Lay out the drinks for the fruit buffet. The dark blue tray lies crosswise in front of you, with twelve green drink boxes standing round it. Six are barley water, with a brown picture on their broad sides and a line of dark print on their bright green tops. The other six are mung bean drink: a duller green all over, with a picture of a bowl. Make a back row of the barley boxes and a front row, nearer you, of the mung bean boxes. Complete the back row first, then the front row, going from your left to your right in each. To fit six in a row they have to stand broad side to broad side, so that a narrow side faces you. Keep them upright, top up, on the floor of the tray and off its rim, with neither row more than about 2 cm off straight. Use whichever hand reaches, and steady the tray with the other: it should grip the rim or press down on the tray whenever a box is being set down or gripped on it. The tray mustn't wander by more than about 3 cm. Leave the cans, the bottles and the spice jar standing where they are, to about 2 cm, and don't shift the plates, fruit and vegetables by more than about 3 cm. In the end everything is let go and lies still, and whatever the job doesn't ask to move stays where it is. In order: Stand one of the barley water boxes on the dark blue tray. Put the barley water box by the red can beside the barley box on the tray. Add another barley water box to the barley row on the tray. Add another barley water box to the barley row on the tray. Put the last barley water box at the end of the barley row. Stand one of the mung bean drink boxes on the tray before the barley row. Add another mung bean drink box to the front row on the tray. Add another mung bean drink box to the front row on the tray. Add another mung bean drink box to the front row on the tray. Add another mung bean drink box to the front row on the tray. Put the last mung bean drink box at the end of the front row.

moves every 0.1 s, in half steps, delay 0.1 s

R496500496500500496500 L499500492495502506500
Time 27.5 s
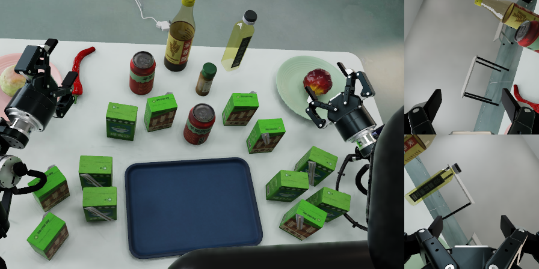C560 R601669393456495590549415520088e644641283 L462666383527503596466407512088e444639264

R495500493501498492500 L500502484491506509500
R486500482504494482500 L498502462480512520500
R480502476505492474500 L498504443471516531500
R472500465508486467500 L495500419459522544500
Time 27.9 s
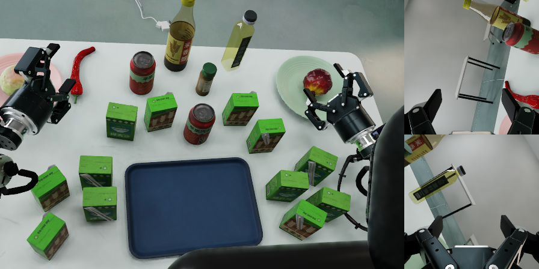C560 R598669391453498588540411519088e646640283 L462667378532516593477406524088e438633260

R466500458510482461500 L494502403450528553500
R457500447513474455500e530476485 L491496392448532559491
R450500438515466449500e530470487 L490494390445532561491
R449500430522454448460 L489490392445534563494
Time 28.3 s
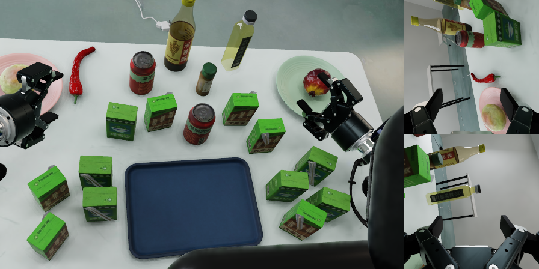C560 R588670380438509578504401514088e652634281 L462670355533566567524425562080e427611254

R444500422526444446460 L491490394445534563500
R444498418528438447460 L496498401450532557500
R445494416530436449473 L484510388443534566500e562288601
R451494414532434449485 L468534382440532572500e584308620
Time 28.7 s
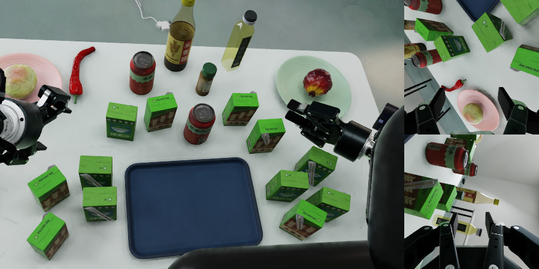C560 R577671364418523552468405492041e656626282 L465672341524587543551451570079e427596260

R453492411532434449494 L449558374437532578500e602332634
R461492409532434449500 L425560388448524577500e606358624
R466494406532432449500 L409552410458518570500e601388607
R472494405532432449500 L413524447476512554500e585414575
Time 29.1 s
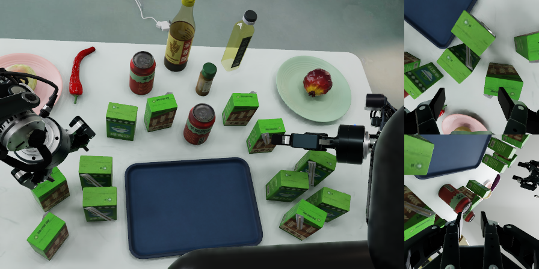C560 R568672343414548517450428452031e657616287 L468683326509598517570482569079e434582274

R476494403534434449500 L444500482491506531500e556444540
R480492401535434453500 L486492502499502510500
R483494400535432455500 L502498504
R485512410536434462500
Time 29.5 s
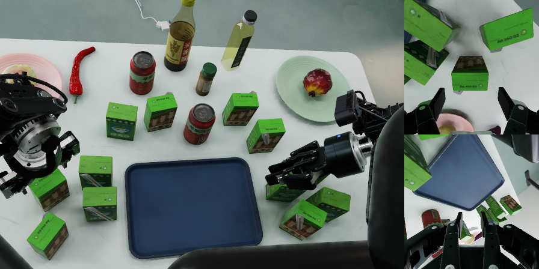C560 R565673323435576495461460417031e656609293 L459685322491599509574501568079e445572283

R485526416535436470500e467476547 Le527478513
R490564425533446477500e466492541 Le533474516
R493594437534452483500 L498496504
R494612441525460489500
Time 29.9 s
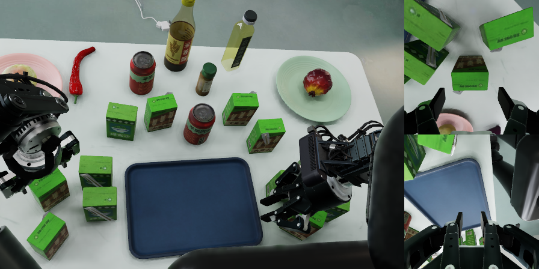C560 R563683308456589495494491401031e649608301 L459685322490599509574501567079e448569285

R494614445519466492500 Le529480513
R496588461511478495500e466532520 Le537476516
R497560472506488497500e472514519 L498496504
R499526494506494499500
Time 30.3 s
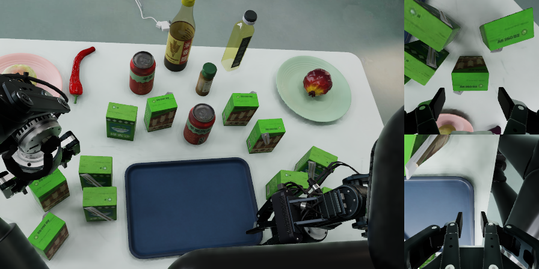C560 R563704299461592499514505401031e643616305 L459685322491599509574501567079e451567286

R498508496
hold
hold
hold
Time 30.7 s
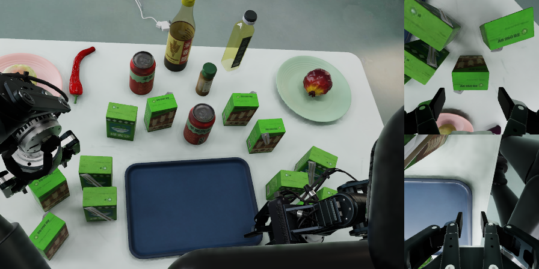C560 R563705299461592499515505401031e642616306 L459685322490599509574501568079e452567287

hold
hold
hold
R500516502 L500520500
R500532502 L500540498
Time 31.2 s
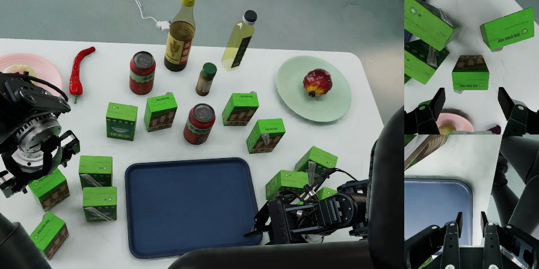C560 R562705299461592499515506401031e641616306 L459685322491599509574501568079e452567287

R502536498 L498554496
R501532494e485506510 L500558496
R500524496498500500488e485498510 L500542496500502500489
R500514500500500498488 L500524496500502500489
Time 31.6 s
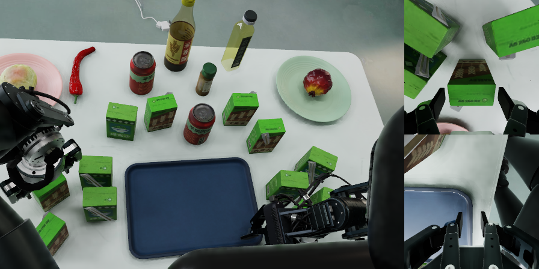C560 R562712299461592499516505401027e639618307 L459696322491599509574500567076e453573292

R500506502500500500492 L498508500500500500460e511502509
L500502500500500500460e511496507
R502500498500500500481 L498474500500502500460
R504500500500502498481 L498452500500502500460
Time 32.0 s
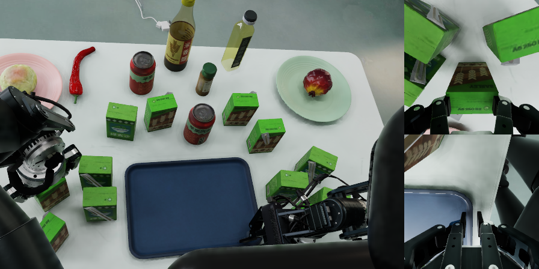C560 R562713299461592499516506401010e638618308 L460695321491599509574500567054e454571291

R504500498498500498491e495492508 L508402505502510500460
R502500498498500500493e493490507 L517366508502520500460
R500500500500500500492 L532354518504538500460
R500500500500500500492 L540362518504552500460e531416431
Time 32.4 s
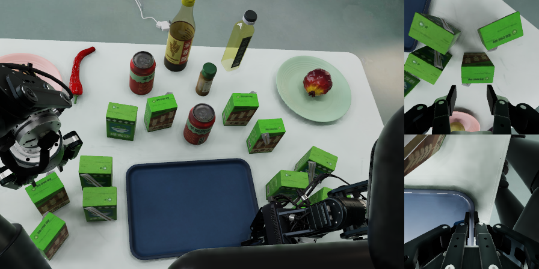C560 R563713299461592499516505401009e638617309 L463673322493599510584501554029e455559282

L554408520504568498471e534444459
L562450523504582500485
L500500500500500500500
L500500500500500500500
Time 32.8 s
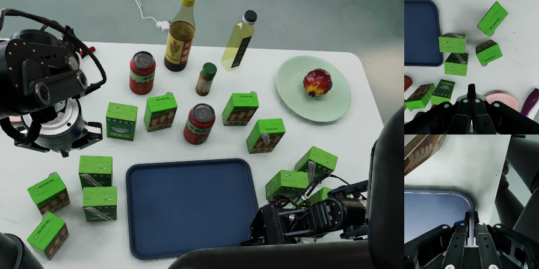C560 R563713299461592499516505401009e638617309 L471661325498599514597498525000e458551276

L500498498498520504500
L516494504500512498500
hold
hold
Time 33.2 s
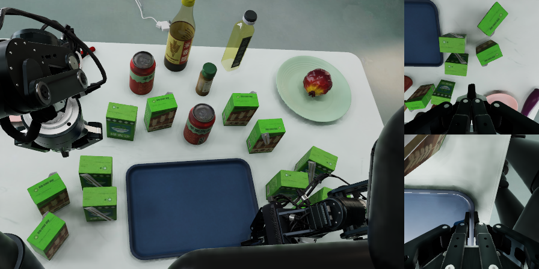C560 R563713299461592499516505401009e638617309 L471660324498599513599500517000e458551276

hold
L492510497504492502540
L487520495506484503540
L474552481508470503540
L460578476513458505540
L455594465511454507537e499540548
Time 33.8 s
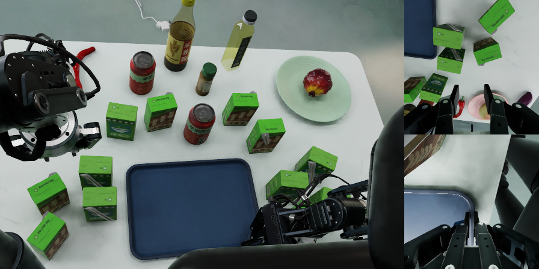C560 R563713299461592499516505401009e638617309 L466669324491597521593501537054e458554279

L459596466512454505524e498554558
L469576471508468505509
L481556474502480502500
L495528489500490500500
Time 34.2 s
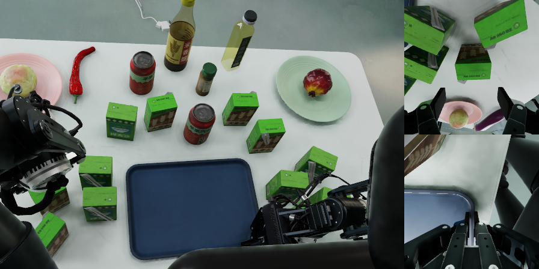C560 R563713299461592499516505401009e638617309 L459684320482595525581500559078e457562287

L499510494
hold
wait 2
L500520500
L500540500500502502500
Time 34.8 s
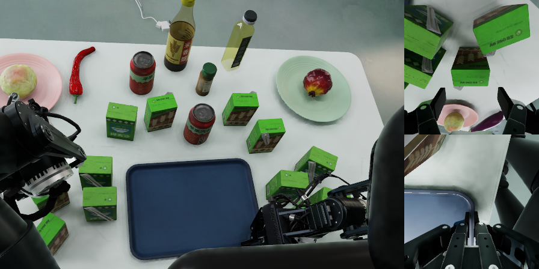C560 R563713299461592499516505401009e638617309 L459685319482595524580500560078e456565289

L502554496
L502558496
L502542496498500500490
L500524496500500500490
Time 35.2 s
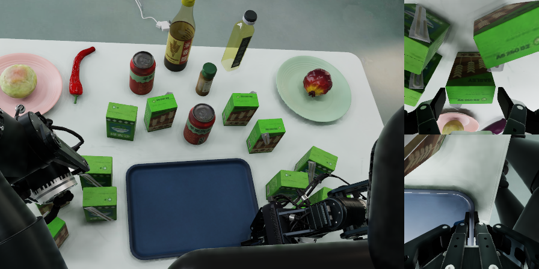C560 R563713299461592499516505401009e638617309 L459695319481595524580501560076e457572294

L502508500500500498460
L502502498500502500460
L500478500500500500460
L500458498500500500460
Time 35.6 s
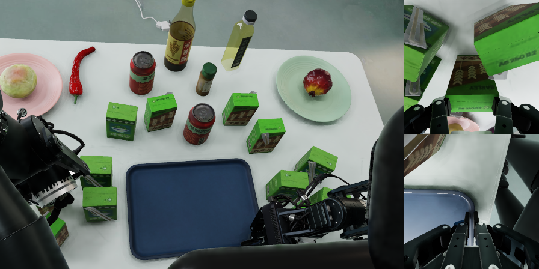C560 R563713299461592499516505401009e638617309 L459696319482595524580500559054e457572294

L506414505502506500460
L510384505502510500460
L522378516504524498490
L532386519504538498490
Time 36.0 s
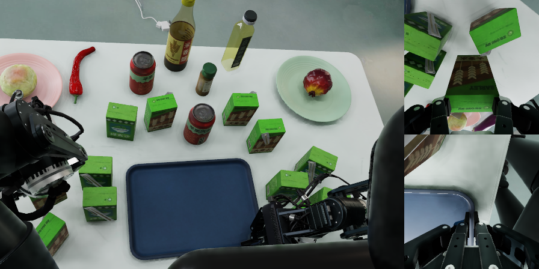C560 R563713299461592499516505401009e638617309 L461676319484596524586501552054e457558283

L546426523504554500490
L556464524504564500490
L568490519500576500490
L576496520500586500490
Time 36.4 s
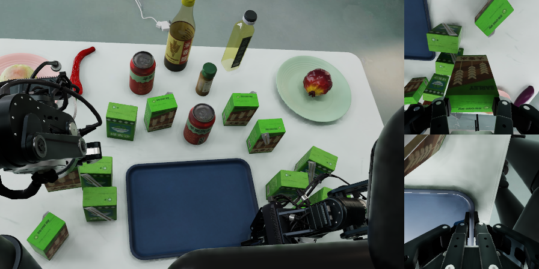C560 R563713299461592499516505401009e638617309 L472667322497595530600501507054e458551276

L578498522500588498490
L576500520500586500490e496516520
L574502522500586500490
L578502520498588498490
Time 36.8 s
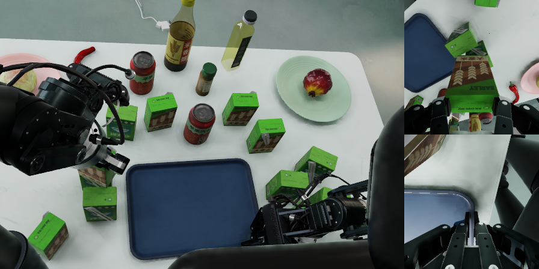C560 R563713299461592499516505401009e637617309 L488666326516595526583501445054e460553280

L572506520498584500490
L570508520500582500490
L563540517500570500490
L555570516500560500490
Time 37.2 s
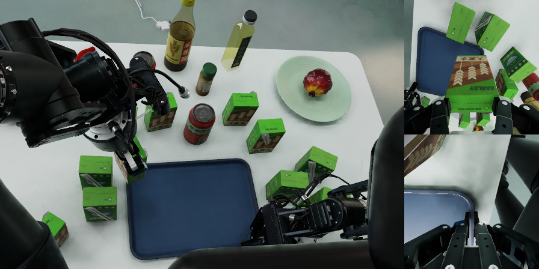C560 R563713299461592499516505401009e637617309 L500668330527595515544501410054e464558287

L540594504498544500490e527576567
L530600503498532500490e520584558
L516582498496516500490
L510558497498508500490
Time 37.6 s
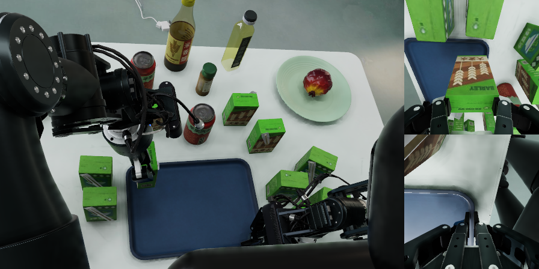C560 R563713299461592499516505401009e637617309 L507687332529595505516501401054e470571299

L506528499
L504510498
hold
hold
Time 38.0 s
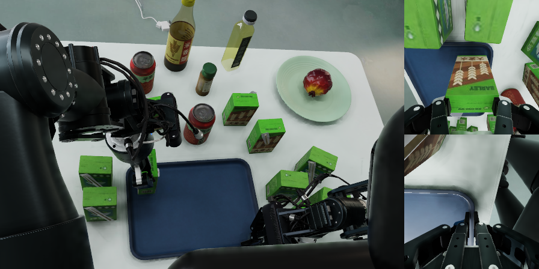C560 R563713299461592499516505401009e637617309 L508690332529595505514501401054e471575302

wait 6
L500508500
L500518502
L498522500
L498522500
L498518498
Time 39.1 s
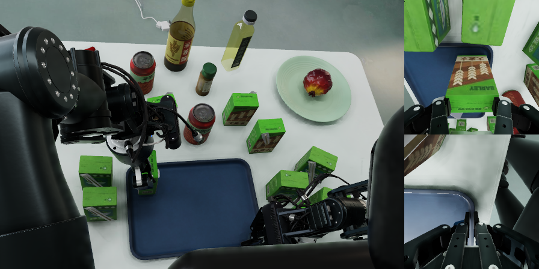C560 R563713299461592499516505401009e637617309 L508694332530595505514501401054e471578303

L498514498
L498508500500498500519
L498504500500498500519
L498502500500500500516
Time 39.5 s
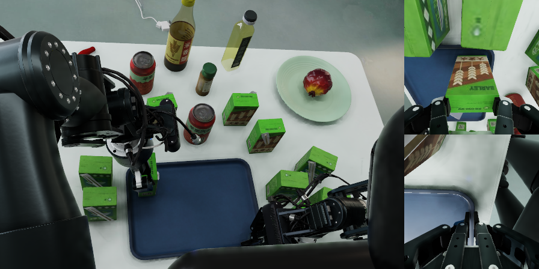C560 R563713299461592499516505401009e637617309 L508696332530595506515502401068e471579303

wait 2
L498502498
L498500498
L498480498
L498458498
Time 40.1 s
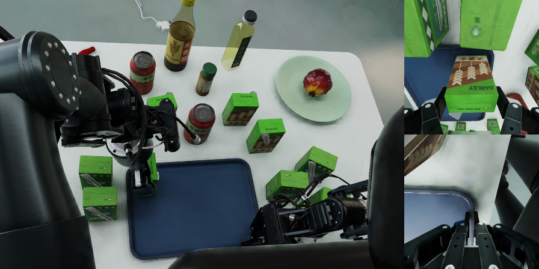C560 R563713299461592499516505401009e637617309 L508695332530595505514501401071e471578303

L499430506500494500500
L501414510502490498500
L505434529504476496500
L506462539504462496500
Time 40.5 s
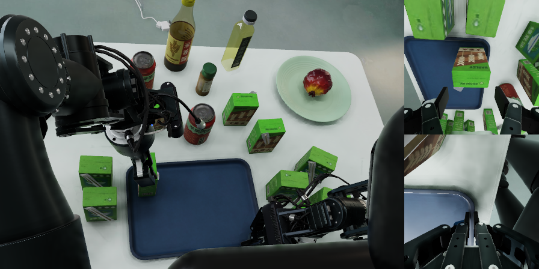C560 R563713299461592499516505401009e637617309 L508681334530595509524501403071e469570299

L506484553506444497500
L507492563509430495500
L507500567507422495500
L509502569507418495500
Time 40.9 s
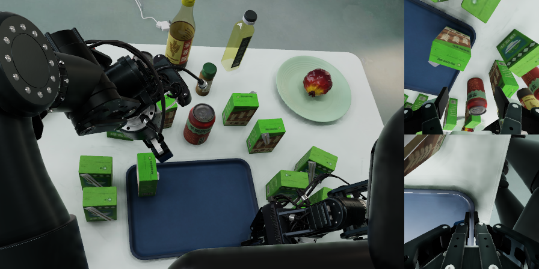C560 R563713299461592499516505401009e637617309 L509679345526593525562504421071e469570299

L510502573509418495500e516536522
L510502573509418495500e528540525
L511502570507418493500
L515502570509422495500
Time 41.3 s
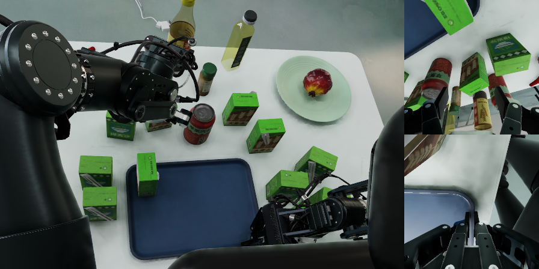C560 R563713299461592499516505401009e637617309 L510679361508591541596504473071e473576303

L514510560506436497500
L513518548504448496500
L507528531504466496500e557532510
L508534519502480498500e550526507
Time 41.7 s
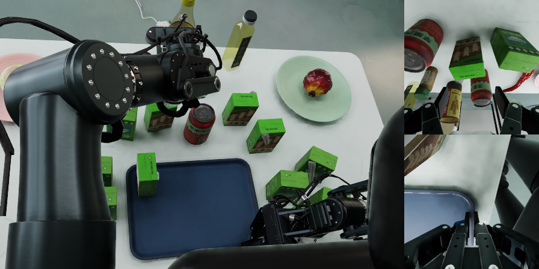C560 R563713299461592499516505401009e637617309 L512682373491589545598499520071e485585307

L501520510502492502500
L502506504
hold
hold
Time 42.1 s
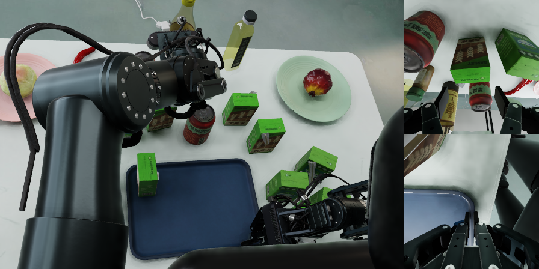C560 R563713299461592499516505401009e637617309 L512684375489588545597500523071e489588308

hold
L500520498
L500540498
L502554496
L502556498
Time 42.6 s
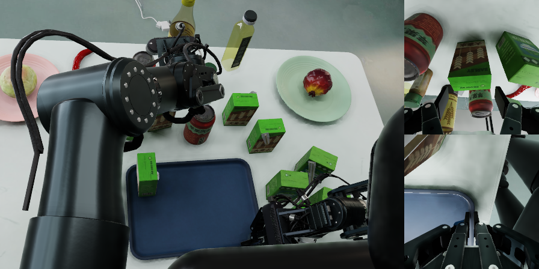C560 R563713299461592499516505401009e637617309 L512691374489588546597500523071e490592308

L500540498
L500524498
L502506502500498500460
L502502500500500500460
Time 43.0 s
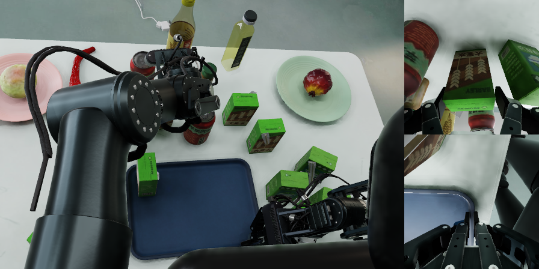C560 R563713299461592499516505401009e637617309 L512696374489588545597500524060e491596308

L500476500500500500460
L500452498498500500460
L502400504500502500460e495416489
L501364508504502500460e494390481
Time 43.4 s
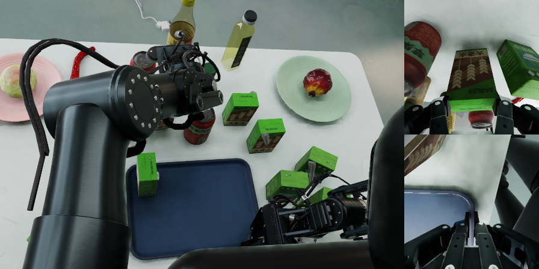C560 R563713299461592499516505401009e637617309 L513691373489590543597501523056e491591308

L514354503506518501490
L527366491504530500490
L545414471502552498490
L557454460502568498490
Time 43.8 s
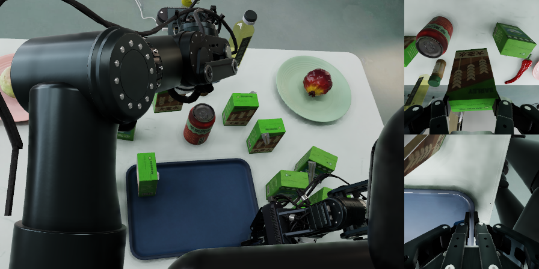C560 R563713299461592499516505401009e637617309 L517666371496589546600501507055e487572303

L555486437498580500490e468460477
L549492433500590500490e462472480
L528500425500592500490
L510508421498590498490
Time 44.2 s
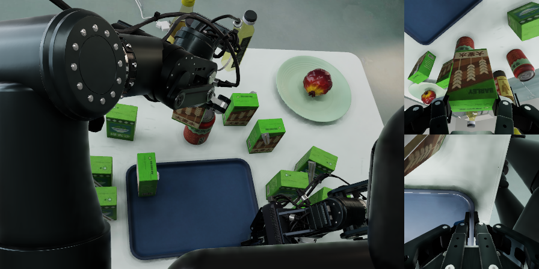C560 R563713299461592499516505401009e637617309 L529663356527589538580501440055e479565299

L489544418498588498490
L475576417498586498490
L466604420496572500490
L469612436498558500490
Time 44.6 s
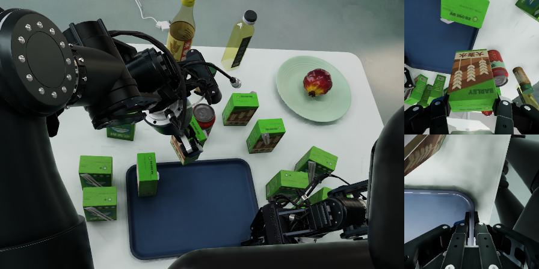C560 R563713299461592499516505401009e637617309 L526674341543589517535501406055e472569299

L476590459498538500490e490566523
L487564470496524500490e492552515
L499526492500510498490
L502508498
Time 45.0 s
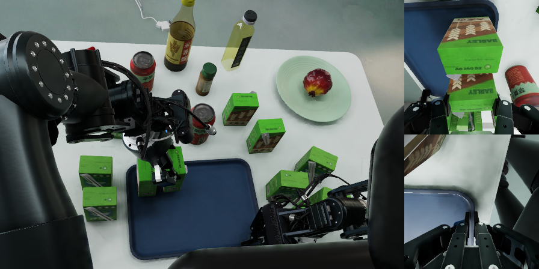C560 R563713299461592499516505401009e637617309 L521690333546589505510500400055e470580303

hold
hold
hold
L496506502
L490516501500504498490
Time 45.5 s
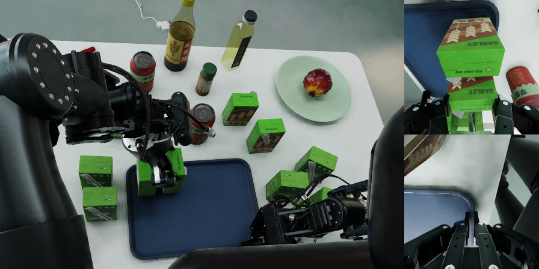C560 R563713299461592499516505401009e637617309 L521691333546589505509501400055e469582303

L486522501
L488522501502502498490
L494516501
L498512502
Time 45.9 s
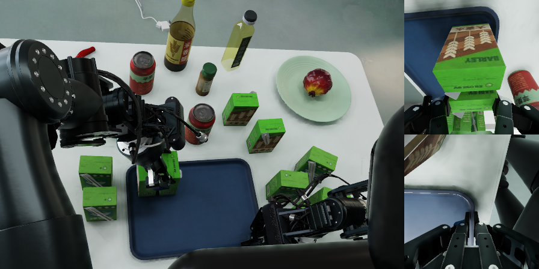C560 R563713299461592499516505401009e637617309 L519695333547588504507501400055e469584304

L500506504500500500520
L500502502500500500520
L500500502500500500517
hold
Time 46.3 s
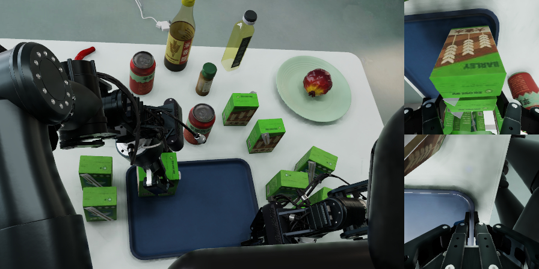C560 R563713299461592499516505401009e637617309 L519695333547588504507501400072e469585304

hold
hold
L500480500
L500460500
L496438502500494500500
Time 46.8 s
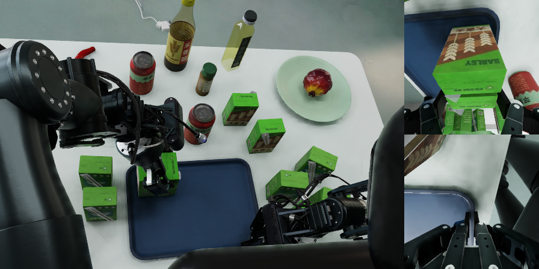C560 R563713299461592499516505401009e637617309 L519693333547588504506501400073e468583303

L492428499500490500500
L485450494498482500510
L477476490496472502510
L464494478492460503507
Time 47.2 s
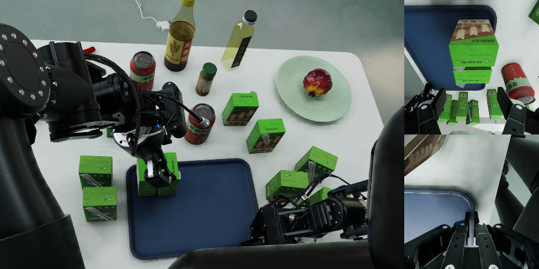C560 R563713299461592499516505401009e637617309 L517683332546588508520499402082e464574298

L459496473490450501500
L447498466488438503500
L442500462486430502500
L436498457486422502500e439496453
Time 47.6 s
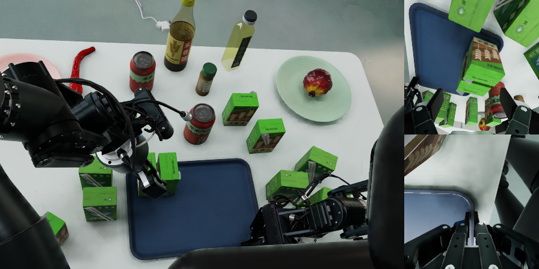C560 R563713299461592499516505401009e637617309 L509682327540590518554493416083e457571293

L430498454483416504500e439500451
L433498451482414502500
L431500450484414502500
L433500453484416502500
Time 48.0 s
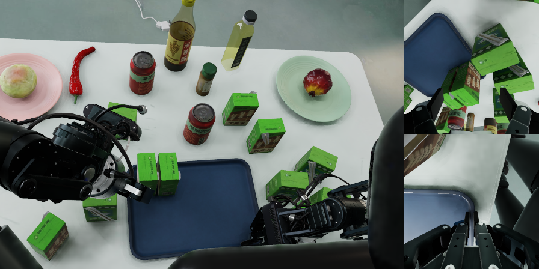C560 R563713299461592499516505401009e637617309 L493682318520594528595488472083e446571284

L433500451484416502500
L432498455484416502500
L433498453484416502500
L436498459486420502500e494488479
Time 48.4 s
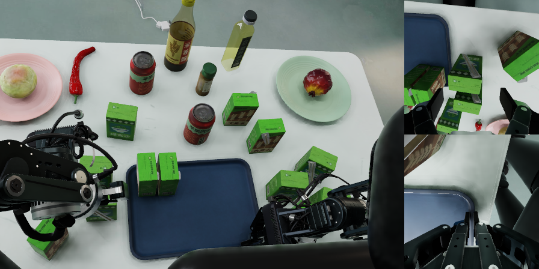C560 R563713299461592499516505401009e637617309 L480683309504597524596489527083e441571278

L440498459486424502500e498484484
L447496470489436505500
L453498473489444505500
L462500478492454501500
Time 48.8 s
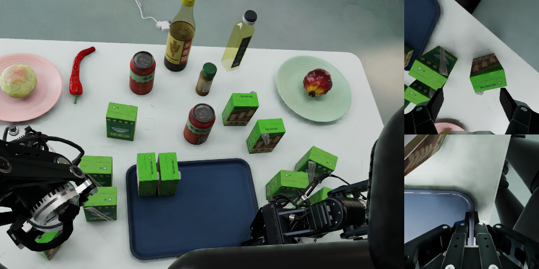C560 R563713299461592499516505401009e637617309 L467682301491599511566498575083e440569275

L469500485496464502500e505486494
L479510488496476502500e517486514
L486516497498486502500
L494512499500494502500
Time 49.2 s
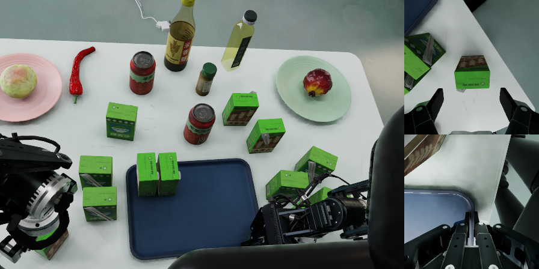C560 R563713299461592499516505401009e637617309 L463684299489599507550500587083e440568274

L496506498e507498509
hold
hold
hold
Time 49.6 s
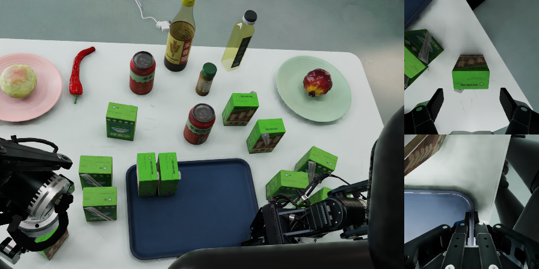C560 R563713299461592499516505401009e637617309 L462685298488599507549500587083e441569276

hold
L502520498
L502540498
L498552496
L498556496e517534544
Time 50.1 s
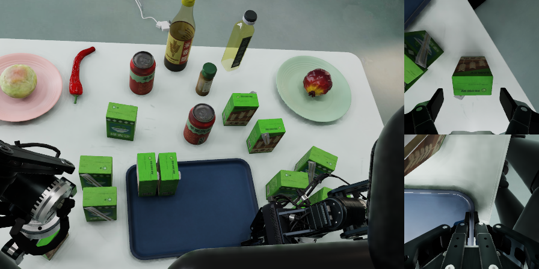C560 R563713299461592499516505401009e637617309 L463690299488599507550499587083e442571280

L498540496498500500485e517522534
L497522494496500500485
L498508498498500500460
L498504500500500500460
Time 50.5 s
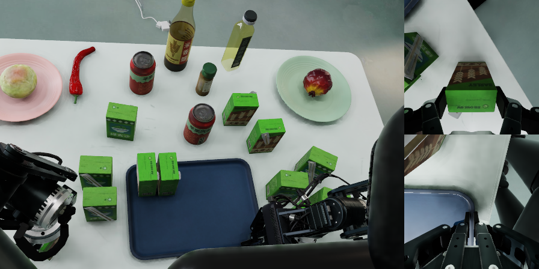C560 R563713299461592499516505401009e637617309 L463696298489599506550500587065e444575285

L500480500500500500460
L498458498500500500460
L507414507502508500460
L515380514502516500460
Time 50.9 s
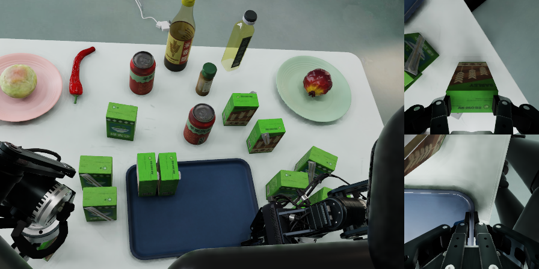C560 R563713299461592499516505401009e637617309 L463690297489599505551502586054e444570281

L529368529504530498490e528402425
L538372536506538499490e542410430
L548410543508552503490
L557448546506564501490
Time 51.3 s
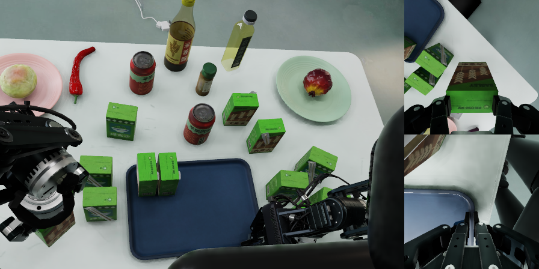C560 R563713299461592499516505401009e637617309 L471665302491599509573500569054e450554269

L570480544502576500490
L577492550502580502490e573478548
L585500547500584502490e581480553
L583500549502588502490
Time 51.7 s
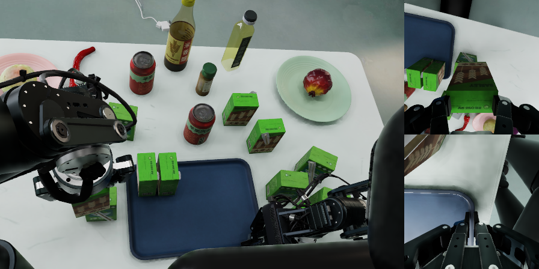C560 R563713299461592499516505401009e637617309 L487662311498599513598500517054e460550275

L585502547500588500490
L587502547500588500490e539520548
L587502547500586500490e533528552
L587502547500586500490
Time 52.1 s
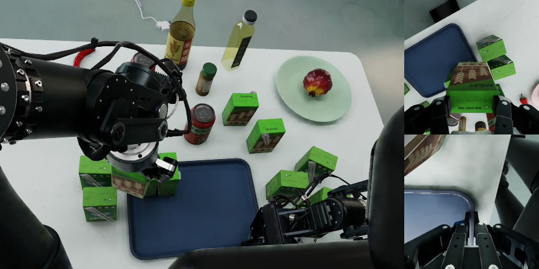C560 R563713299461592499516505401009e637617309 L502662319505599513592501461054e468552284

L586502545498584500490
L586502545498580500490
L576502540498570498490
L569504533498562498490
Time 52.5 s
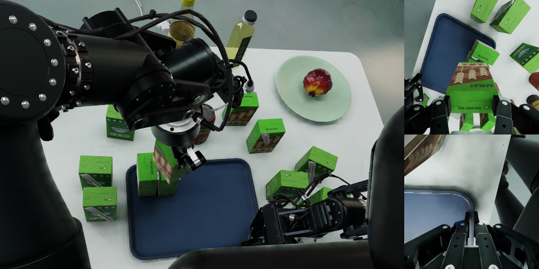C560 R563713299461592499516505401009e637617309 L520662330511599507547501412054e474561294

L554504526498548498490e558508518
L546502521500540498490e563498509
L526508519502528502490
L521518514500518500490
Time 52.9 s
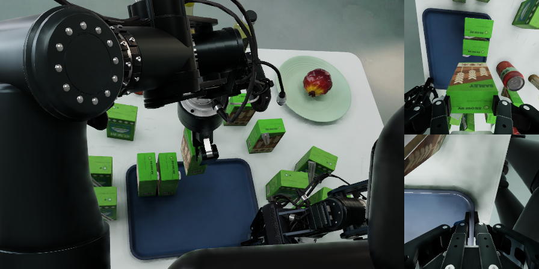C560 R563713299461592499516505401009e637617309 L529663334513599503519500402054e483565299

L509556507500510500490
L504586502
L499604494
L500606496
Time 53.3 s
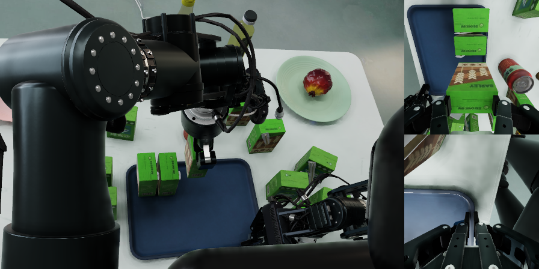C560 R563713299461592499516505401009e637617309 L530677335513599503514501401054e485573303

L500582496e495570524
L500558496e490556515
L504526498
L500508502
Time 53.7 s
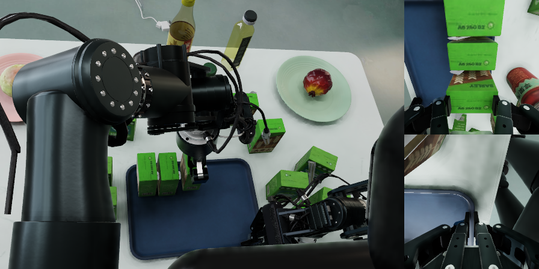C560 R563713299461592499516505401009e637617309 L530689334513599502514500401054e485583307

hold
hold
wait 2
L496508500
L492518499
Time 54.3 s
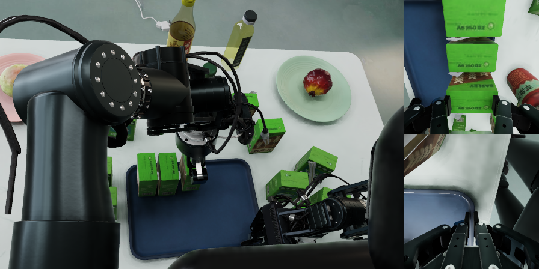C560 R563713299461592499516505401009e637617309 L530690335513599502514500401054e485584307

L488524499500502498490
L488522501
L490516501
L494512501e484520502
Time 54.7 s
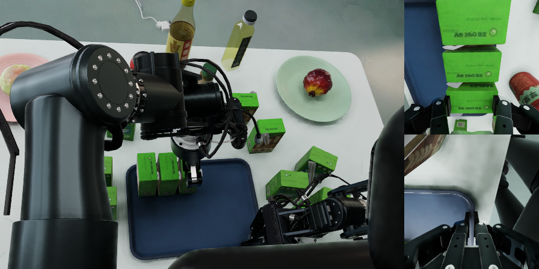C560 R563713299461592499516505401009e637617309 L529694334514599502513500401054e484587307

L498508504500500500519e484518502
L500504500500498498519
L500500500500498500516
hold
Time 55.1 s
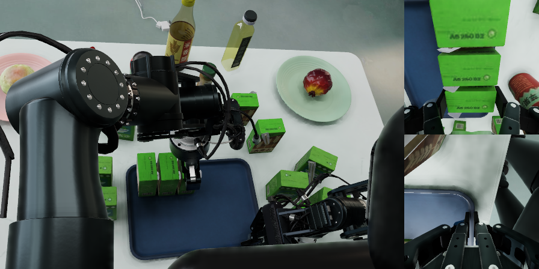C560 R563713299461592499516505401009e637617309 L528695335515599503513501401071e482589307

hold
hold
R500500500500500500517 L498480500
R500500500500500500517 L498456500
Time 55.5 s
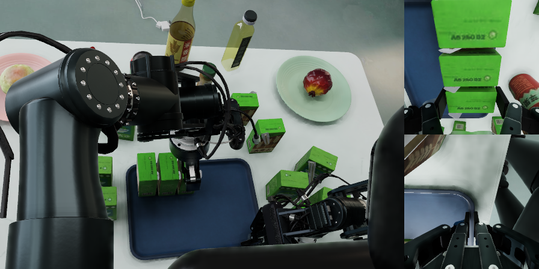C560 R563713299461592499516505401010e638616309 L528694334514599502513500401071e481587307

R500478504500502500514 L500422502
R499456506 L498402500
R498418536502518502500 L487430468505500492460
R500392558502532502500 L477466437507500487460
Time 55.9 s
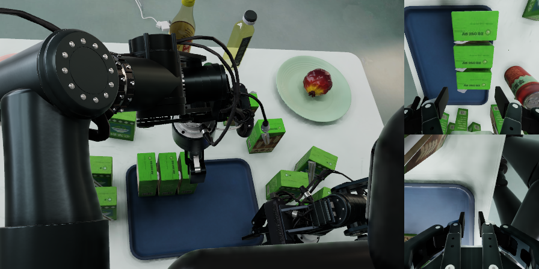C560 R563704301462592499510503401024e640613308 L528679332516599504514502401060e475580304

R497390600506550505540 L460532387504500482470
R497400626506564505540e514452498 L454578362507500477489
R498440651504576504540e491472511 L447608339501498476500
R496472669506584505529 L448608342501498476500
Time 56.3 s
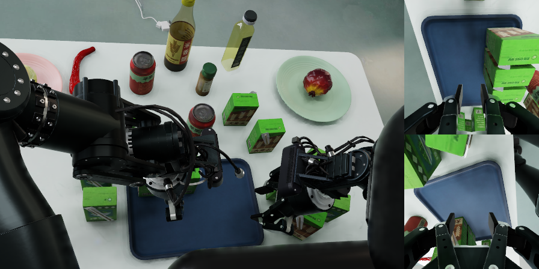C560 R562687320462592514473503404061e642606308 L521689313529595510513506401030e460582299

R495492664504588504518 L461582379500498484500
R493496660502586504508 L473558411495496489500
R494498654501584506500e402434554 L490528463499498494500
R495492660506582503500 L492510483
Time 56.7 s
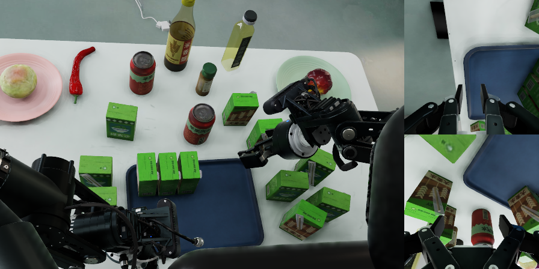C560 R562687352475591534420501439084e632605314 L514703292539591511514506401030e449596295

R497486642506566499500 L500500500
R492488614506554501500
R494494574504536500500
R495496548502520500500
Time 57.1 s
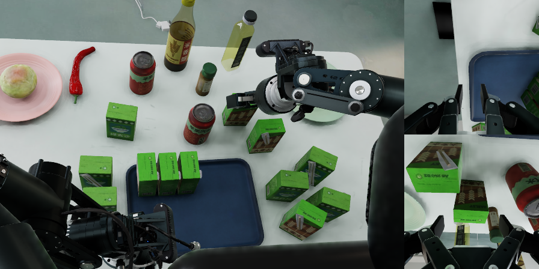C560 R561685379493590544401500484084e612596321 L514704291539591511515505401030e448598294

R498498520500508500500
R499500506e488492501
Re492490499
R500496502
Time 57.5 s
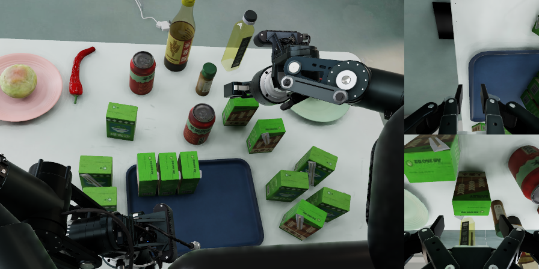C560 R561686382495590544401500488084e607595321 L514704292539591511515506401030e448598294

hold
hold
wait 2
R502520500500502500500 L498516500
R502540500 L498532500
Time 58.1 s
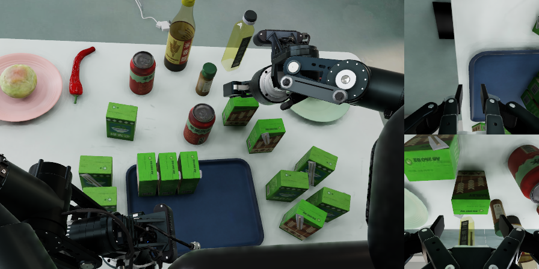C560 R561685382495589544401500488084e606595321 L514704291539591511514505401030e449598295

R500556496 L496538502
R498560496500502500500e468522501 L498534502
R498544498500502500485e470508499 L498524502500500502488
R498520500500498498485 L498514502500500502488
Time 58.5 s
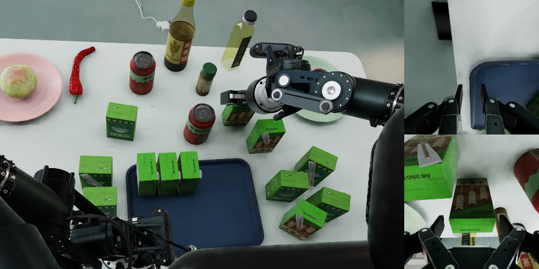C560 R561696382495590544401500490080e603600321 L514711291539591510514505401026e450603295

R498504502500500500460 L498506502500500500492
R498502500500500500460 L498504502
R498480498500500500460 L498502502500500500481
R498460496500500500460e494456499 L498500502500500502482
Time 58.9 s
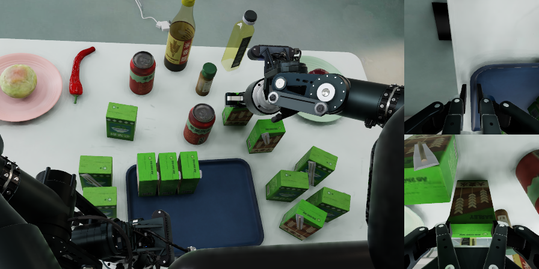C560 R561696382495589544401500490054e602598321 L514712291539591511514505401013e450604296

R498410502500498500460e503418494 L498500500500500502492
R501372508502496498460 L498500500500500500492
R503360494504486500490 L498500500500500500492
R503368474504474502490
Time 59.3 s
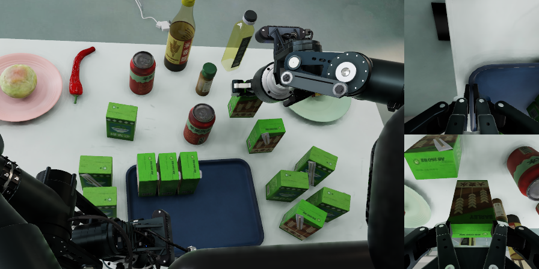C560 R561676380494590543401501485054e605583318 L514712291539591511514506401008e450604296

R506410446502454502490e553402459
R508446428502440502490e559422456
R508480406500426498490
R496490401502416500490
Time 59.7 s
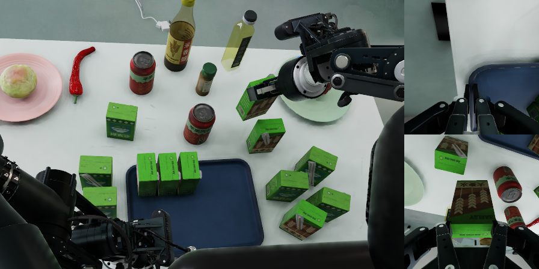C560 R561663365476589538417501445054e616569312 L514712291539591511514505401008e450604296

R476506401498412502490
R461516409498414502490
R440552421498416500490
R425584428498416500490
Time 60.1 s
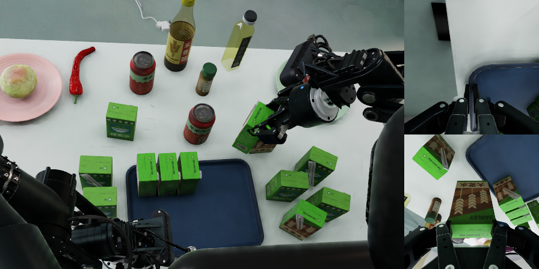C560 R555666349459589519460501408054e621569311 L514712291539591511514505401008e450604296

R424606440496428500490e432580549
R433612451496440500490e427590543
R451586467498462500490
R468562477498476500490
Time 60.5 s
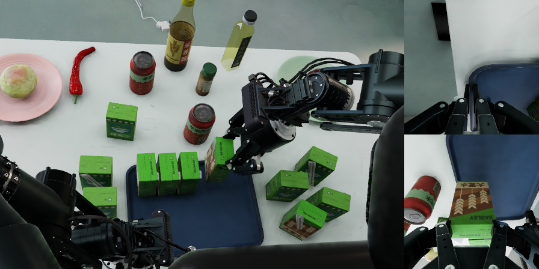C560 R541687337456590496510501400054e609582319 L514712291539591511514505401008e450604296

R485530490498488500490
R494512495
hold
hold
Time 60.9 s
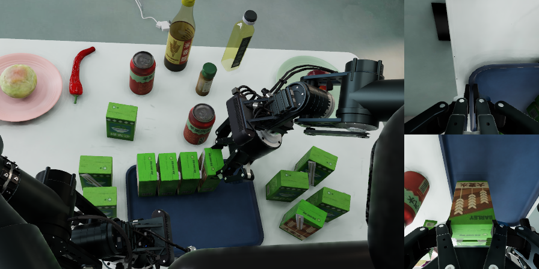C560 R539691336456590493515500401054e605587320 L514712291539591511514505401008e450604296

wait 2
R496508500
R494516501500502502490
R494520501
R496522504
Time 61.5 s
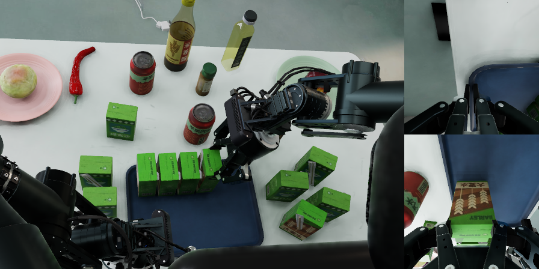C560 R538693336455589493514500401054e604589320 L514712291539591511514505401008e450604296

R496516502
R498512500500500502490
R498506500500500502520e508514501
R500504502500500500520
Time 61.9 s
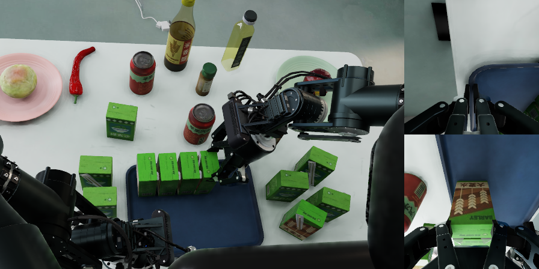C560 R538695336455589493514500401055e604591321 L514712291539591511514505401008e450604296

R502502502498502500517
hold
hold
hold
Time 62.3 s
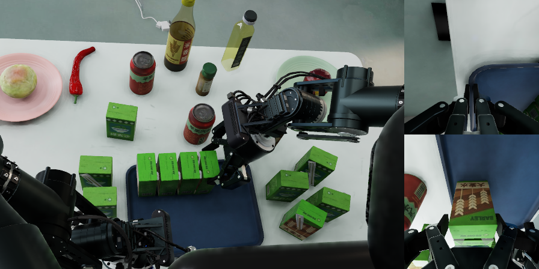C560 R538696337455589493514499401072e605591321 L514712291539591511514505401008e450604296

hold
R500480500
R500460500
R505446509502508500500
R515444514502516500500
R531464527500536498500
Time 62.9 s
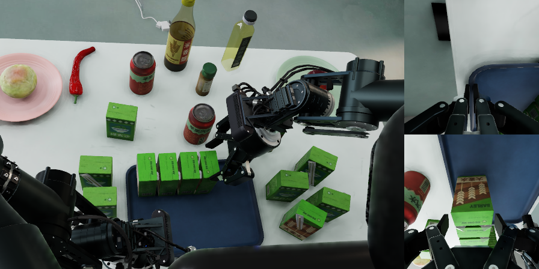C560 R539687337455589495508499400072e609587320 L514712291539591511514505401008e450604296

R546484537498552498500
R564498545496570496512
R573500552496582496512
R579500553497586494508
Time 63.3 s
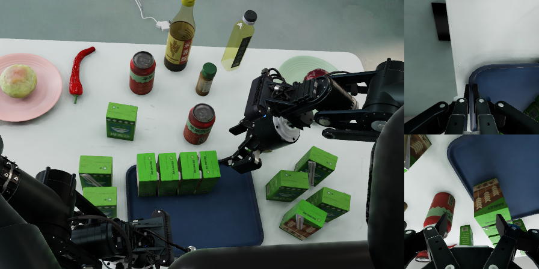C560 R549685346459590513467498406079e616584318 L514712291539591511514505401008e450604296

R581500553497586494500
R577500552496586496500e529514495
R575500552496584496500e514512498
R564502543496572496500
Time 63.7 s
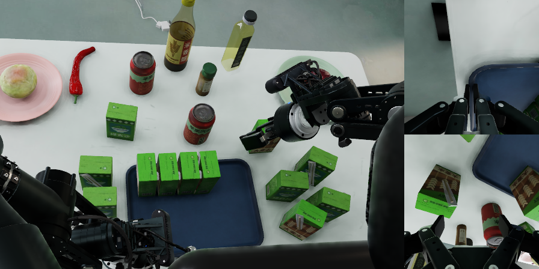C560 R565685358477592532417498444083e623586317 L514712291539591511514505401008e450604296

R554500542498560496500
R533500526498538498500
R518500516500524498500e474478503
R505500507500510500500e476478501
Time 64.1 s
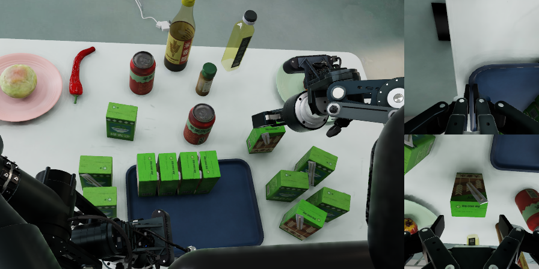C560 R575686364492593535402500480083e623586317 L514712291539591511514505401008e450604296

R499494508
R500498504
hold
hold
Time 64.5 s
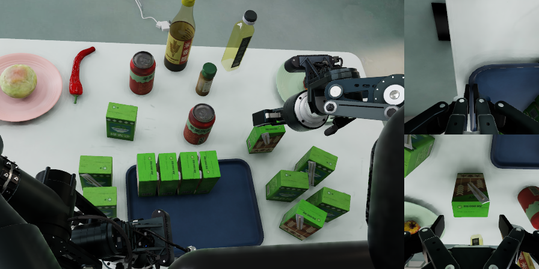C560 R576685365493593536402500482083e620585318 L514712291539591511514505401008e450604296

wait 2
R500518502
R500538502
R500556496
R501560494e465520512
R501544494500500500486e463504508
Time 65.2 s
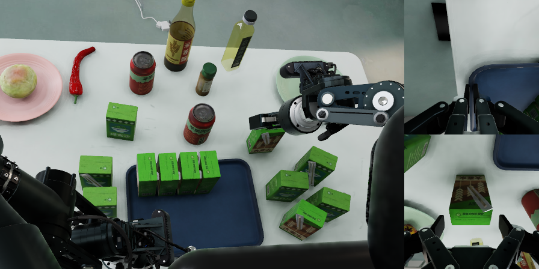C560 R575693366493593536402499482083e618588319 L514712291539591511514505401008e450604296

R502520498500500498486
R500504502500500498460
R500502500500500500460
R498480496500496500460
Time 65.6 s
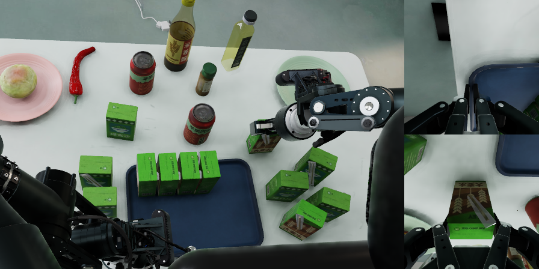C560 R575696366494593537402500482054e614587319 L514712291539591511514505401008e450604296

R497458492500494500460e491452491
R485438488500476500460e494434485
R474432483502458500460
R460460464502436500490
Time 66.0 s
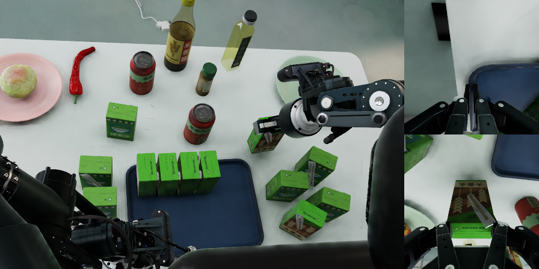C560 R573689362489593534405500469054e613580318 L514712291539591511514505401008e450604296

R453484453502420500490
R448500438498412500490
R448498440498410500490
R448498440500410500490
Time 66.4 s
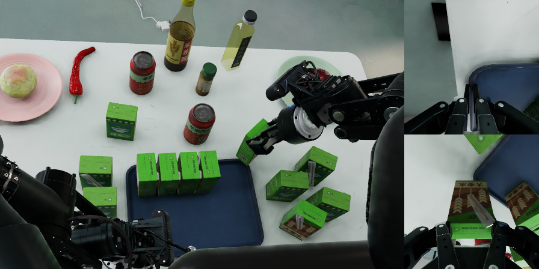C560 R563685352471593522439500421054e613576316 L514712291539591511514505401008e450604296

R446498444500408500490e477506506
R451506453500420500490e471514509
R456512459500434502490
R471526469500456502490
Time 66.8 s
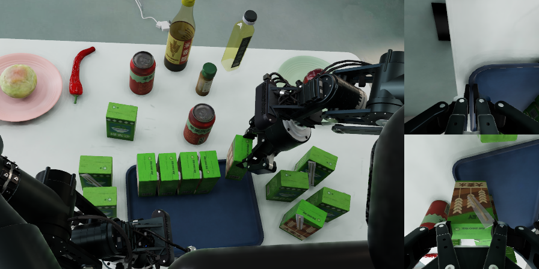C560 R552686340464593500503501400054e608577317 L514712291539591511514505401008e450604296

R482536482500472500490
R493526489498488500490
R495510493
hold
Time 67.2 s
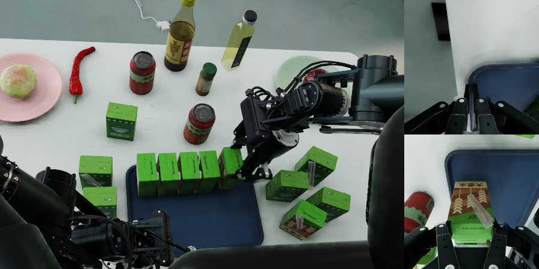C560 R550691337464593495515500401054e604581319 L514712291539591511514505401008e450604296

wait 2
R494508501
R492516503
R492520503
R494520501
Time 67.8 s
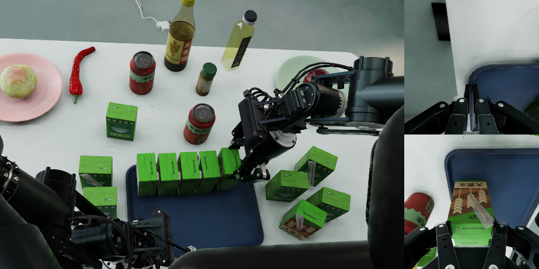C560 R549693338464593495514500401054e603583319 L514712291539591511514505401008e450604296

R496516500
R500512500
R500508502500500502520e512514503
R500504500500500502520e512512503
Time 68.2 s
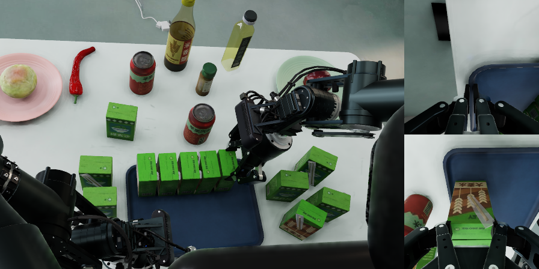C560 R548696338463593495514500401055e603585320 L514712291539591511514505401008e450604296

R500502500498500500517
hold
hold
R502502496
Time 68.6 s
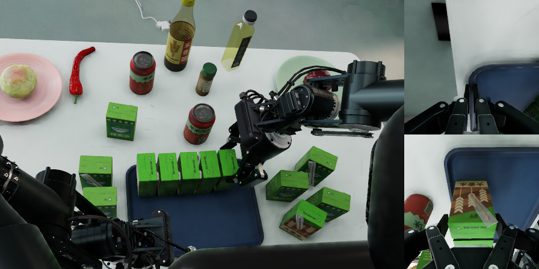C560 R548696338463593494515500401072e604586320 L514712291539591511514505401008e450604296

hold
hold
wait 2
R500482500
R500464500
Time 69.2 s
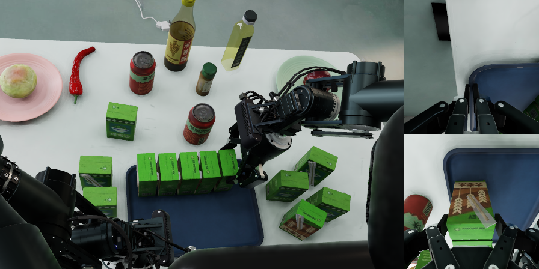C560 R549695337464593494515499401072e604585320 L514712291539591511514505401008e450604296

R500446504
R502440502
R525460489502484502500
R547482473502470502500
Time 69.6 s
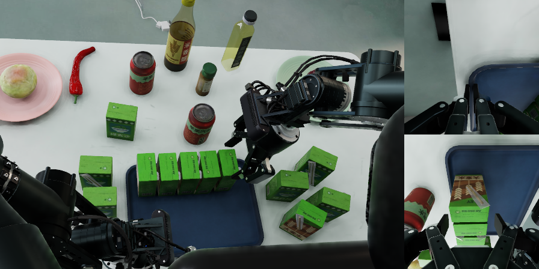C560 R550686336463593492520500402072e607579318 L514712291539591511514505401008e450604296

R584496451500454500512
R603496439500438500512
R618496432500434498508
R618496428502432500500
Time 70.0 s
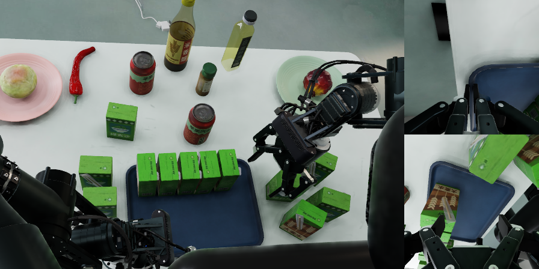C560 R570686324470593478559500419083e615574315 L514712291539591511514505401008e450604296

R610496431500436500500
R599496438500442500500e512470481
R569496459500460500500e491472487
R545496473500476500500
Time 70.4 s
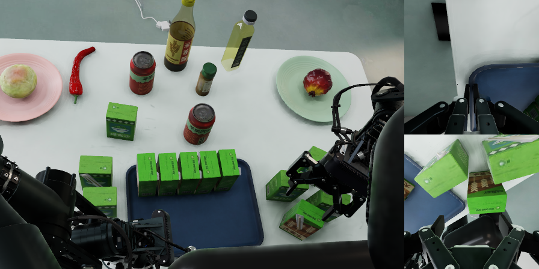C560 R590686312481593468586500449083e620570312 L514712291539591511514505401008e450604296

R517498490500488500500
R504498496e492494499
hold
hold
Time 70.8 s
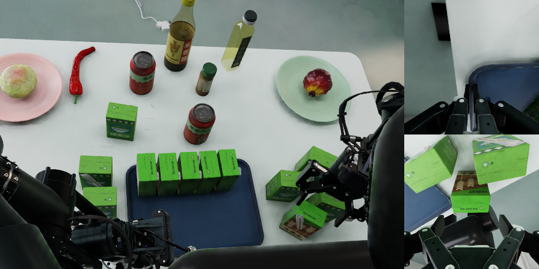C560 R593686310483593467589500454083e619568311 L514712291539591511514505401008e450604296

R498498504
R498498504
hold
hold
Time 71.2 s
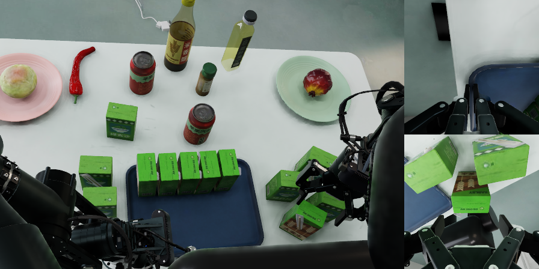C560 R593685310483593467589500454083e619569312 L514712291539591511514505401008e450604296

hold
R500520500
R500540500 L500496500
R502554496
R500556496e473540525
R501540494500500500486e472526517
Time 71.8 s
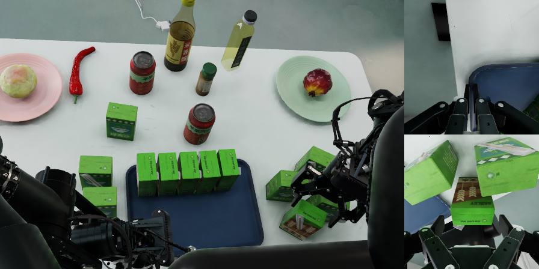C560 R592693311483593468589501454083e617573314 L514712291539592511514505401008e450604296

R505522494498500498486
R502508496498500500460
R502504496500500500460
R498476496502500498460
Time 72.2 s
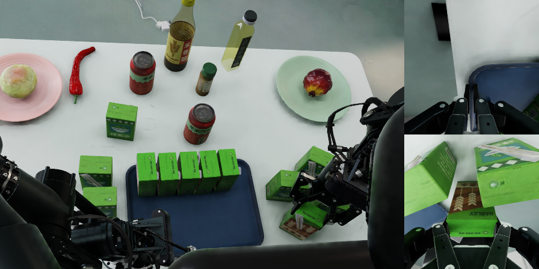C560 R592697311483593468589500454058e614575316 L514712291539591511514505401008e450603296

R496454496502502498460e486452480
R449400487504518496460e471404453
R406362476509532495460
R363342481512550497490
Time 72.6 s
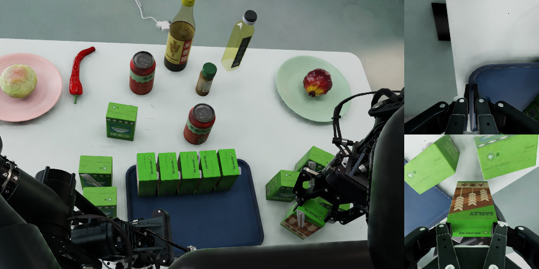C560 R583679308481594473581499441054e610562307 L514711291539591511514505401008e450603296

R348344496512566497490
R381382556512574499490e466436422
R422414608510578501490e485476466
R474480646508566505490
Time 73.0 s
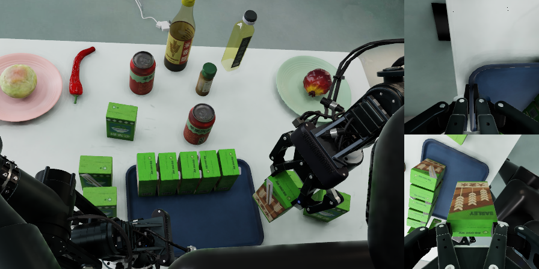C560 R560656318472596492540504408054e603548296 L514711291539591511514505401008e450603296

R510534648503554506490
R522592595496534504490
R512620541491516505490e509590583
R506636503487504505490e510600577
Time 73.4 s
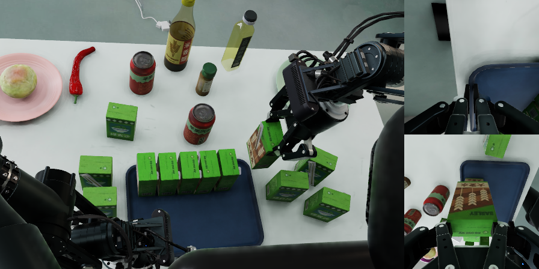C560 R561669339467595500516505401054e603559306 L514711291539591511514505401008e450603296

R502632496489502507490
R499600492491502505490
R501570492494500503490
R500532498
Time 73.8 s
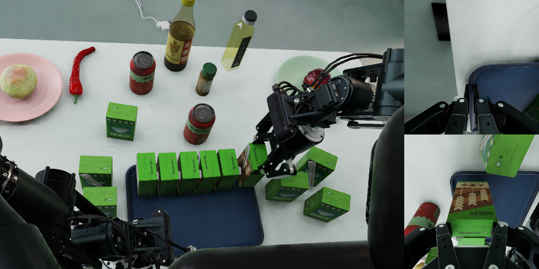C560 R561688339464593496514501401054e603573316 L514711291539591511514505401008e450603296

R502512498
hold
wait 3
R494510499
R488518503
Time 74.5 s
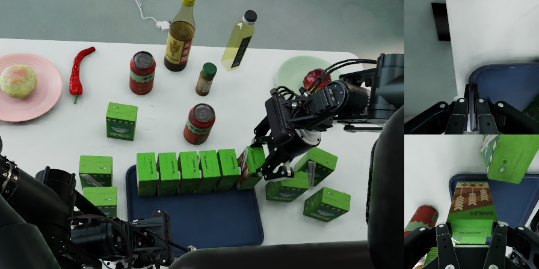C560 R561691339464593495515501401054e603576317 L514711291539591511514505401008e450603296

R486522502
R488522503
R492516501
R496512500
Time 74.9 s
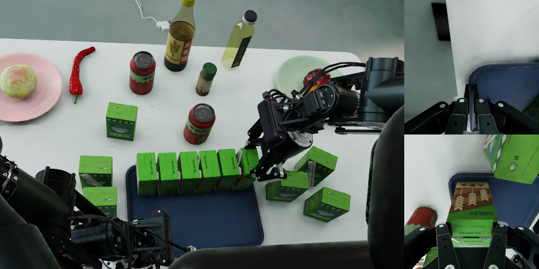C560 R559695340464593495515500401054e602580318 L514711291539591511514505401008e450603296

R498506500498500500520e516512504
R500504500498500500520e518510504
R500502500500502500517
hold
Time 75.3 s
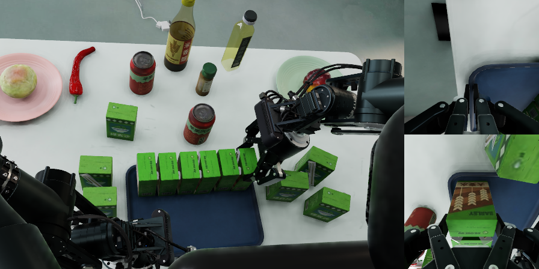C560 R558696340464593495515500401070e603582319 L514711291539591511514505401008e450603296

hold
hold
hold
R502480498 L500500500500500500516
R502458500 L500500500500500500516
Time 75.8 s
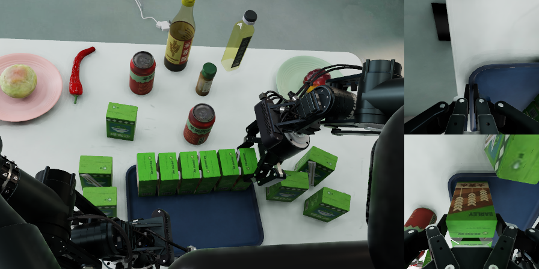C560 R559695339464593495515500401072e603579318 L514711291539591510514505401010e450603295

R500426502 L500482504500498500513
R498406500 L499462508
R501432472502500502460 L499424524500484502500
R506470442504500502460e533460477 L496398540498472502500
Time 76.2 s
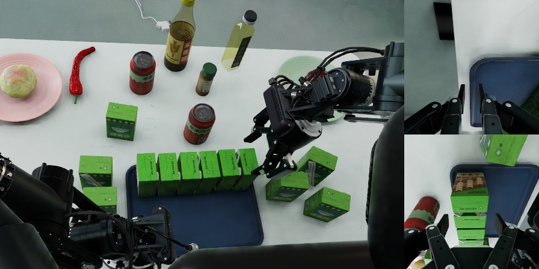C560 R558682338464593495515500401067e606572315 L513706291538592510517504402023e449599294

R513534395502500502470e528496497 L493394566500454502540
R512578369504502502489 L487402581498440504540
R518604345498500502500 L479438584496430504540
R519606343498498502500 L469470585496422504529
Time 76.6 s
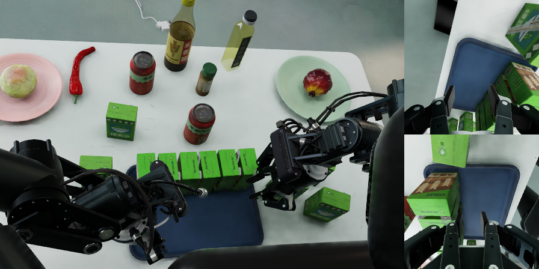C560 R561692316462592500514506401032e609574315 L511686304529594519558499418066e444586290

R515582381 L450492569493418505518
R511558411e496580520 L442496554493418507507
R504528460e507544509 L428500535491420507500
R502510478 L421498524491422505500
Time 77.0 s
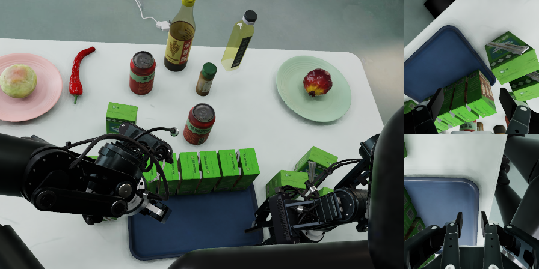C560 R563705298462592499515505401032e607587320 L500685314512596524594497466083e445583289

L422496516493434507500
L430496513497446506500e511460493
L451498509500464504500
L469496509500478504500
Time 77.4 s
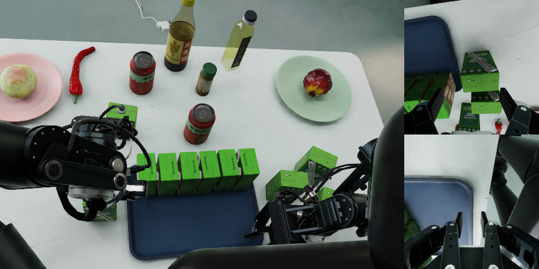C560 R563705298462592499515505401032e607588320 L488685315501598522600499502083e447577288

L485498506500490502500
L493498507e510488503
L495498506e510488503
L495498506
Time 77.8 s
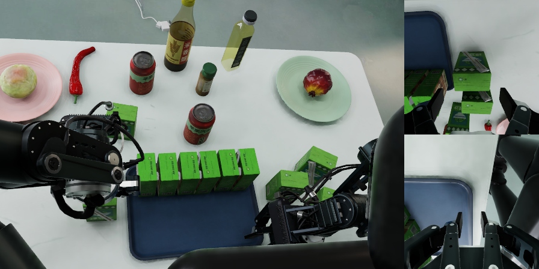C560 R563705298462592499515505401032e607588320 L485685316498598521600500509083e447575288

L498500504
L498500504
hold
hold
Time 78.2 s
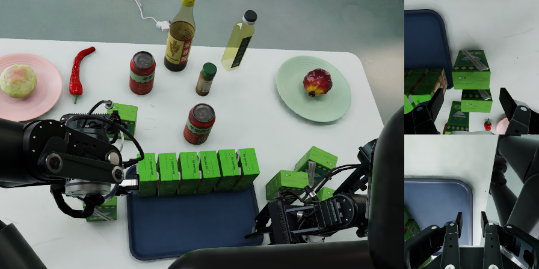C560 R563705298462592499515505401032e607589320 L485685316498598521600500509083e448575288

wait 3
R500516500 L500520500
R500532500 L500540500
R500538498 L501554494e530522535
R498534498 L500558496e538522538
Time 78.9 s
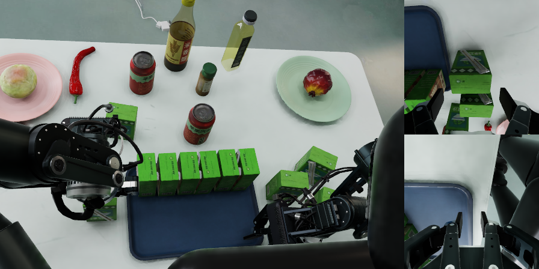C560 R563709298462592499514505401032e607593321 L485691317498598522600500510083e450578291

R498522498502500500487 L498540498500500502487
R498514500502500500487e514522499 L500522496500498502487
R498506498500500500491e518514500 L500508496498500500460e527490513
L500502498498500500460e531482513
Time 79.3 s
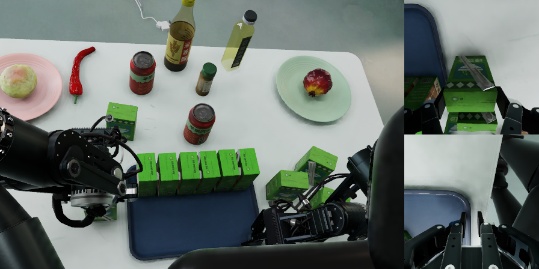C560 R563712298462592500515506401020e607597321 L485697316498598522599500510066e454580295

R498500502500500500481 L500478502502504502460
R498502502500500500482 L502458498502508500460
R501502494498498500491 L516454486500526498460
R501502494498498500493 L522458480500542500460e522446484
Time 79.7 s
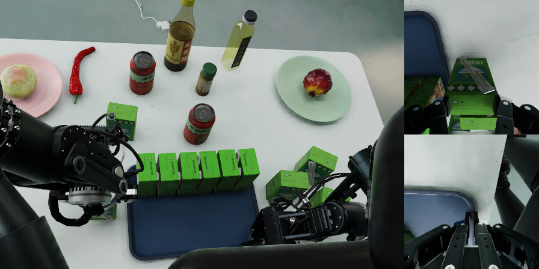C560 R563712299462592501514507401008e609597321 L486691315499598522600501501056e458573295

R501502494498498500493 L538476468500564500490e535458496
R501502494498500500493 L546490465502584500490
R501502494e510506499 L552498463498590500490
R501502494e512506499 L555500474498590500490
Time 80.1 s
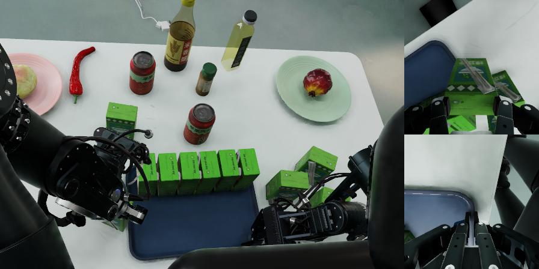C560 R563713299462592501514507401008e609597321 L494688309510598520589500455056e462567294

R501502494 L559500492500592500490
R501502494 L558500504500592502490
R501502494 L553498516502578502490
R501502494 L548498521502566500490e531504513
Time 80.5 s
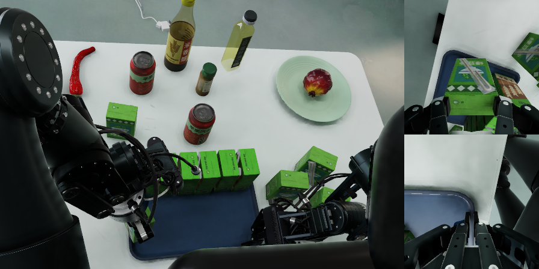C560 R563713299461592501514507401008e610598321 L505688307519598509543500410056e471566297

R501502494 L535510516500546500490e519516514
R501502494 L523520510500526500490
R501502494 L510516501498512500490
R501502494 L506506499
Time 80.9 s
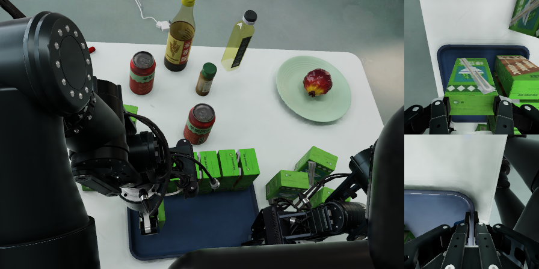C560 R563713299461592501514507401008e610598321 L511690310521598504515501401056e475568300

R501502494
R501502494
R501502494
R501502494
R501502494
R501502494
R501502494
R501502494
R501502494
R501502494
R501502494
R501502494 L496508500
R501502494 L492516501
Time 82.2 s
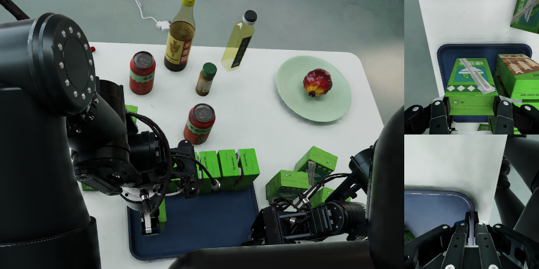C560 R563712299461592501514507401008e610598321 L511691310521598503514500401056e476569300

R501502494 L490522501500498502490
R501502494 L492524501
R501502494 L496518500
R501502494 L496514500
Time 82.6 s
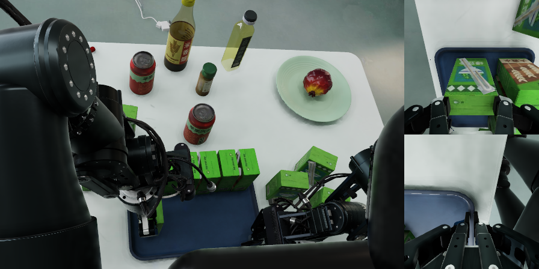C560 R563712299461592501514507401008e610598321 L510695310521598503515500401056e476572302

R501502494 L498508500502500502519
R501502494 L498504500502500502519
R501502494 L498500498500502502516
R501502494
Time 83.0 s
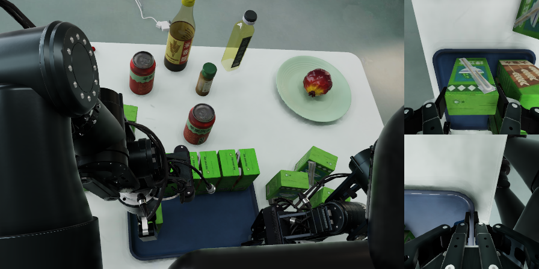C560 R563712299461592501514507401008e610598321 L510696310521598504514501401071e476573302

R501502494
R501502494
R501502494
R501502494
R501502494
R501502494
R501502494
R501502494
R501502494
R501502494
R501502494
R501502494 L500480500
R501502494 L500458500
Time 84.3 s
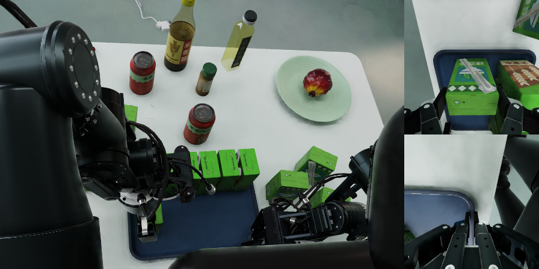C560 R563712299461592501514507401008e610598321 L510695310520598503513500401073e476571301

R501502494 L499436506500494498500
R501502494 L497426508502492498500
R501502494 L486450519504476496510
R501502494 L475478526507460495510
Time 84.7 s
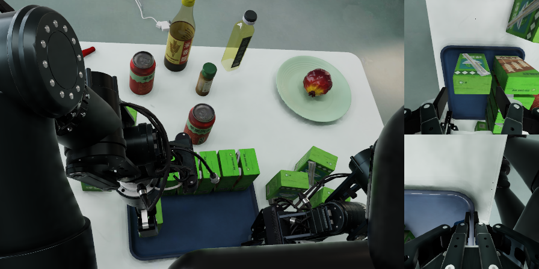C560 R563712299461592501514507401008e610598321 L509683311520598506522501402076e472564296

R501502494 L456496536507438493507
R501502494 L445500542509422493500
R501502494 L437502548509412491500
R501502494 L437500546509412491500e434524481
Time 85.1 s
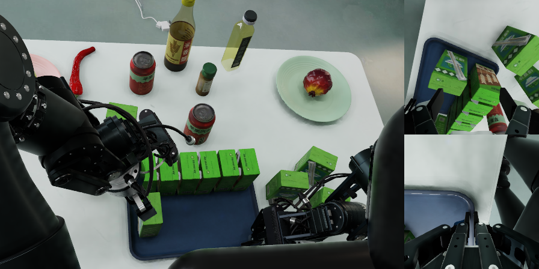C560 R563712299461592501514507401008e610598321 L500683319518596520562504422083e464563293

R501502494 L435500547509410491500e440528482
R501502494 L439500548509410489500
R501502494 L443502542509422491500
R501502494 L452502537509434493500
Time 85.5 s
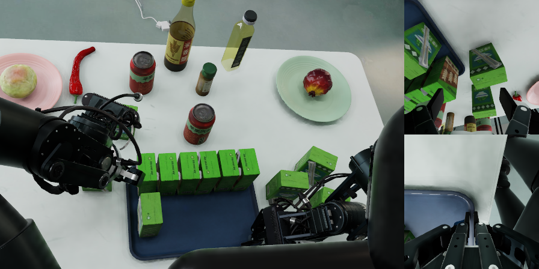C560 R563712299461592501514507401008e610598321 L487683329507594535597503474083e455568290

R501502494 L467510525504456496500
R501502494 L478520518502474498500
R501502494 L491516507502488498500e513506513
R501502494 L496506502e513496507
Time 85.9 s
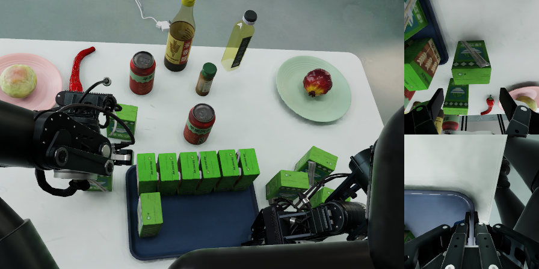C560 R563712299461592501514507401008e610598321 L481685333499592539600500503083e454571291

R501502494
R501502494
R501502494
R501502494
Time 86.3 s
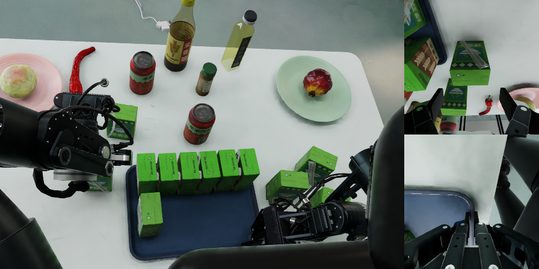C560 R563712299461592501514507401008e610598321 L481685333499592539600500503083e455572293

R501502494
R501502494
R501502494
R501502494
R501502494
R501502494
R501502494
R501502494 L502520500
R501502494 L502540500
R501502494 L500556496
R501502494 L500558496
R501502494 L500542496498502502487e518526522
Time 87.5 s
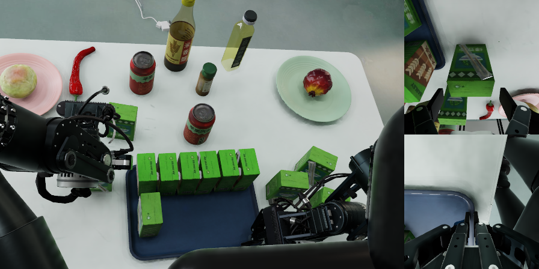C560 R563712299461592501514507401008e610598321 L481694334499592539600500504083e457577296

R501502494 L500524496498502500487e515512514
R501502494 L498508500498500500460
R501502494 L498502500500500500460
R501502494 L498476500500500502460
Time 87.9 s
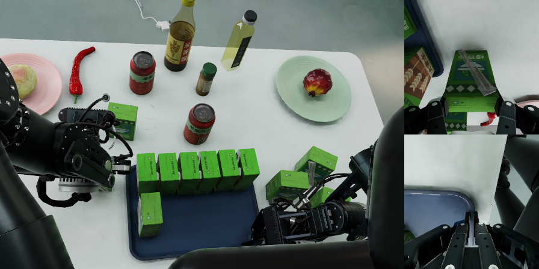C560 R563712299461592501514507401008e610598321 L481696334499592539600500503056e458577297

R501502494 L498454498498500500460
R501502494 L508402499502508500460
R501502494 L516368498504516500460
R501502494 L543362491504540498490
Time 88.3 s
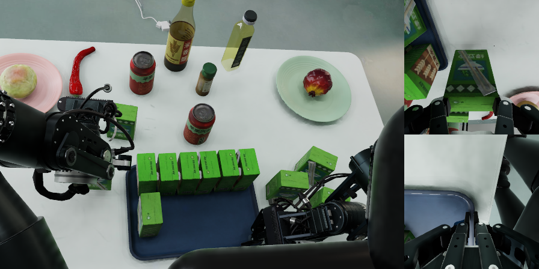C560 R563712299461592501514507401008e610598321 L483681331501593537600501497056e457567290

R501502494 L562370482504558498490
R501502494 L584416469504576498490
R501502494 L594458464504588498490
R501502494 L600488450500592500490
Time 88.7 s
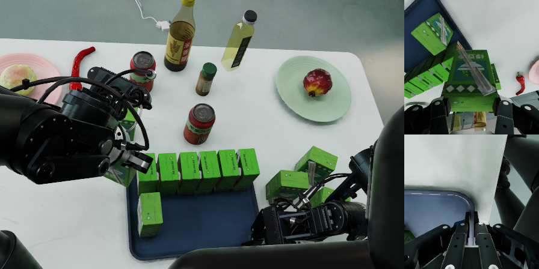C560 R563712299461592501514507401008e610598321 L496664326518592534588501453056e455555279

R501502494 L600496450500592500490
R501502494 L596500452498588500490
R501502494 L587502457500582500490e528514537
R501502494 L566506469500564500490e526516535
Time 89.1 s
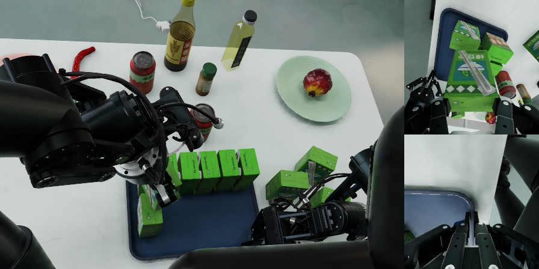C560 R563712299461592501514507401008e610598321 L518663315536592514534501406056e460556283

R501502494 L549512475498544500490
R501502494 L525548491500522500490
R501502494 L512580497500510500490
R501502494 L501606494
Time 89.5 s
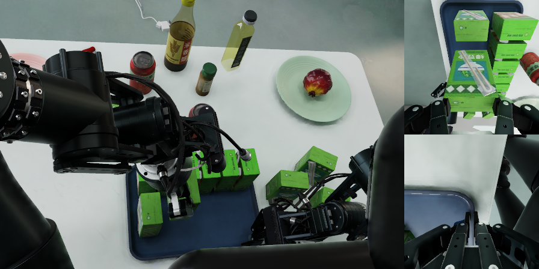C560 R563712299461592501514507401008e610598321 L524669312538592506514501401056e465561290

R501502494 L501612494
R501502494 L499592494e506576543
R501502494 L499566494e499560526
R501502494 L502530498
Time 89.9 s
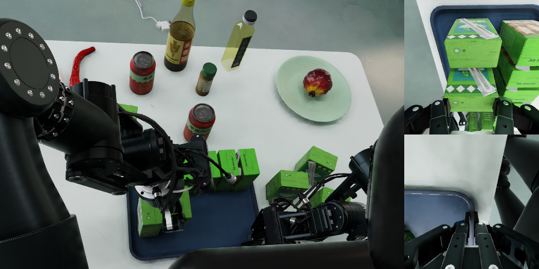C560 R563712299461592501514507401008e610598321 L524689312537593505513500401056e468574300

R501502494 L502510500
R501502494
R501502494
R501502494
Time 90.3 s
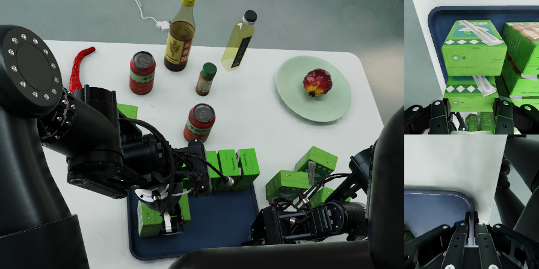C560 R563712299461592501514507401008e610598321 L524691311537593505513500401056e468577301

R501502494
R501502494
R501502494
R501502494
R501502494
R501502494
R501502494
R501502494
R501502494 L496508500
R501502494 L490516501
R501502494 L486522499
R501502494 L488524499
R501502494 L494518499
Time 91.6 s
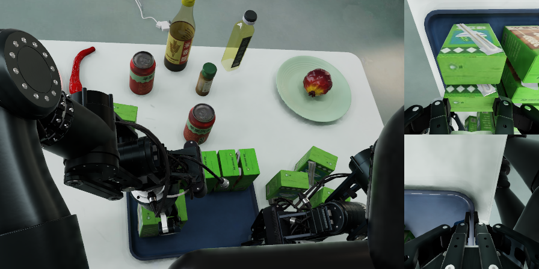C560 R563712299461592501514507401008e610598321 L522694312538592505513500401056e467579302

R501502494 L496514500
R501502494 L498508498502498500519
R501502494 L498504498500498500519
R501502494 L498502496500500502517
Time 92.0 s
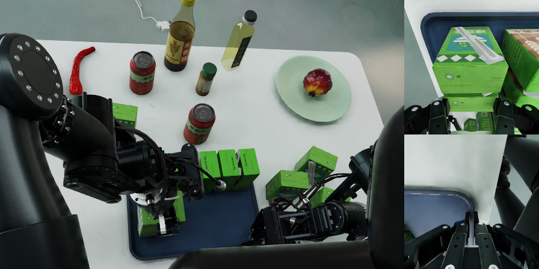C560 R563712299461592501514507401008e610598321 L522696312538592506514501401070e467581302

R501502494
R501502494
R501502494
R501502494
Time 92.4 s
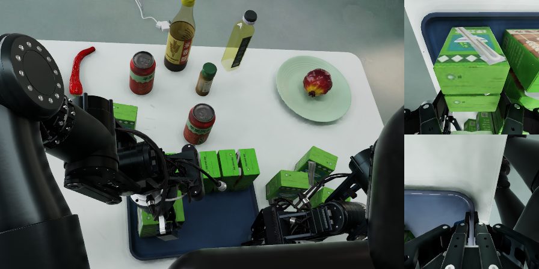C560 R563712299461592501514507401008e610598321 L522696312537593506514501401074e467580302

R501502494
R501502494
R501502494
R501502494
R501502494
R501502494
R501502494
R501502494
R501502494 L500480502
R501502494 L500460502
R501502494 L499432506500498498500
R501502494 L499416508
R501502494 L489434531502482498510
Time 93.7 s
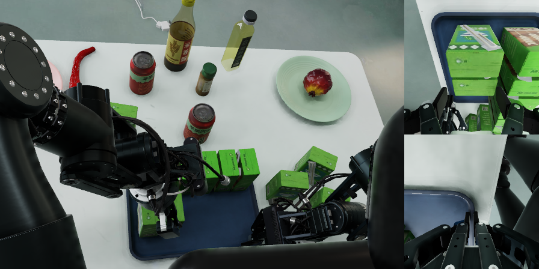C560 R563712299461592501514507401008e610598321 L522687311537593505514500401074e466574299

R501502494 L476460552504468498510
R501502494 L455484580502446500506
R501502494 L443494605502430500500
R501502494 L433498620502420500500e470524497
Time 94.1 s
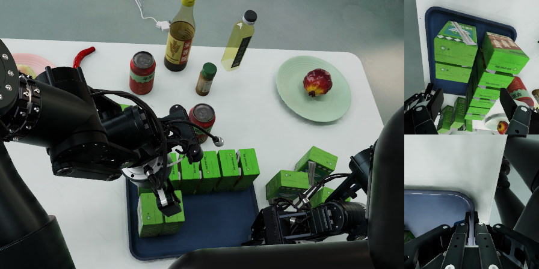C560 R563712299461592501514507401008e610598321 L516680323534593516543500409083e461569295

R501502494 L429500623502416498500e477530504
R501502494 L428500625502414498500
R501502494 L427500623500414500500
R501502494 L438508608502426500500
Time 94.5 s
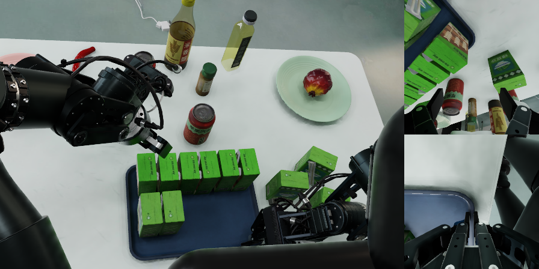C560 R563712299461592501514507401008e610598321 L500680351516593534591500458083e459575297

R501502494 L446518595502438500500
R501502494 L465528563500458500500
R501502494 L477532542502474500500
R501502494 L492524517500488500500
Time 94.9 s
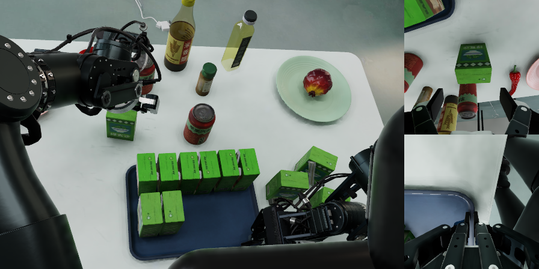C560 R563712299461592501514507401008e610598321 L492683364504592538599500488083e463580301

R501502494 L495510506
R501502494
R501502494
R501502494
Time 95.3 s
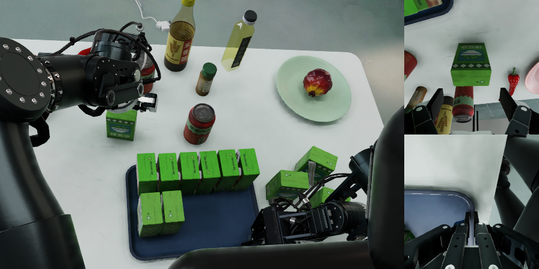C560 R563712299461592501514507401008e610598321 L491685366503592538600500492083e465584302

R501502494
R501502494
R501502494
R501502494
R501502494
R501502494
R501502494
R501502494
R501502494 L500518500
R501502494 L500538500
R501502494 L504554496
R501502494 L502560496
R501502494 L502542496498502500487
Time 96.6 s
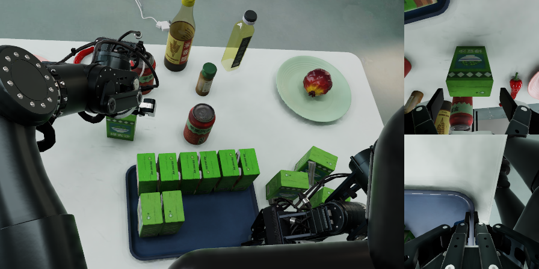C560 R563712299461592501514507401008e610598321 L491694366503592539600500492083e466588303

R501502494 L502524496498502500487
R501502494 L504508498500500500460
R501502494 L502504496500500500460
R501502494 L502480498500500500460
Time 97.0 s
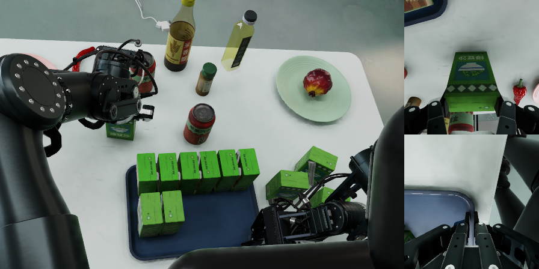C560 R563712299461592501514507401008e610598321 L491696366503592539600500492056e466590304

R501502494 L500462496498502500460
R501502494 L507410495502506500460
R501502494 L515372492502510500460
R501502494 L540350468502530498490
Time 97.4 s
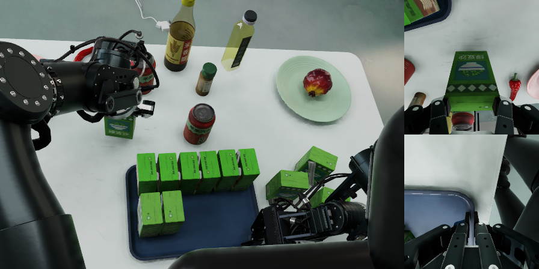C560 R563712299461592501514507401008e610598321 L492686363504593537599501489056e464583301

R501502494 L558348446504548498490
R501502494 L584382412502568498490
R501502494 L598414396504582498490
R501502494 L603458378500588498490e471484469
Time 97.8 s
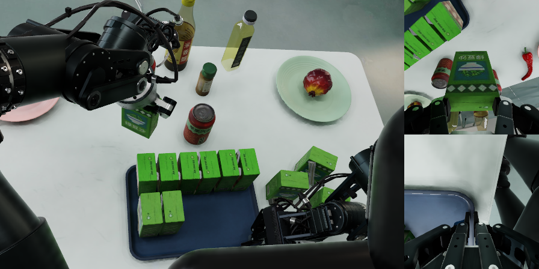C560 R563712299461592501514507401008e610598321 L507659346520593532583501445056e458566291

R501502494 L603482378500588498490e483500488
R501502494 L599500378498584498490
R501502494 L595502381498580500490
R501502494 L579524404498564500490
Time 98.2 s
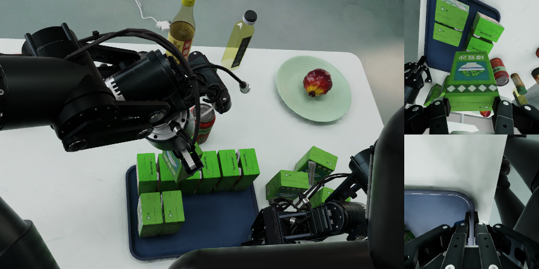C560 R563712299461592501514507401008e610598321 L526657323535592515537501407056e458565290

R501502494 L560546426498550500490
R501502494 L531584455498528500490
R501502494 L517608474496512500490
R501502494 L502620484496504502490
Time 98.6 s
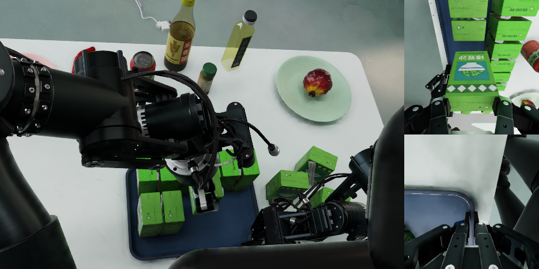C560 R563712299461592501514507401008e610598321 L534672314538592507515502401056e463572297

R501502494 L503616490e516590540
R501502494 L501588492e509572527
R501502494 L503560490
R501502494 L503526494
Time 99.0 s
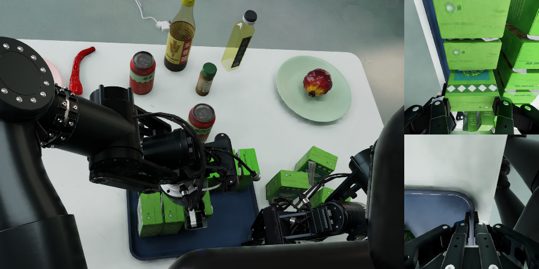C560 R563712299461592501514507401008e610598321 L534690313538592506514501401056e466584303

R501502494 L502508496
R501502494
R501502494
R501502494
R501502494
R501502494
R501502494
R501502494
R501502494
R501502494
R501502494
R501502494
R501502494 L496508500
R501502494 L490518501
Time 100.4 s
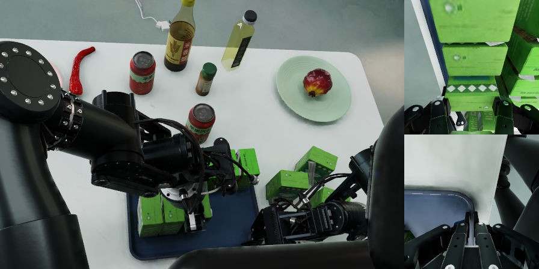C560 R563712299461592501514507401008e610598321 L535691313538592506514501401056e466586303

R501502494 L488524499502500500490
R501502494 L490524497
R501502494 L494518497
R501502494 L494514497
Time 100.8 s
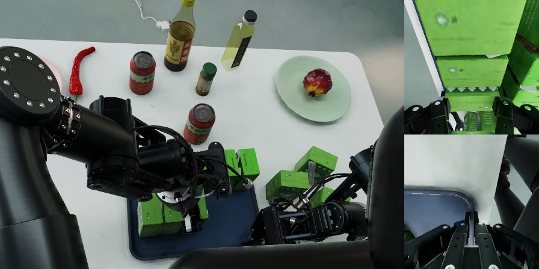C560 R563712299461592501514507401008e610598321 L533694313538592507513502401056e466588304

R501502494 L496508500500500500519
R501502494 L498506498500500500519
R501502494 L498504500500500500517
R501502494 L498504498
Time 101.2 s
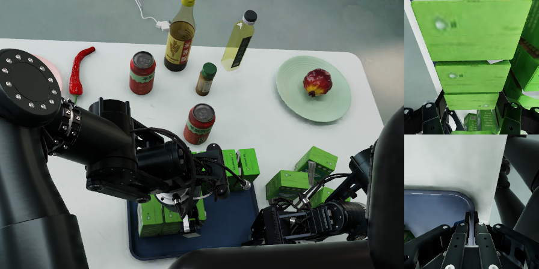C560 R563712299461592501514507401008e610598321 L533695313539592507513502401072e466589304

R501502494 L496502498
R501502494 L496502498
R501502494 L498502498
R501502494
R501502494
R501502494
R501502494
R501502494
R501502494
R501502494
R501502494
R501502494498498500517 L500480500496500498500
R501502494498498500517 L500460500494500495500
R500482496498502500514 L500432504495500489500
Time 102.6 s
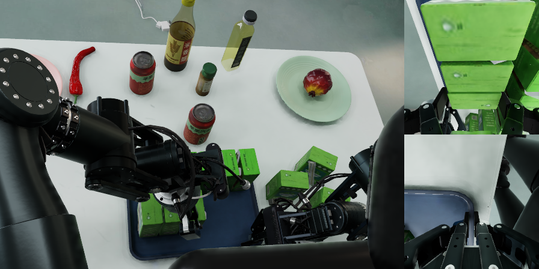C560 R563713298462592500515506401021e611596321 L533692312540592504513499401074e464587302

R498460502 L498416502495500487500
R496422520500514502500 L474434479504498484460
R494394534500526502500 L452458457512498481460
R490390555502542502540 L427490426516498480467
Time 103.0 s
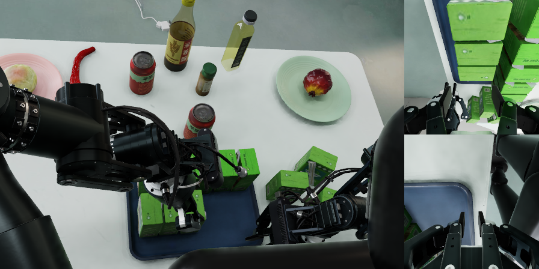C560 R563702299462593501507504400024e613589320 L530681309548588505512499401053e455581296

R491398565502554502540 L420506417520496478486
R496436578502568502540e543466476 L426544416518494482500
R499468584502576502530e525498493 L437572429517494488500e443568446
R514490576498582504518 L461592452510496499500
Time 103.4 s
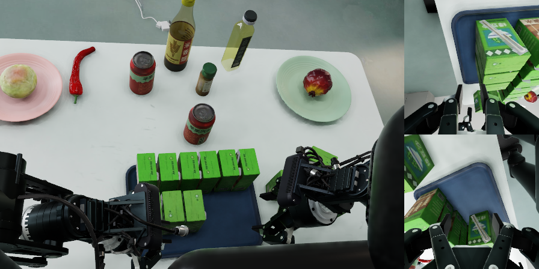C560 R563686314467593519457503410077e622577315 L515687294560577520513516402030e438588282

R525496569500584504508 L480600476503496506500
R542500557498584502500e498502502 L497576490504500504500
R551500550498584502500e494494499 L501552492502502502500
R562498545500578500500 L502524498e520518522
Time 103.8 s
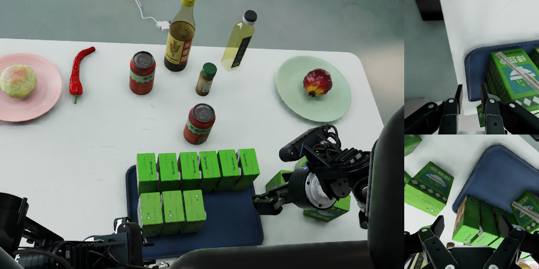C560 R570686325480593532416501446084e623579315 L512701291557579524514519403030e438599284

R565496535500574502500 L502508502e518502520
R560496526500560500500
R552496524500548500500e501484494 L500500504
R534496518502532500500
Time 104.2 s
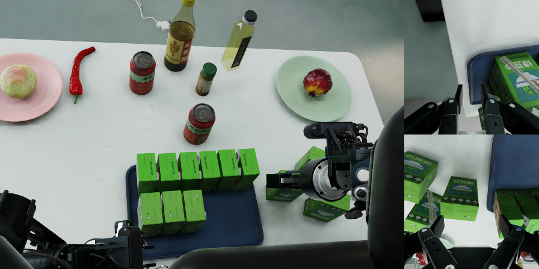C560 R584686331499593535400500496084e623577314 L512704290557579523513519403030e440601286

R520496516502520500500
R507498507502510500500 Le509498511
R501498506e488488499 Le509498511
Re488488499
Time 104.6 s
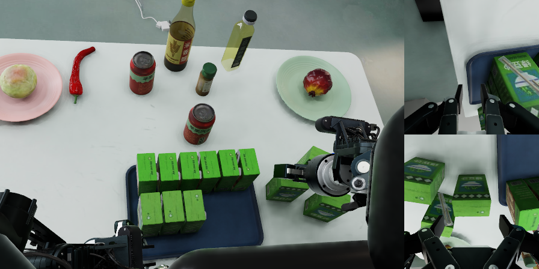C560 R586686333502593537400500505084e624576314 L512703291557579523513519403030e441601287

R498496504
R498496504
R498498502
hold
hold
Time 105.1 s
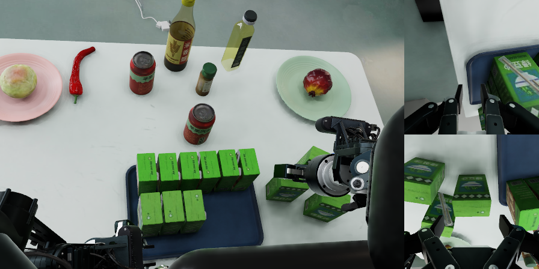C560 R586686333502593537400500505084e622576314 L512704291557579523513519403030e441601288

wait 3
R500520500 L500516500
R498540500 L498532500
R500554498 L500538498
R502558498e458528520 L500534498
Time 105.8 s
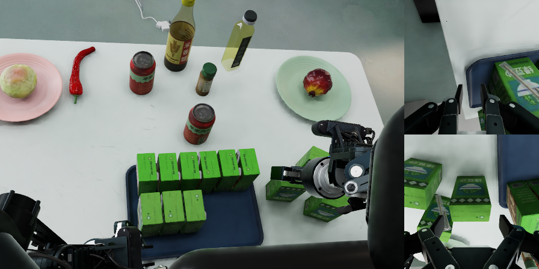C560 R586692333502593538400500504084e619579316 L511708291557579524513520403030e442604288

R502542496498500500487e456510513 L502522496500500500488
R502520498498498498487 L502514496500500500488
R500506502500500500460 L502506498500500500492
R502502502500500500460 Le509498509
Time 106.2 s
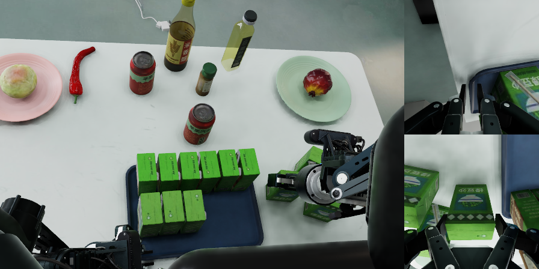C560 R586697333502593537400500504062e614580318 L512712291557579524513520403018e444607289

R498482498500498500460e479468492 L502500498500500500481e509496511
R497460492500494500460e478444484 L502500498500502500482
R484450482502474500460 L500498498498500500492
R475456467502462500460 L500498498498500500493
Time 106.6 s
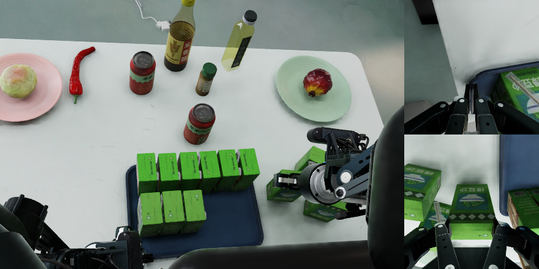C560 R585693331500593536400500499056e611576316 L512712291557579524513520403007e445607290

R463476448500442500490 L500500498500500500493
R451492434500426500490 L500500498500500500493
R441500431500416498490 L502498500
R432500437500410498490
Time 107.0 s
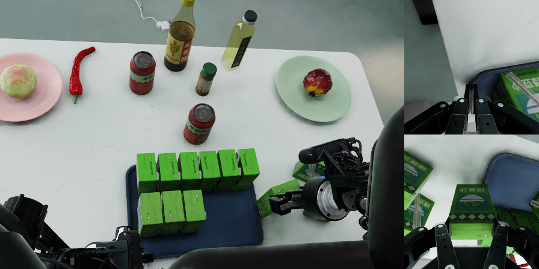C560 R576688320483593533410500456056e605569314 L512712291557579524513520403007e444607290

R424500456500406498490
R418500473500406498490e467490490
R411498501504410500490e485496494
R404496514502414502490
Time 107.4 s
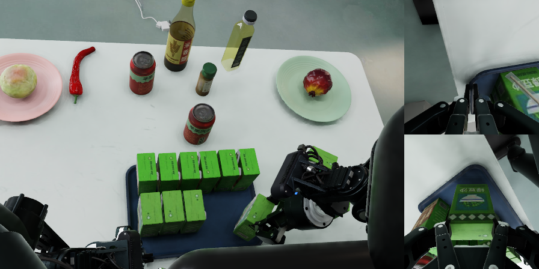C560 R560689310467593514459499409056e594567312 L512712291556579524514519403007e445607290

R417498523502428502490
R429498525504442502490e491520509
R452510517502462500490e508532519
R465518512500480502490
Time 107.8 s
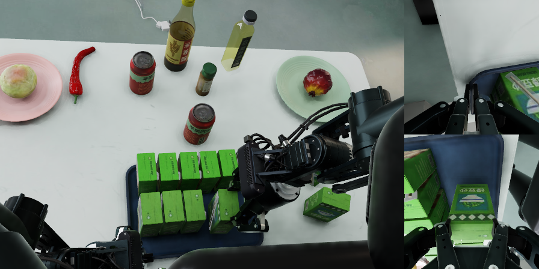C560 R545689313464593497508500400056e591569312 L512712291556579524514519403007e445607290

R485514506500492502490
R494506501e507512507
Re510506505
R496498504
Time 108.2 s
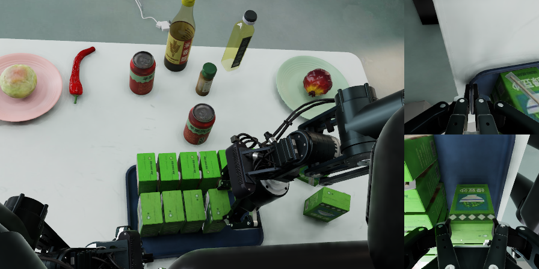C560 R543691313464593494515500401056e591573314 L512712291556579524514519403007e445607290

R497498506
R497498506
hold
hold
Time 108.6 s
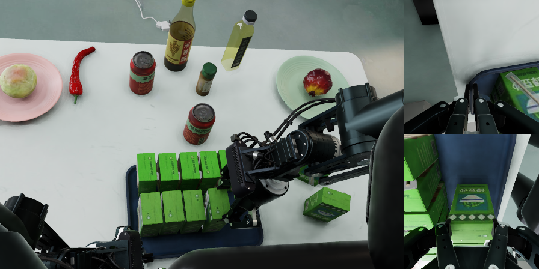C560 R542691314464593495514500401056e591573314 L512712291556579524514519403007e445607290

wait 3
R498510502500500498490
R496518504500500496490
R494522501500500496490
R494522499500498496490e516534518
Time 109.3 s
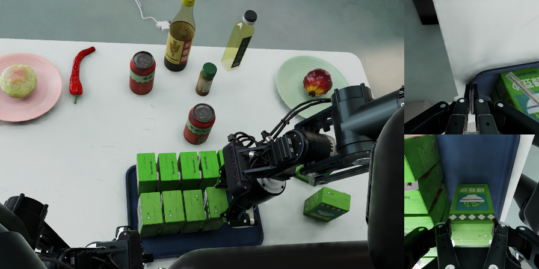C560 R541693315465593495514500401056e591575315 L512712291556579524513519403007e445607290

R496518498e528536519
R496512498
R500506500500502500520
R500504500500500500520
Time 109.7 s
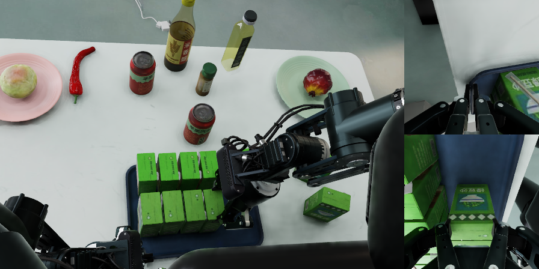C560 R541696315466594495514500401057e594580317 L512712291556579524513519403007e445607290

R500502498500500500517e519512506
Re519512506
R502500496
R503500494
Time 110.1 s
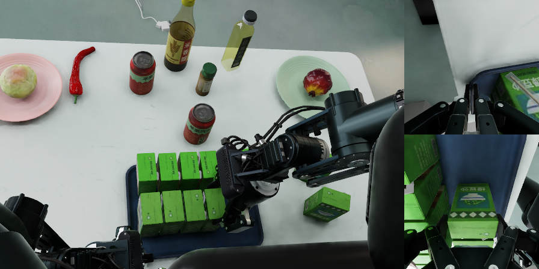C560 R541696315466594496514501401074e596581318 L512712291556579524513519403007e445607290

hold
hold
hold
hold
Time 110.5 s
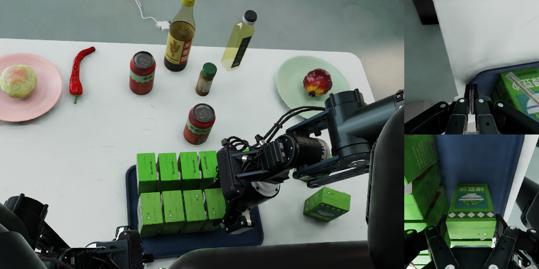C560 R541696315466594495514500401074e596581318 L512712291556579524513519403007e445607290

hold
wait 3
R500478502
R500456502
R504428504500504500500
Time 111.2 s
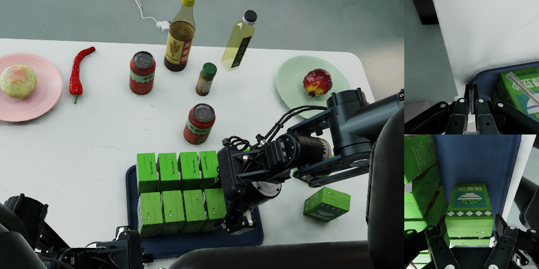C560 R541694314466594495514500401074e597579318 L512712291556579524513519403007e445607290

R510414505500510500500e548442481
R527436509500524500511e558460484
R541466510498538500511
R569490509494556495507
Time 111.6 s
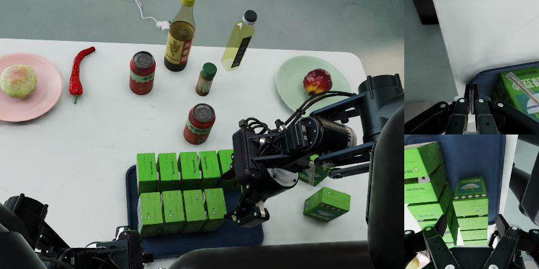C560 R546680315467594499498498400083e607570314 L512712291556579524513519403007e445607290

R585496511493568493500
R599498511491580493500
R607498511491588493500
R613498512491590491500
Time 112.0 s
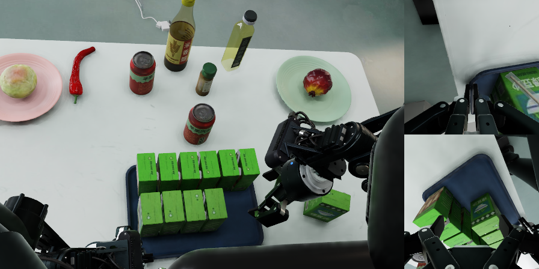C560 R563680317473596509451494413084e618568311 L512712291556579524513519403007e445607290

R611498512491590491500e574496468
R609496514491590493500e566494465
R611498512491590493500
R605498515493584493500
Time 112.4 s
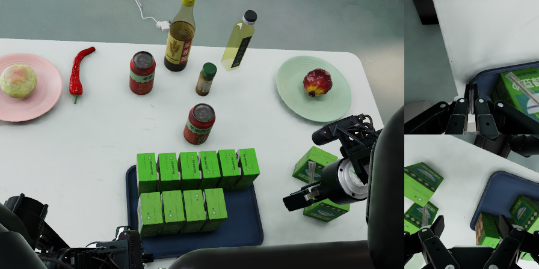C560 R586680319488598514408494462084e632567305 L512712291556579524513519403007e445607290

R597498512493580493500
R579504514495566493500e510484481
R563512513496552496500e493484493
R543522513500532496500
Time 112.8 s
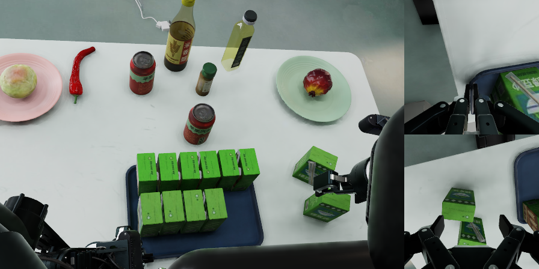C560 R604682320500599511401498514084e638566300 L512712291556579524513519403007e445607290

R527530509500520498500
R512522501498510498500e482504516
R506508501e481494510
R502500504
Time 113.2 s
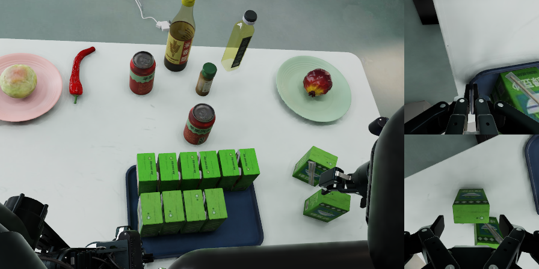C560 R609686321502599510404500526084e637567302 L512712291556579524513519403007e445607290

R502498504
R502498504
R500498504
hold
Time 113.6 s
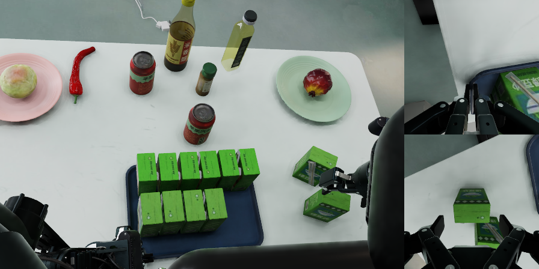C560 R609686321503599511404500526084e636566303 L512712291556579524513519403007e445607290

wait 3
R500520502
R500540502
R502554496
R501558494
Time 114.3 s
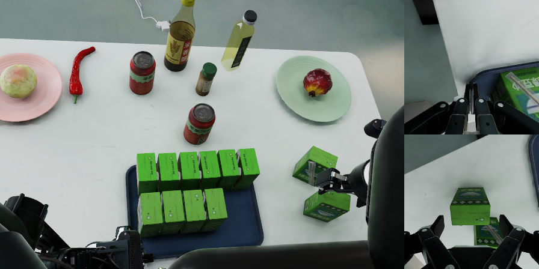C560 R609690323503599512404499527084e634569305 L512712291556579524513519403007e445607290

R501542492498500500487e477526526
R501524492498500500487e482512516
R502508496500498500460
R502504498500500500460
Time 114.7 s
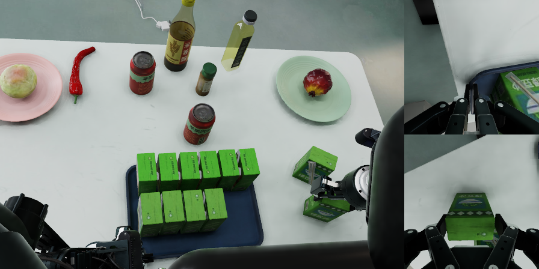C560 R609697322503599512404499526062e631573309 L512712291556579524513519403007e445607290

R498482498498498500460
R494460497498494500460
R480452500502480500460
R466458498502466500460
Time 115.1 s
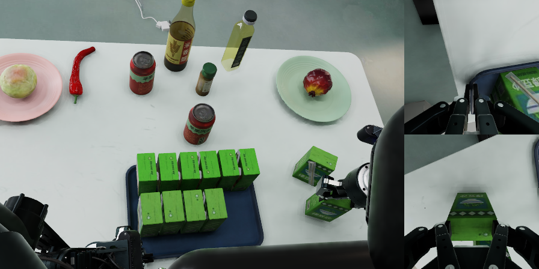C560 R608693322502599511402500522056e630570308 L512712291556579524513519403007e445607290

R448476495500448500490
R434492493500434500490
R419500489500420500490e429492523
R411500487500410500490e423494520
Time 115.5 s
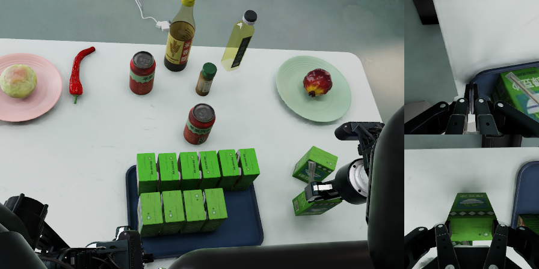C560 R597688321497599512402500482056e624566308 L512712291556579524513519403007e445607290

R407498488500404498490
R407500490500406498490
R407500490500406500490
R409500490500406500490
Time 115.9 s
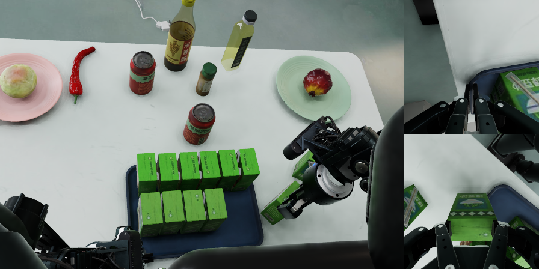C560 R578688318491599507435499424056e608566312 L512712291556579524513519403007e445607290

R412500493500412500490
R416500493502418500490e457520507
R432500495502434500490e473522509
R445502492500448500490
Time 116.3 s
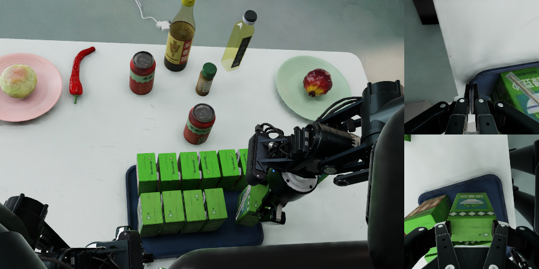C560 R560688316488599501496500400056e597569313 L512712291556579524513519403007e445607290

R464512494500466500490
R478520496500480500490e494532515
R490516497498490500490e506526515
R494506497
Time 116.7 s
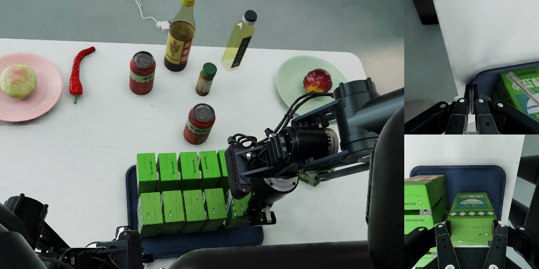C560 R555691315489599498515500401056e594572314 L512712291556579524513519403007e445607290

hold
hold
hold
R498508502500500498490
R493518505
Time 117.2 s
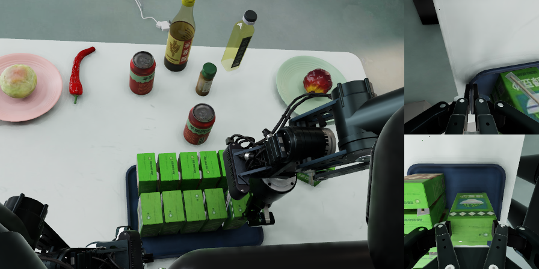C560 R554691316489599498515500401056e594574315 L512712291556579524513519403007e445607290

R492524503500500496490
R496524502e504538515
R498518500e518536516
R498512498
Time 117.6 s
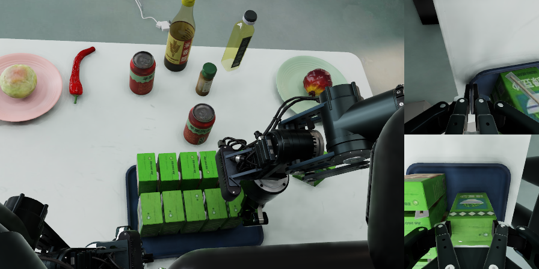C560 R553695316491600498515500401056e593578317 L512712291556579524513519403007e445607290

R498506500500502500520
R500504502500500498520
R500502500500500500517e513514505
Re515514506
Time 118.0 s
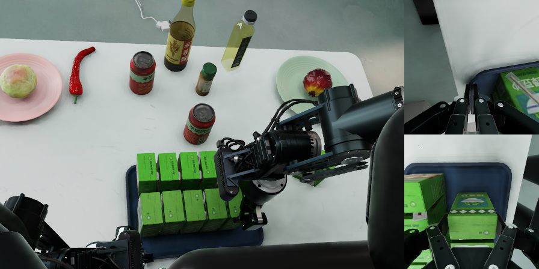C560 R553696317491600499514500401072e594581318 L512712291556579524513519403007e445607290

R502502496
hold
hold
hold
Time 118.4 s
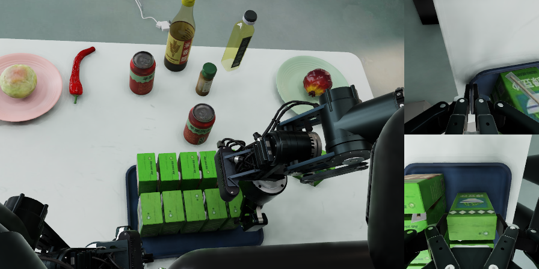C560 R553696317491600498514499401074e596582318 L512712291556579524513519403007e445607290

hold
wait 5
R500478500
R500456500
R500436504500502500500
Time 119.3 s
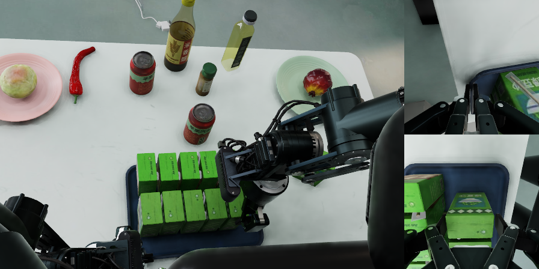C560 R553693316491600498514499401074e598579318 L512712291556579524513519403007e445607290

R501428506502506500500
R512452515504518502510e537472490
R522480518506528503510e542490498
R540496522506544505507
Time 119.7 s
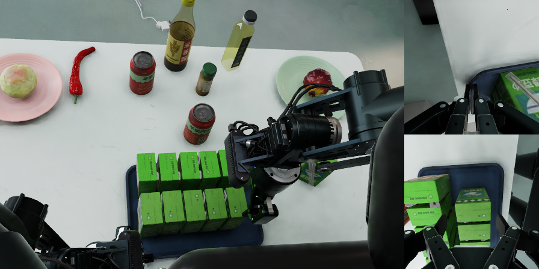C560 R555683318491600500505501400080e602573316 L512712291556579524513519403007e445607290

R550498525505554507500
R567500535509572507500
R574500540511582507500
R582500543511588507500
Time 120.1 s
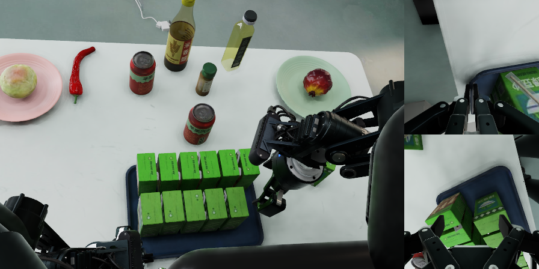C560 R567683325489598513455507411083e615572314 L512712291556579524513519403007e445607290

R584500545511590509500
R586500543511590509500
R586502543511590509500e532490483
R584502543511590509500e520488486
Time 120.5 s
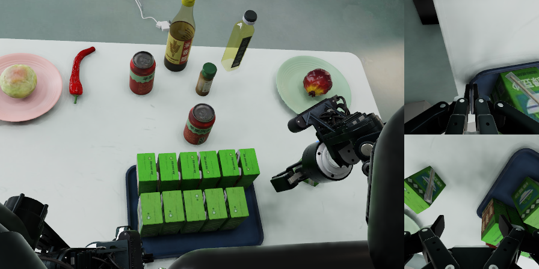C560 R582683334494596526413508451083e626573312 L512712291556579524513519403007e445607290

R583496547513588507500
R576496544511580507500
R568500539509574507500
R553500532508560505500e496494500
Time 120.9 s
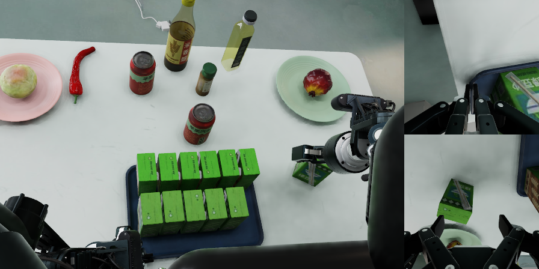C560 R600683343509594533401503517083e630572309 L512712291556579524513519403007e445607290

R544500525506548505500e486488501
R528506523506528501500
R516516516506518501500
R508516505502508500500
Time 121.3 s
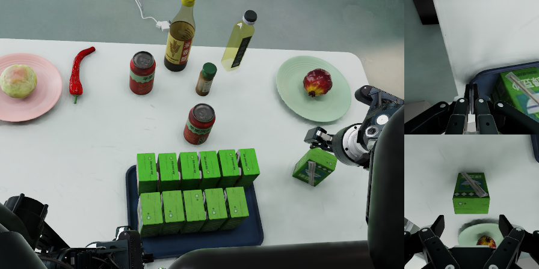C560 R606685347515593534409500541083e630572310 L512712291556579524513519403007e445607290

R502506502e485494504
Re486490502
R499496506
R500498504
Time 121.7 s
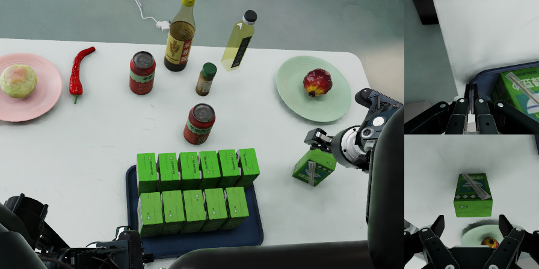C560 R607686347515593533409500542083e628573310 L512712291556579524513519403007e445607290

R500498504
hold
hold
hold
hold
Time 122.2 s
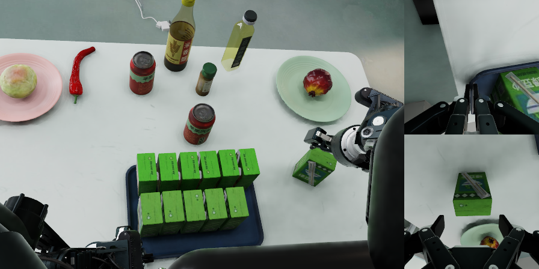C560 R606685347515593533409500542083e628573311 L512712291556579524513519403007e445607290

hold
R500520500500498500500
R498540500500496500500
R501556494
R501558494e463530526
R503542494498498500488e462516518
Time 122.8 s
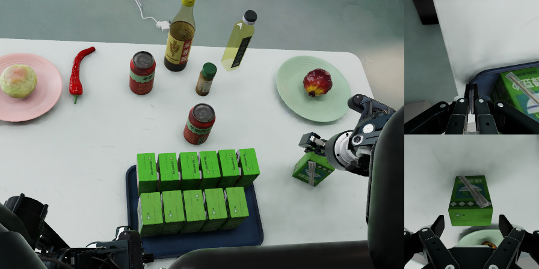C560 R606693348514593534409499540083e626577313 L512712291556579524513519403007e445607290

R502522496498498498488
R502510498498500498460
R500504498500500500460
R501482494500498500460
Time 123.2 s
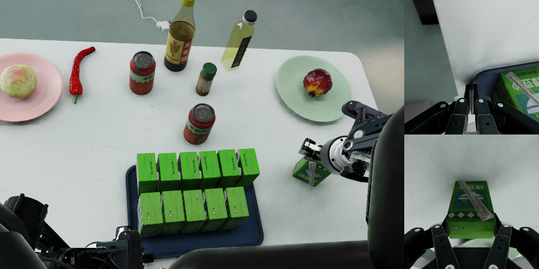C560 R606697348515593534408500540059e621578315 L512712291556579524513519403007e445607290

R499462490500494500460
R494452483500482500460e494446479
R488454477500472500460e491444475
R482472460500456500490
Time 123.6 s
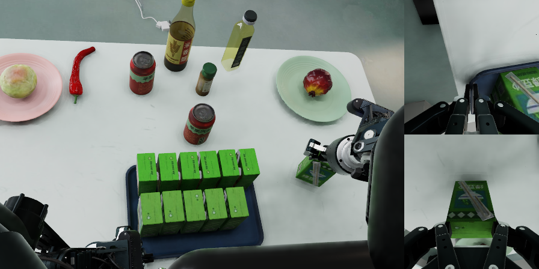C560 R605689344511593535404501528056e621571312 L512712291556579524513519403007e445607290

R477490449500444500490
R473500431498430500490
R463500428500420500490
R455500429498416500490
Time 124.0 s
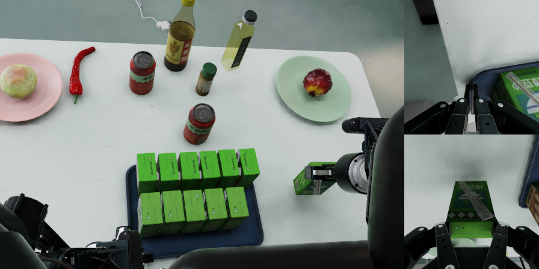C560 R598688332492593537402500478056e619566310 L512712291556579524513519403007e445607290

R451500434498414500490
R443500448500412500490
R436500455500412498490
R429500470500412498490
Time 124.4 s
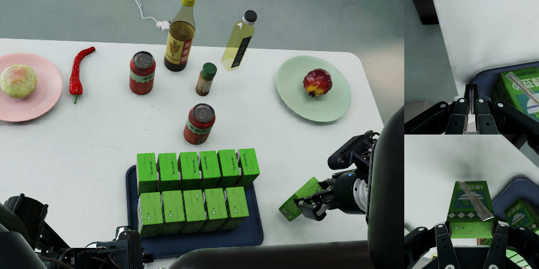C560 R586688320472593524435499424056e610565311 L512712291556579524513519403007e445607290

R424500480500410498490e450496501
R424500492502418500490e458500500
R426498498502428502490
R440498500502442500490
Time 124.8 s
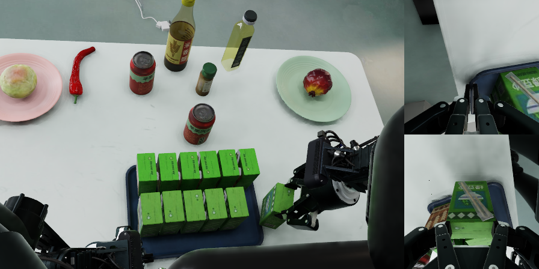C560 R573688317464593506483499402056e601564311 L512712291556579524513519403007e445607290

R452500501502454500490
R468510501502470500490e501516510
R478520502500480500490e516524518
R488514499498492502490
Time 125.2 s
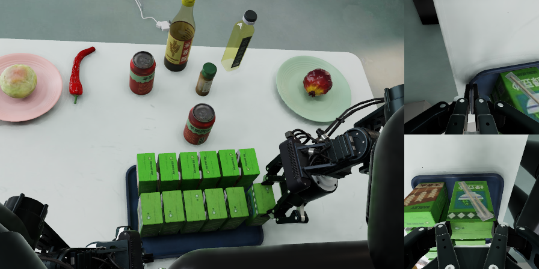C560 R564690317464593495514500401056e596566312 L512712291556579524513519403007e445607290

R496504500
hold
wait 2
R498510502
R496518504500502502490
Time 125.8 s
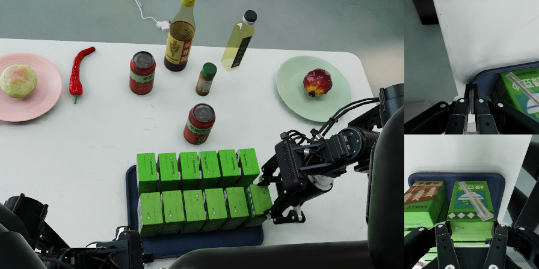C560 R564691317464593495515500401056e598568313 L512712291556579524513519403007e445607290

R496522504
R496522500e521526514
R498518500e525522513
R498510502
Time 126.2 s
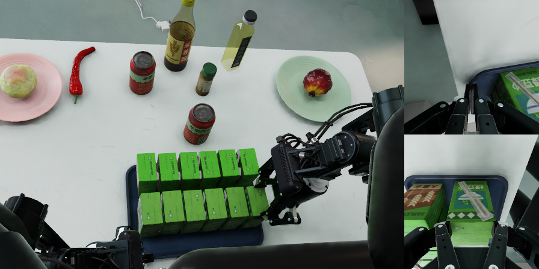C560 R563695317463593495515500401056e599572315 L512712291556579524513519403007e445607290

R498506502500502502520
R500504502500500502520
R500502502500500500517
hold
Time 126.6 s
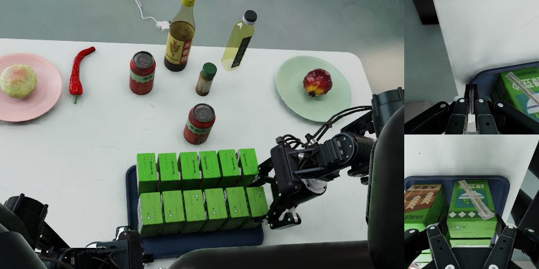C560 R563696318462592495514500401074e601574316 L512712291556579524513519403007e445607290

Re510502501
Re510502501
hold
hold
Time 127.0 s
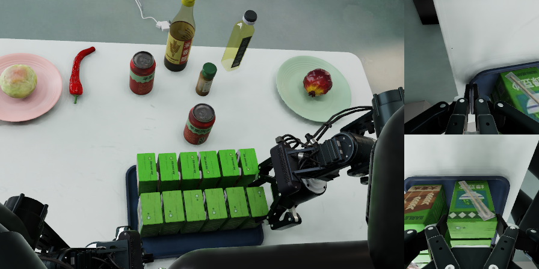C560 R563696317463593495514500401074e602574316 L512712291556579524513519403007e445607290

hold
R500482500 L500500500500500500517
R500464500 L500500500500500500517
R504436502 L498480500500500500514
R512418503 L492462501500500500500
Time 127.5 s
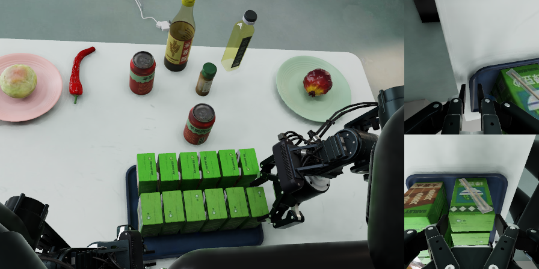C560 R563691317463593494514499401074e604570314 L513710291558578523513519403022e444605290

R543424511502500502514 L492416503500500496500
R573438514502500504514e581454456 L489380505501498494500
R593466514502502504509e588478467 L465362522498498496540
R595486516 L441362540494498501540
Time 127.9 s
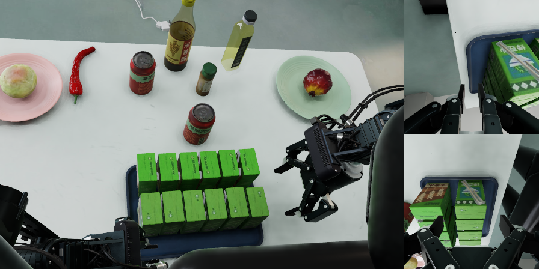C560 R576678319461592494516500401087e615560306 L511689289561577519512514402035e438587280

R575496510 L410390569491494511540
R551498511 L393418583486496517532
R523498507 L386466586487496527521
R508498503 L395502575486496533509
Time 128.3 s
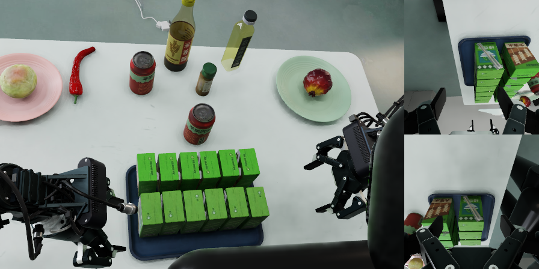C560 R587677320461592494514500401087e623559304 L495673299555583511513505401081e435569265

L435526539487498525500
L468534521494498517500
L488524503497498508500
L492510501
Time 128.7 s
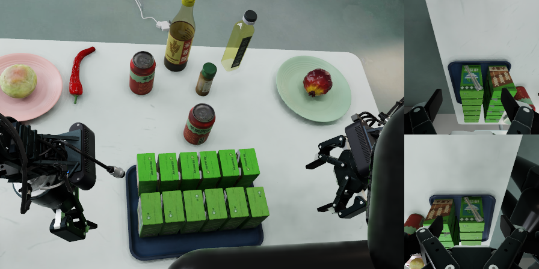C560 R588677321461592495514500401087e624559303 L484676307542591506513501401086e440566272

L494504501
L494504501
L494502501
L494502501
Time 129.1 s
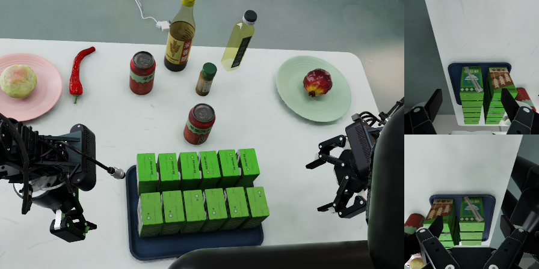C560 R588677321461592495514500401087e624559303 L484677307542591506513501401086e440567272

L494502501
L496502500
hold
hold
hold
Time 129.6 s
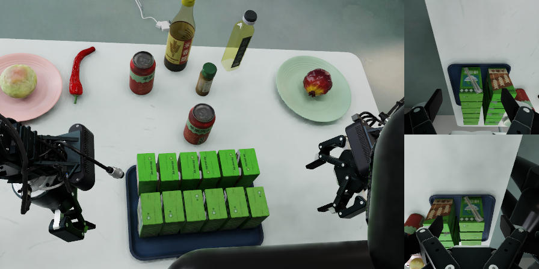C560 R588677321461592495514500401087e624559303 L483677307541591506514501401086e440567272

hold
hold
hold
hold
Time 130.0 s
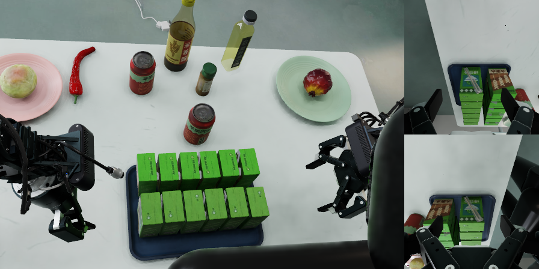C560 R588677321461592495514500401087e624559303 L483677307541591506514501401086e440567272

hold
hold
hold
hold
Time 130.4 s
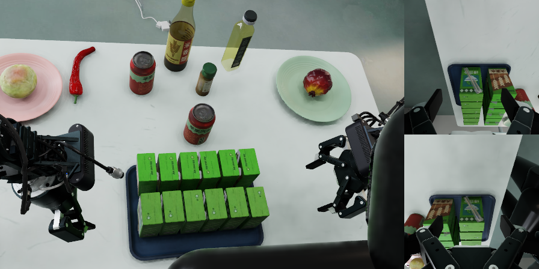C560 R588677321461592495514500401087e624559303 L483677307541591506514501401086e440567272

hold
hold
hold
hold
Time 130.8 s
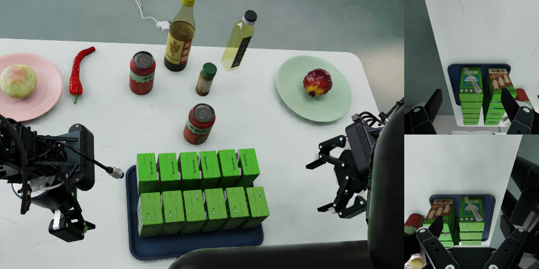C560 R588677321461592495514500401087e624559303 L483677307541591506514501401086e440567272

done
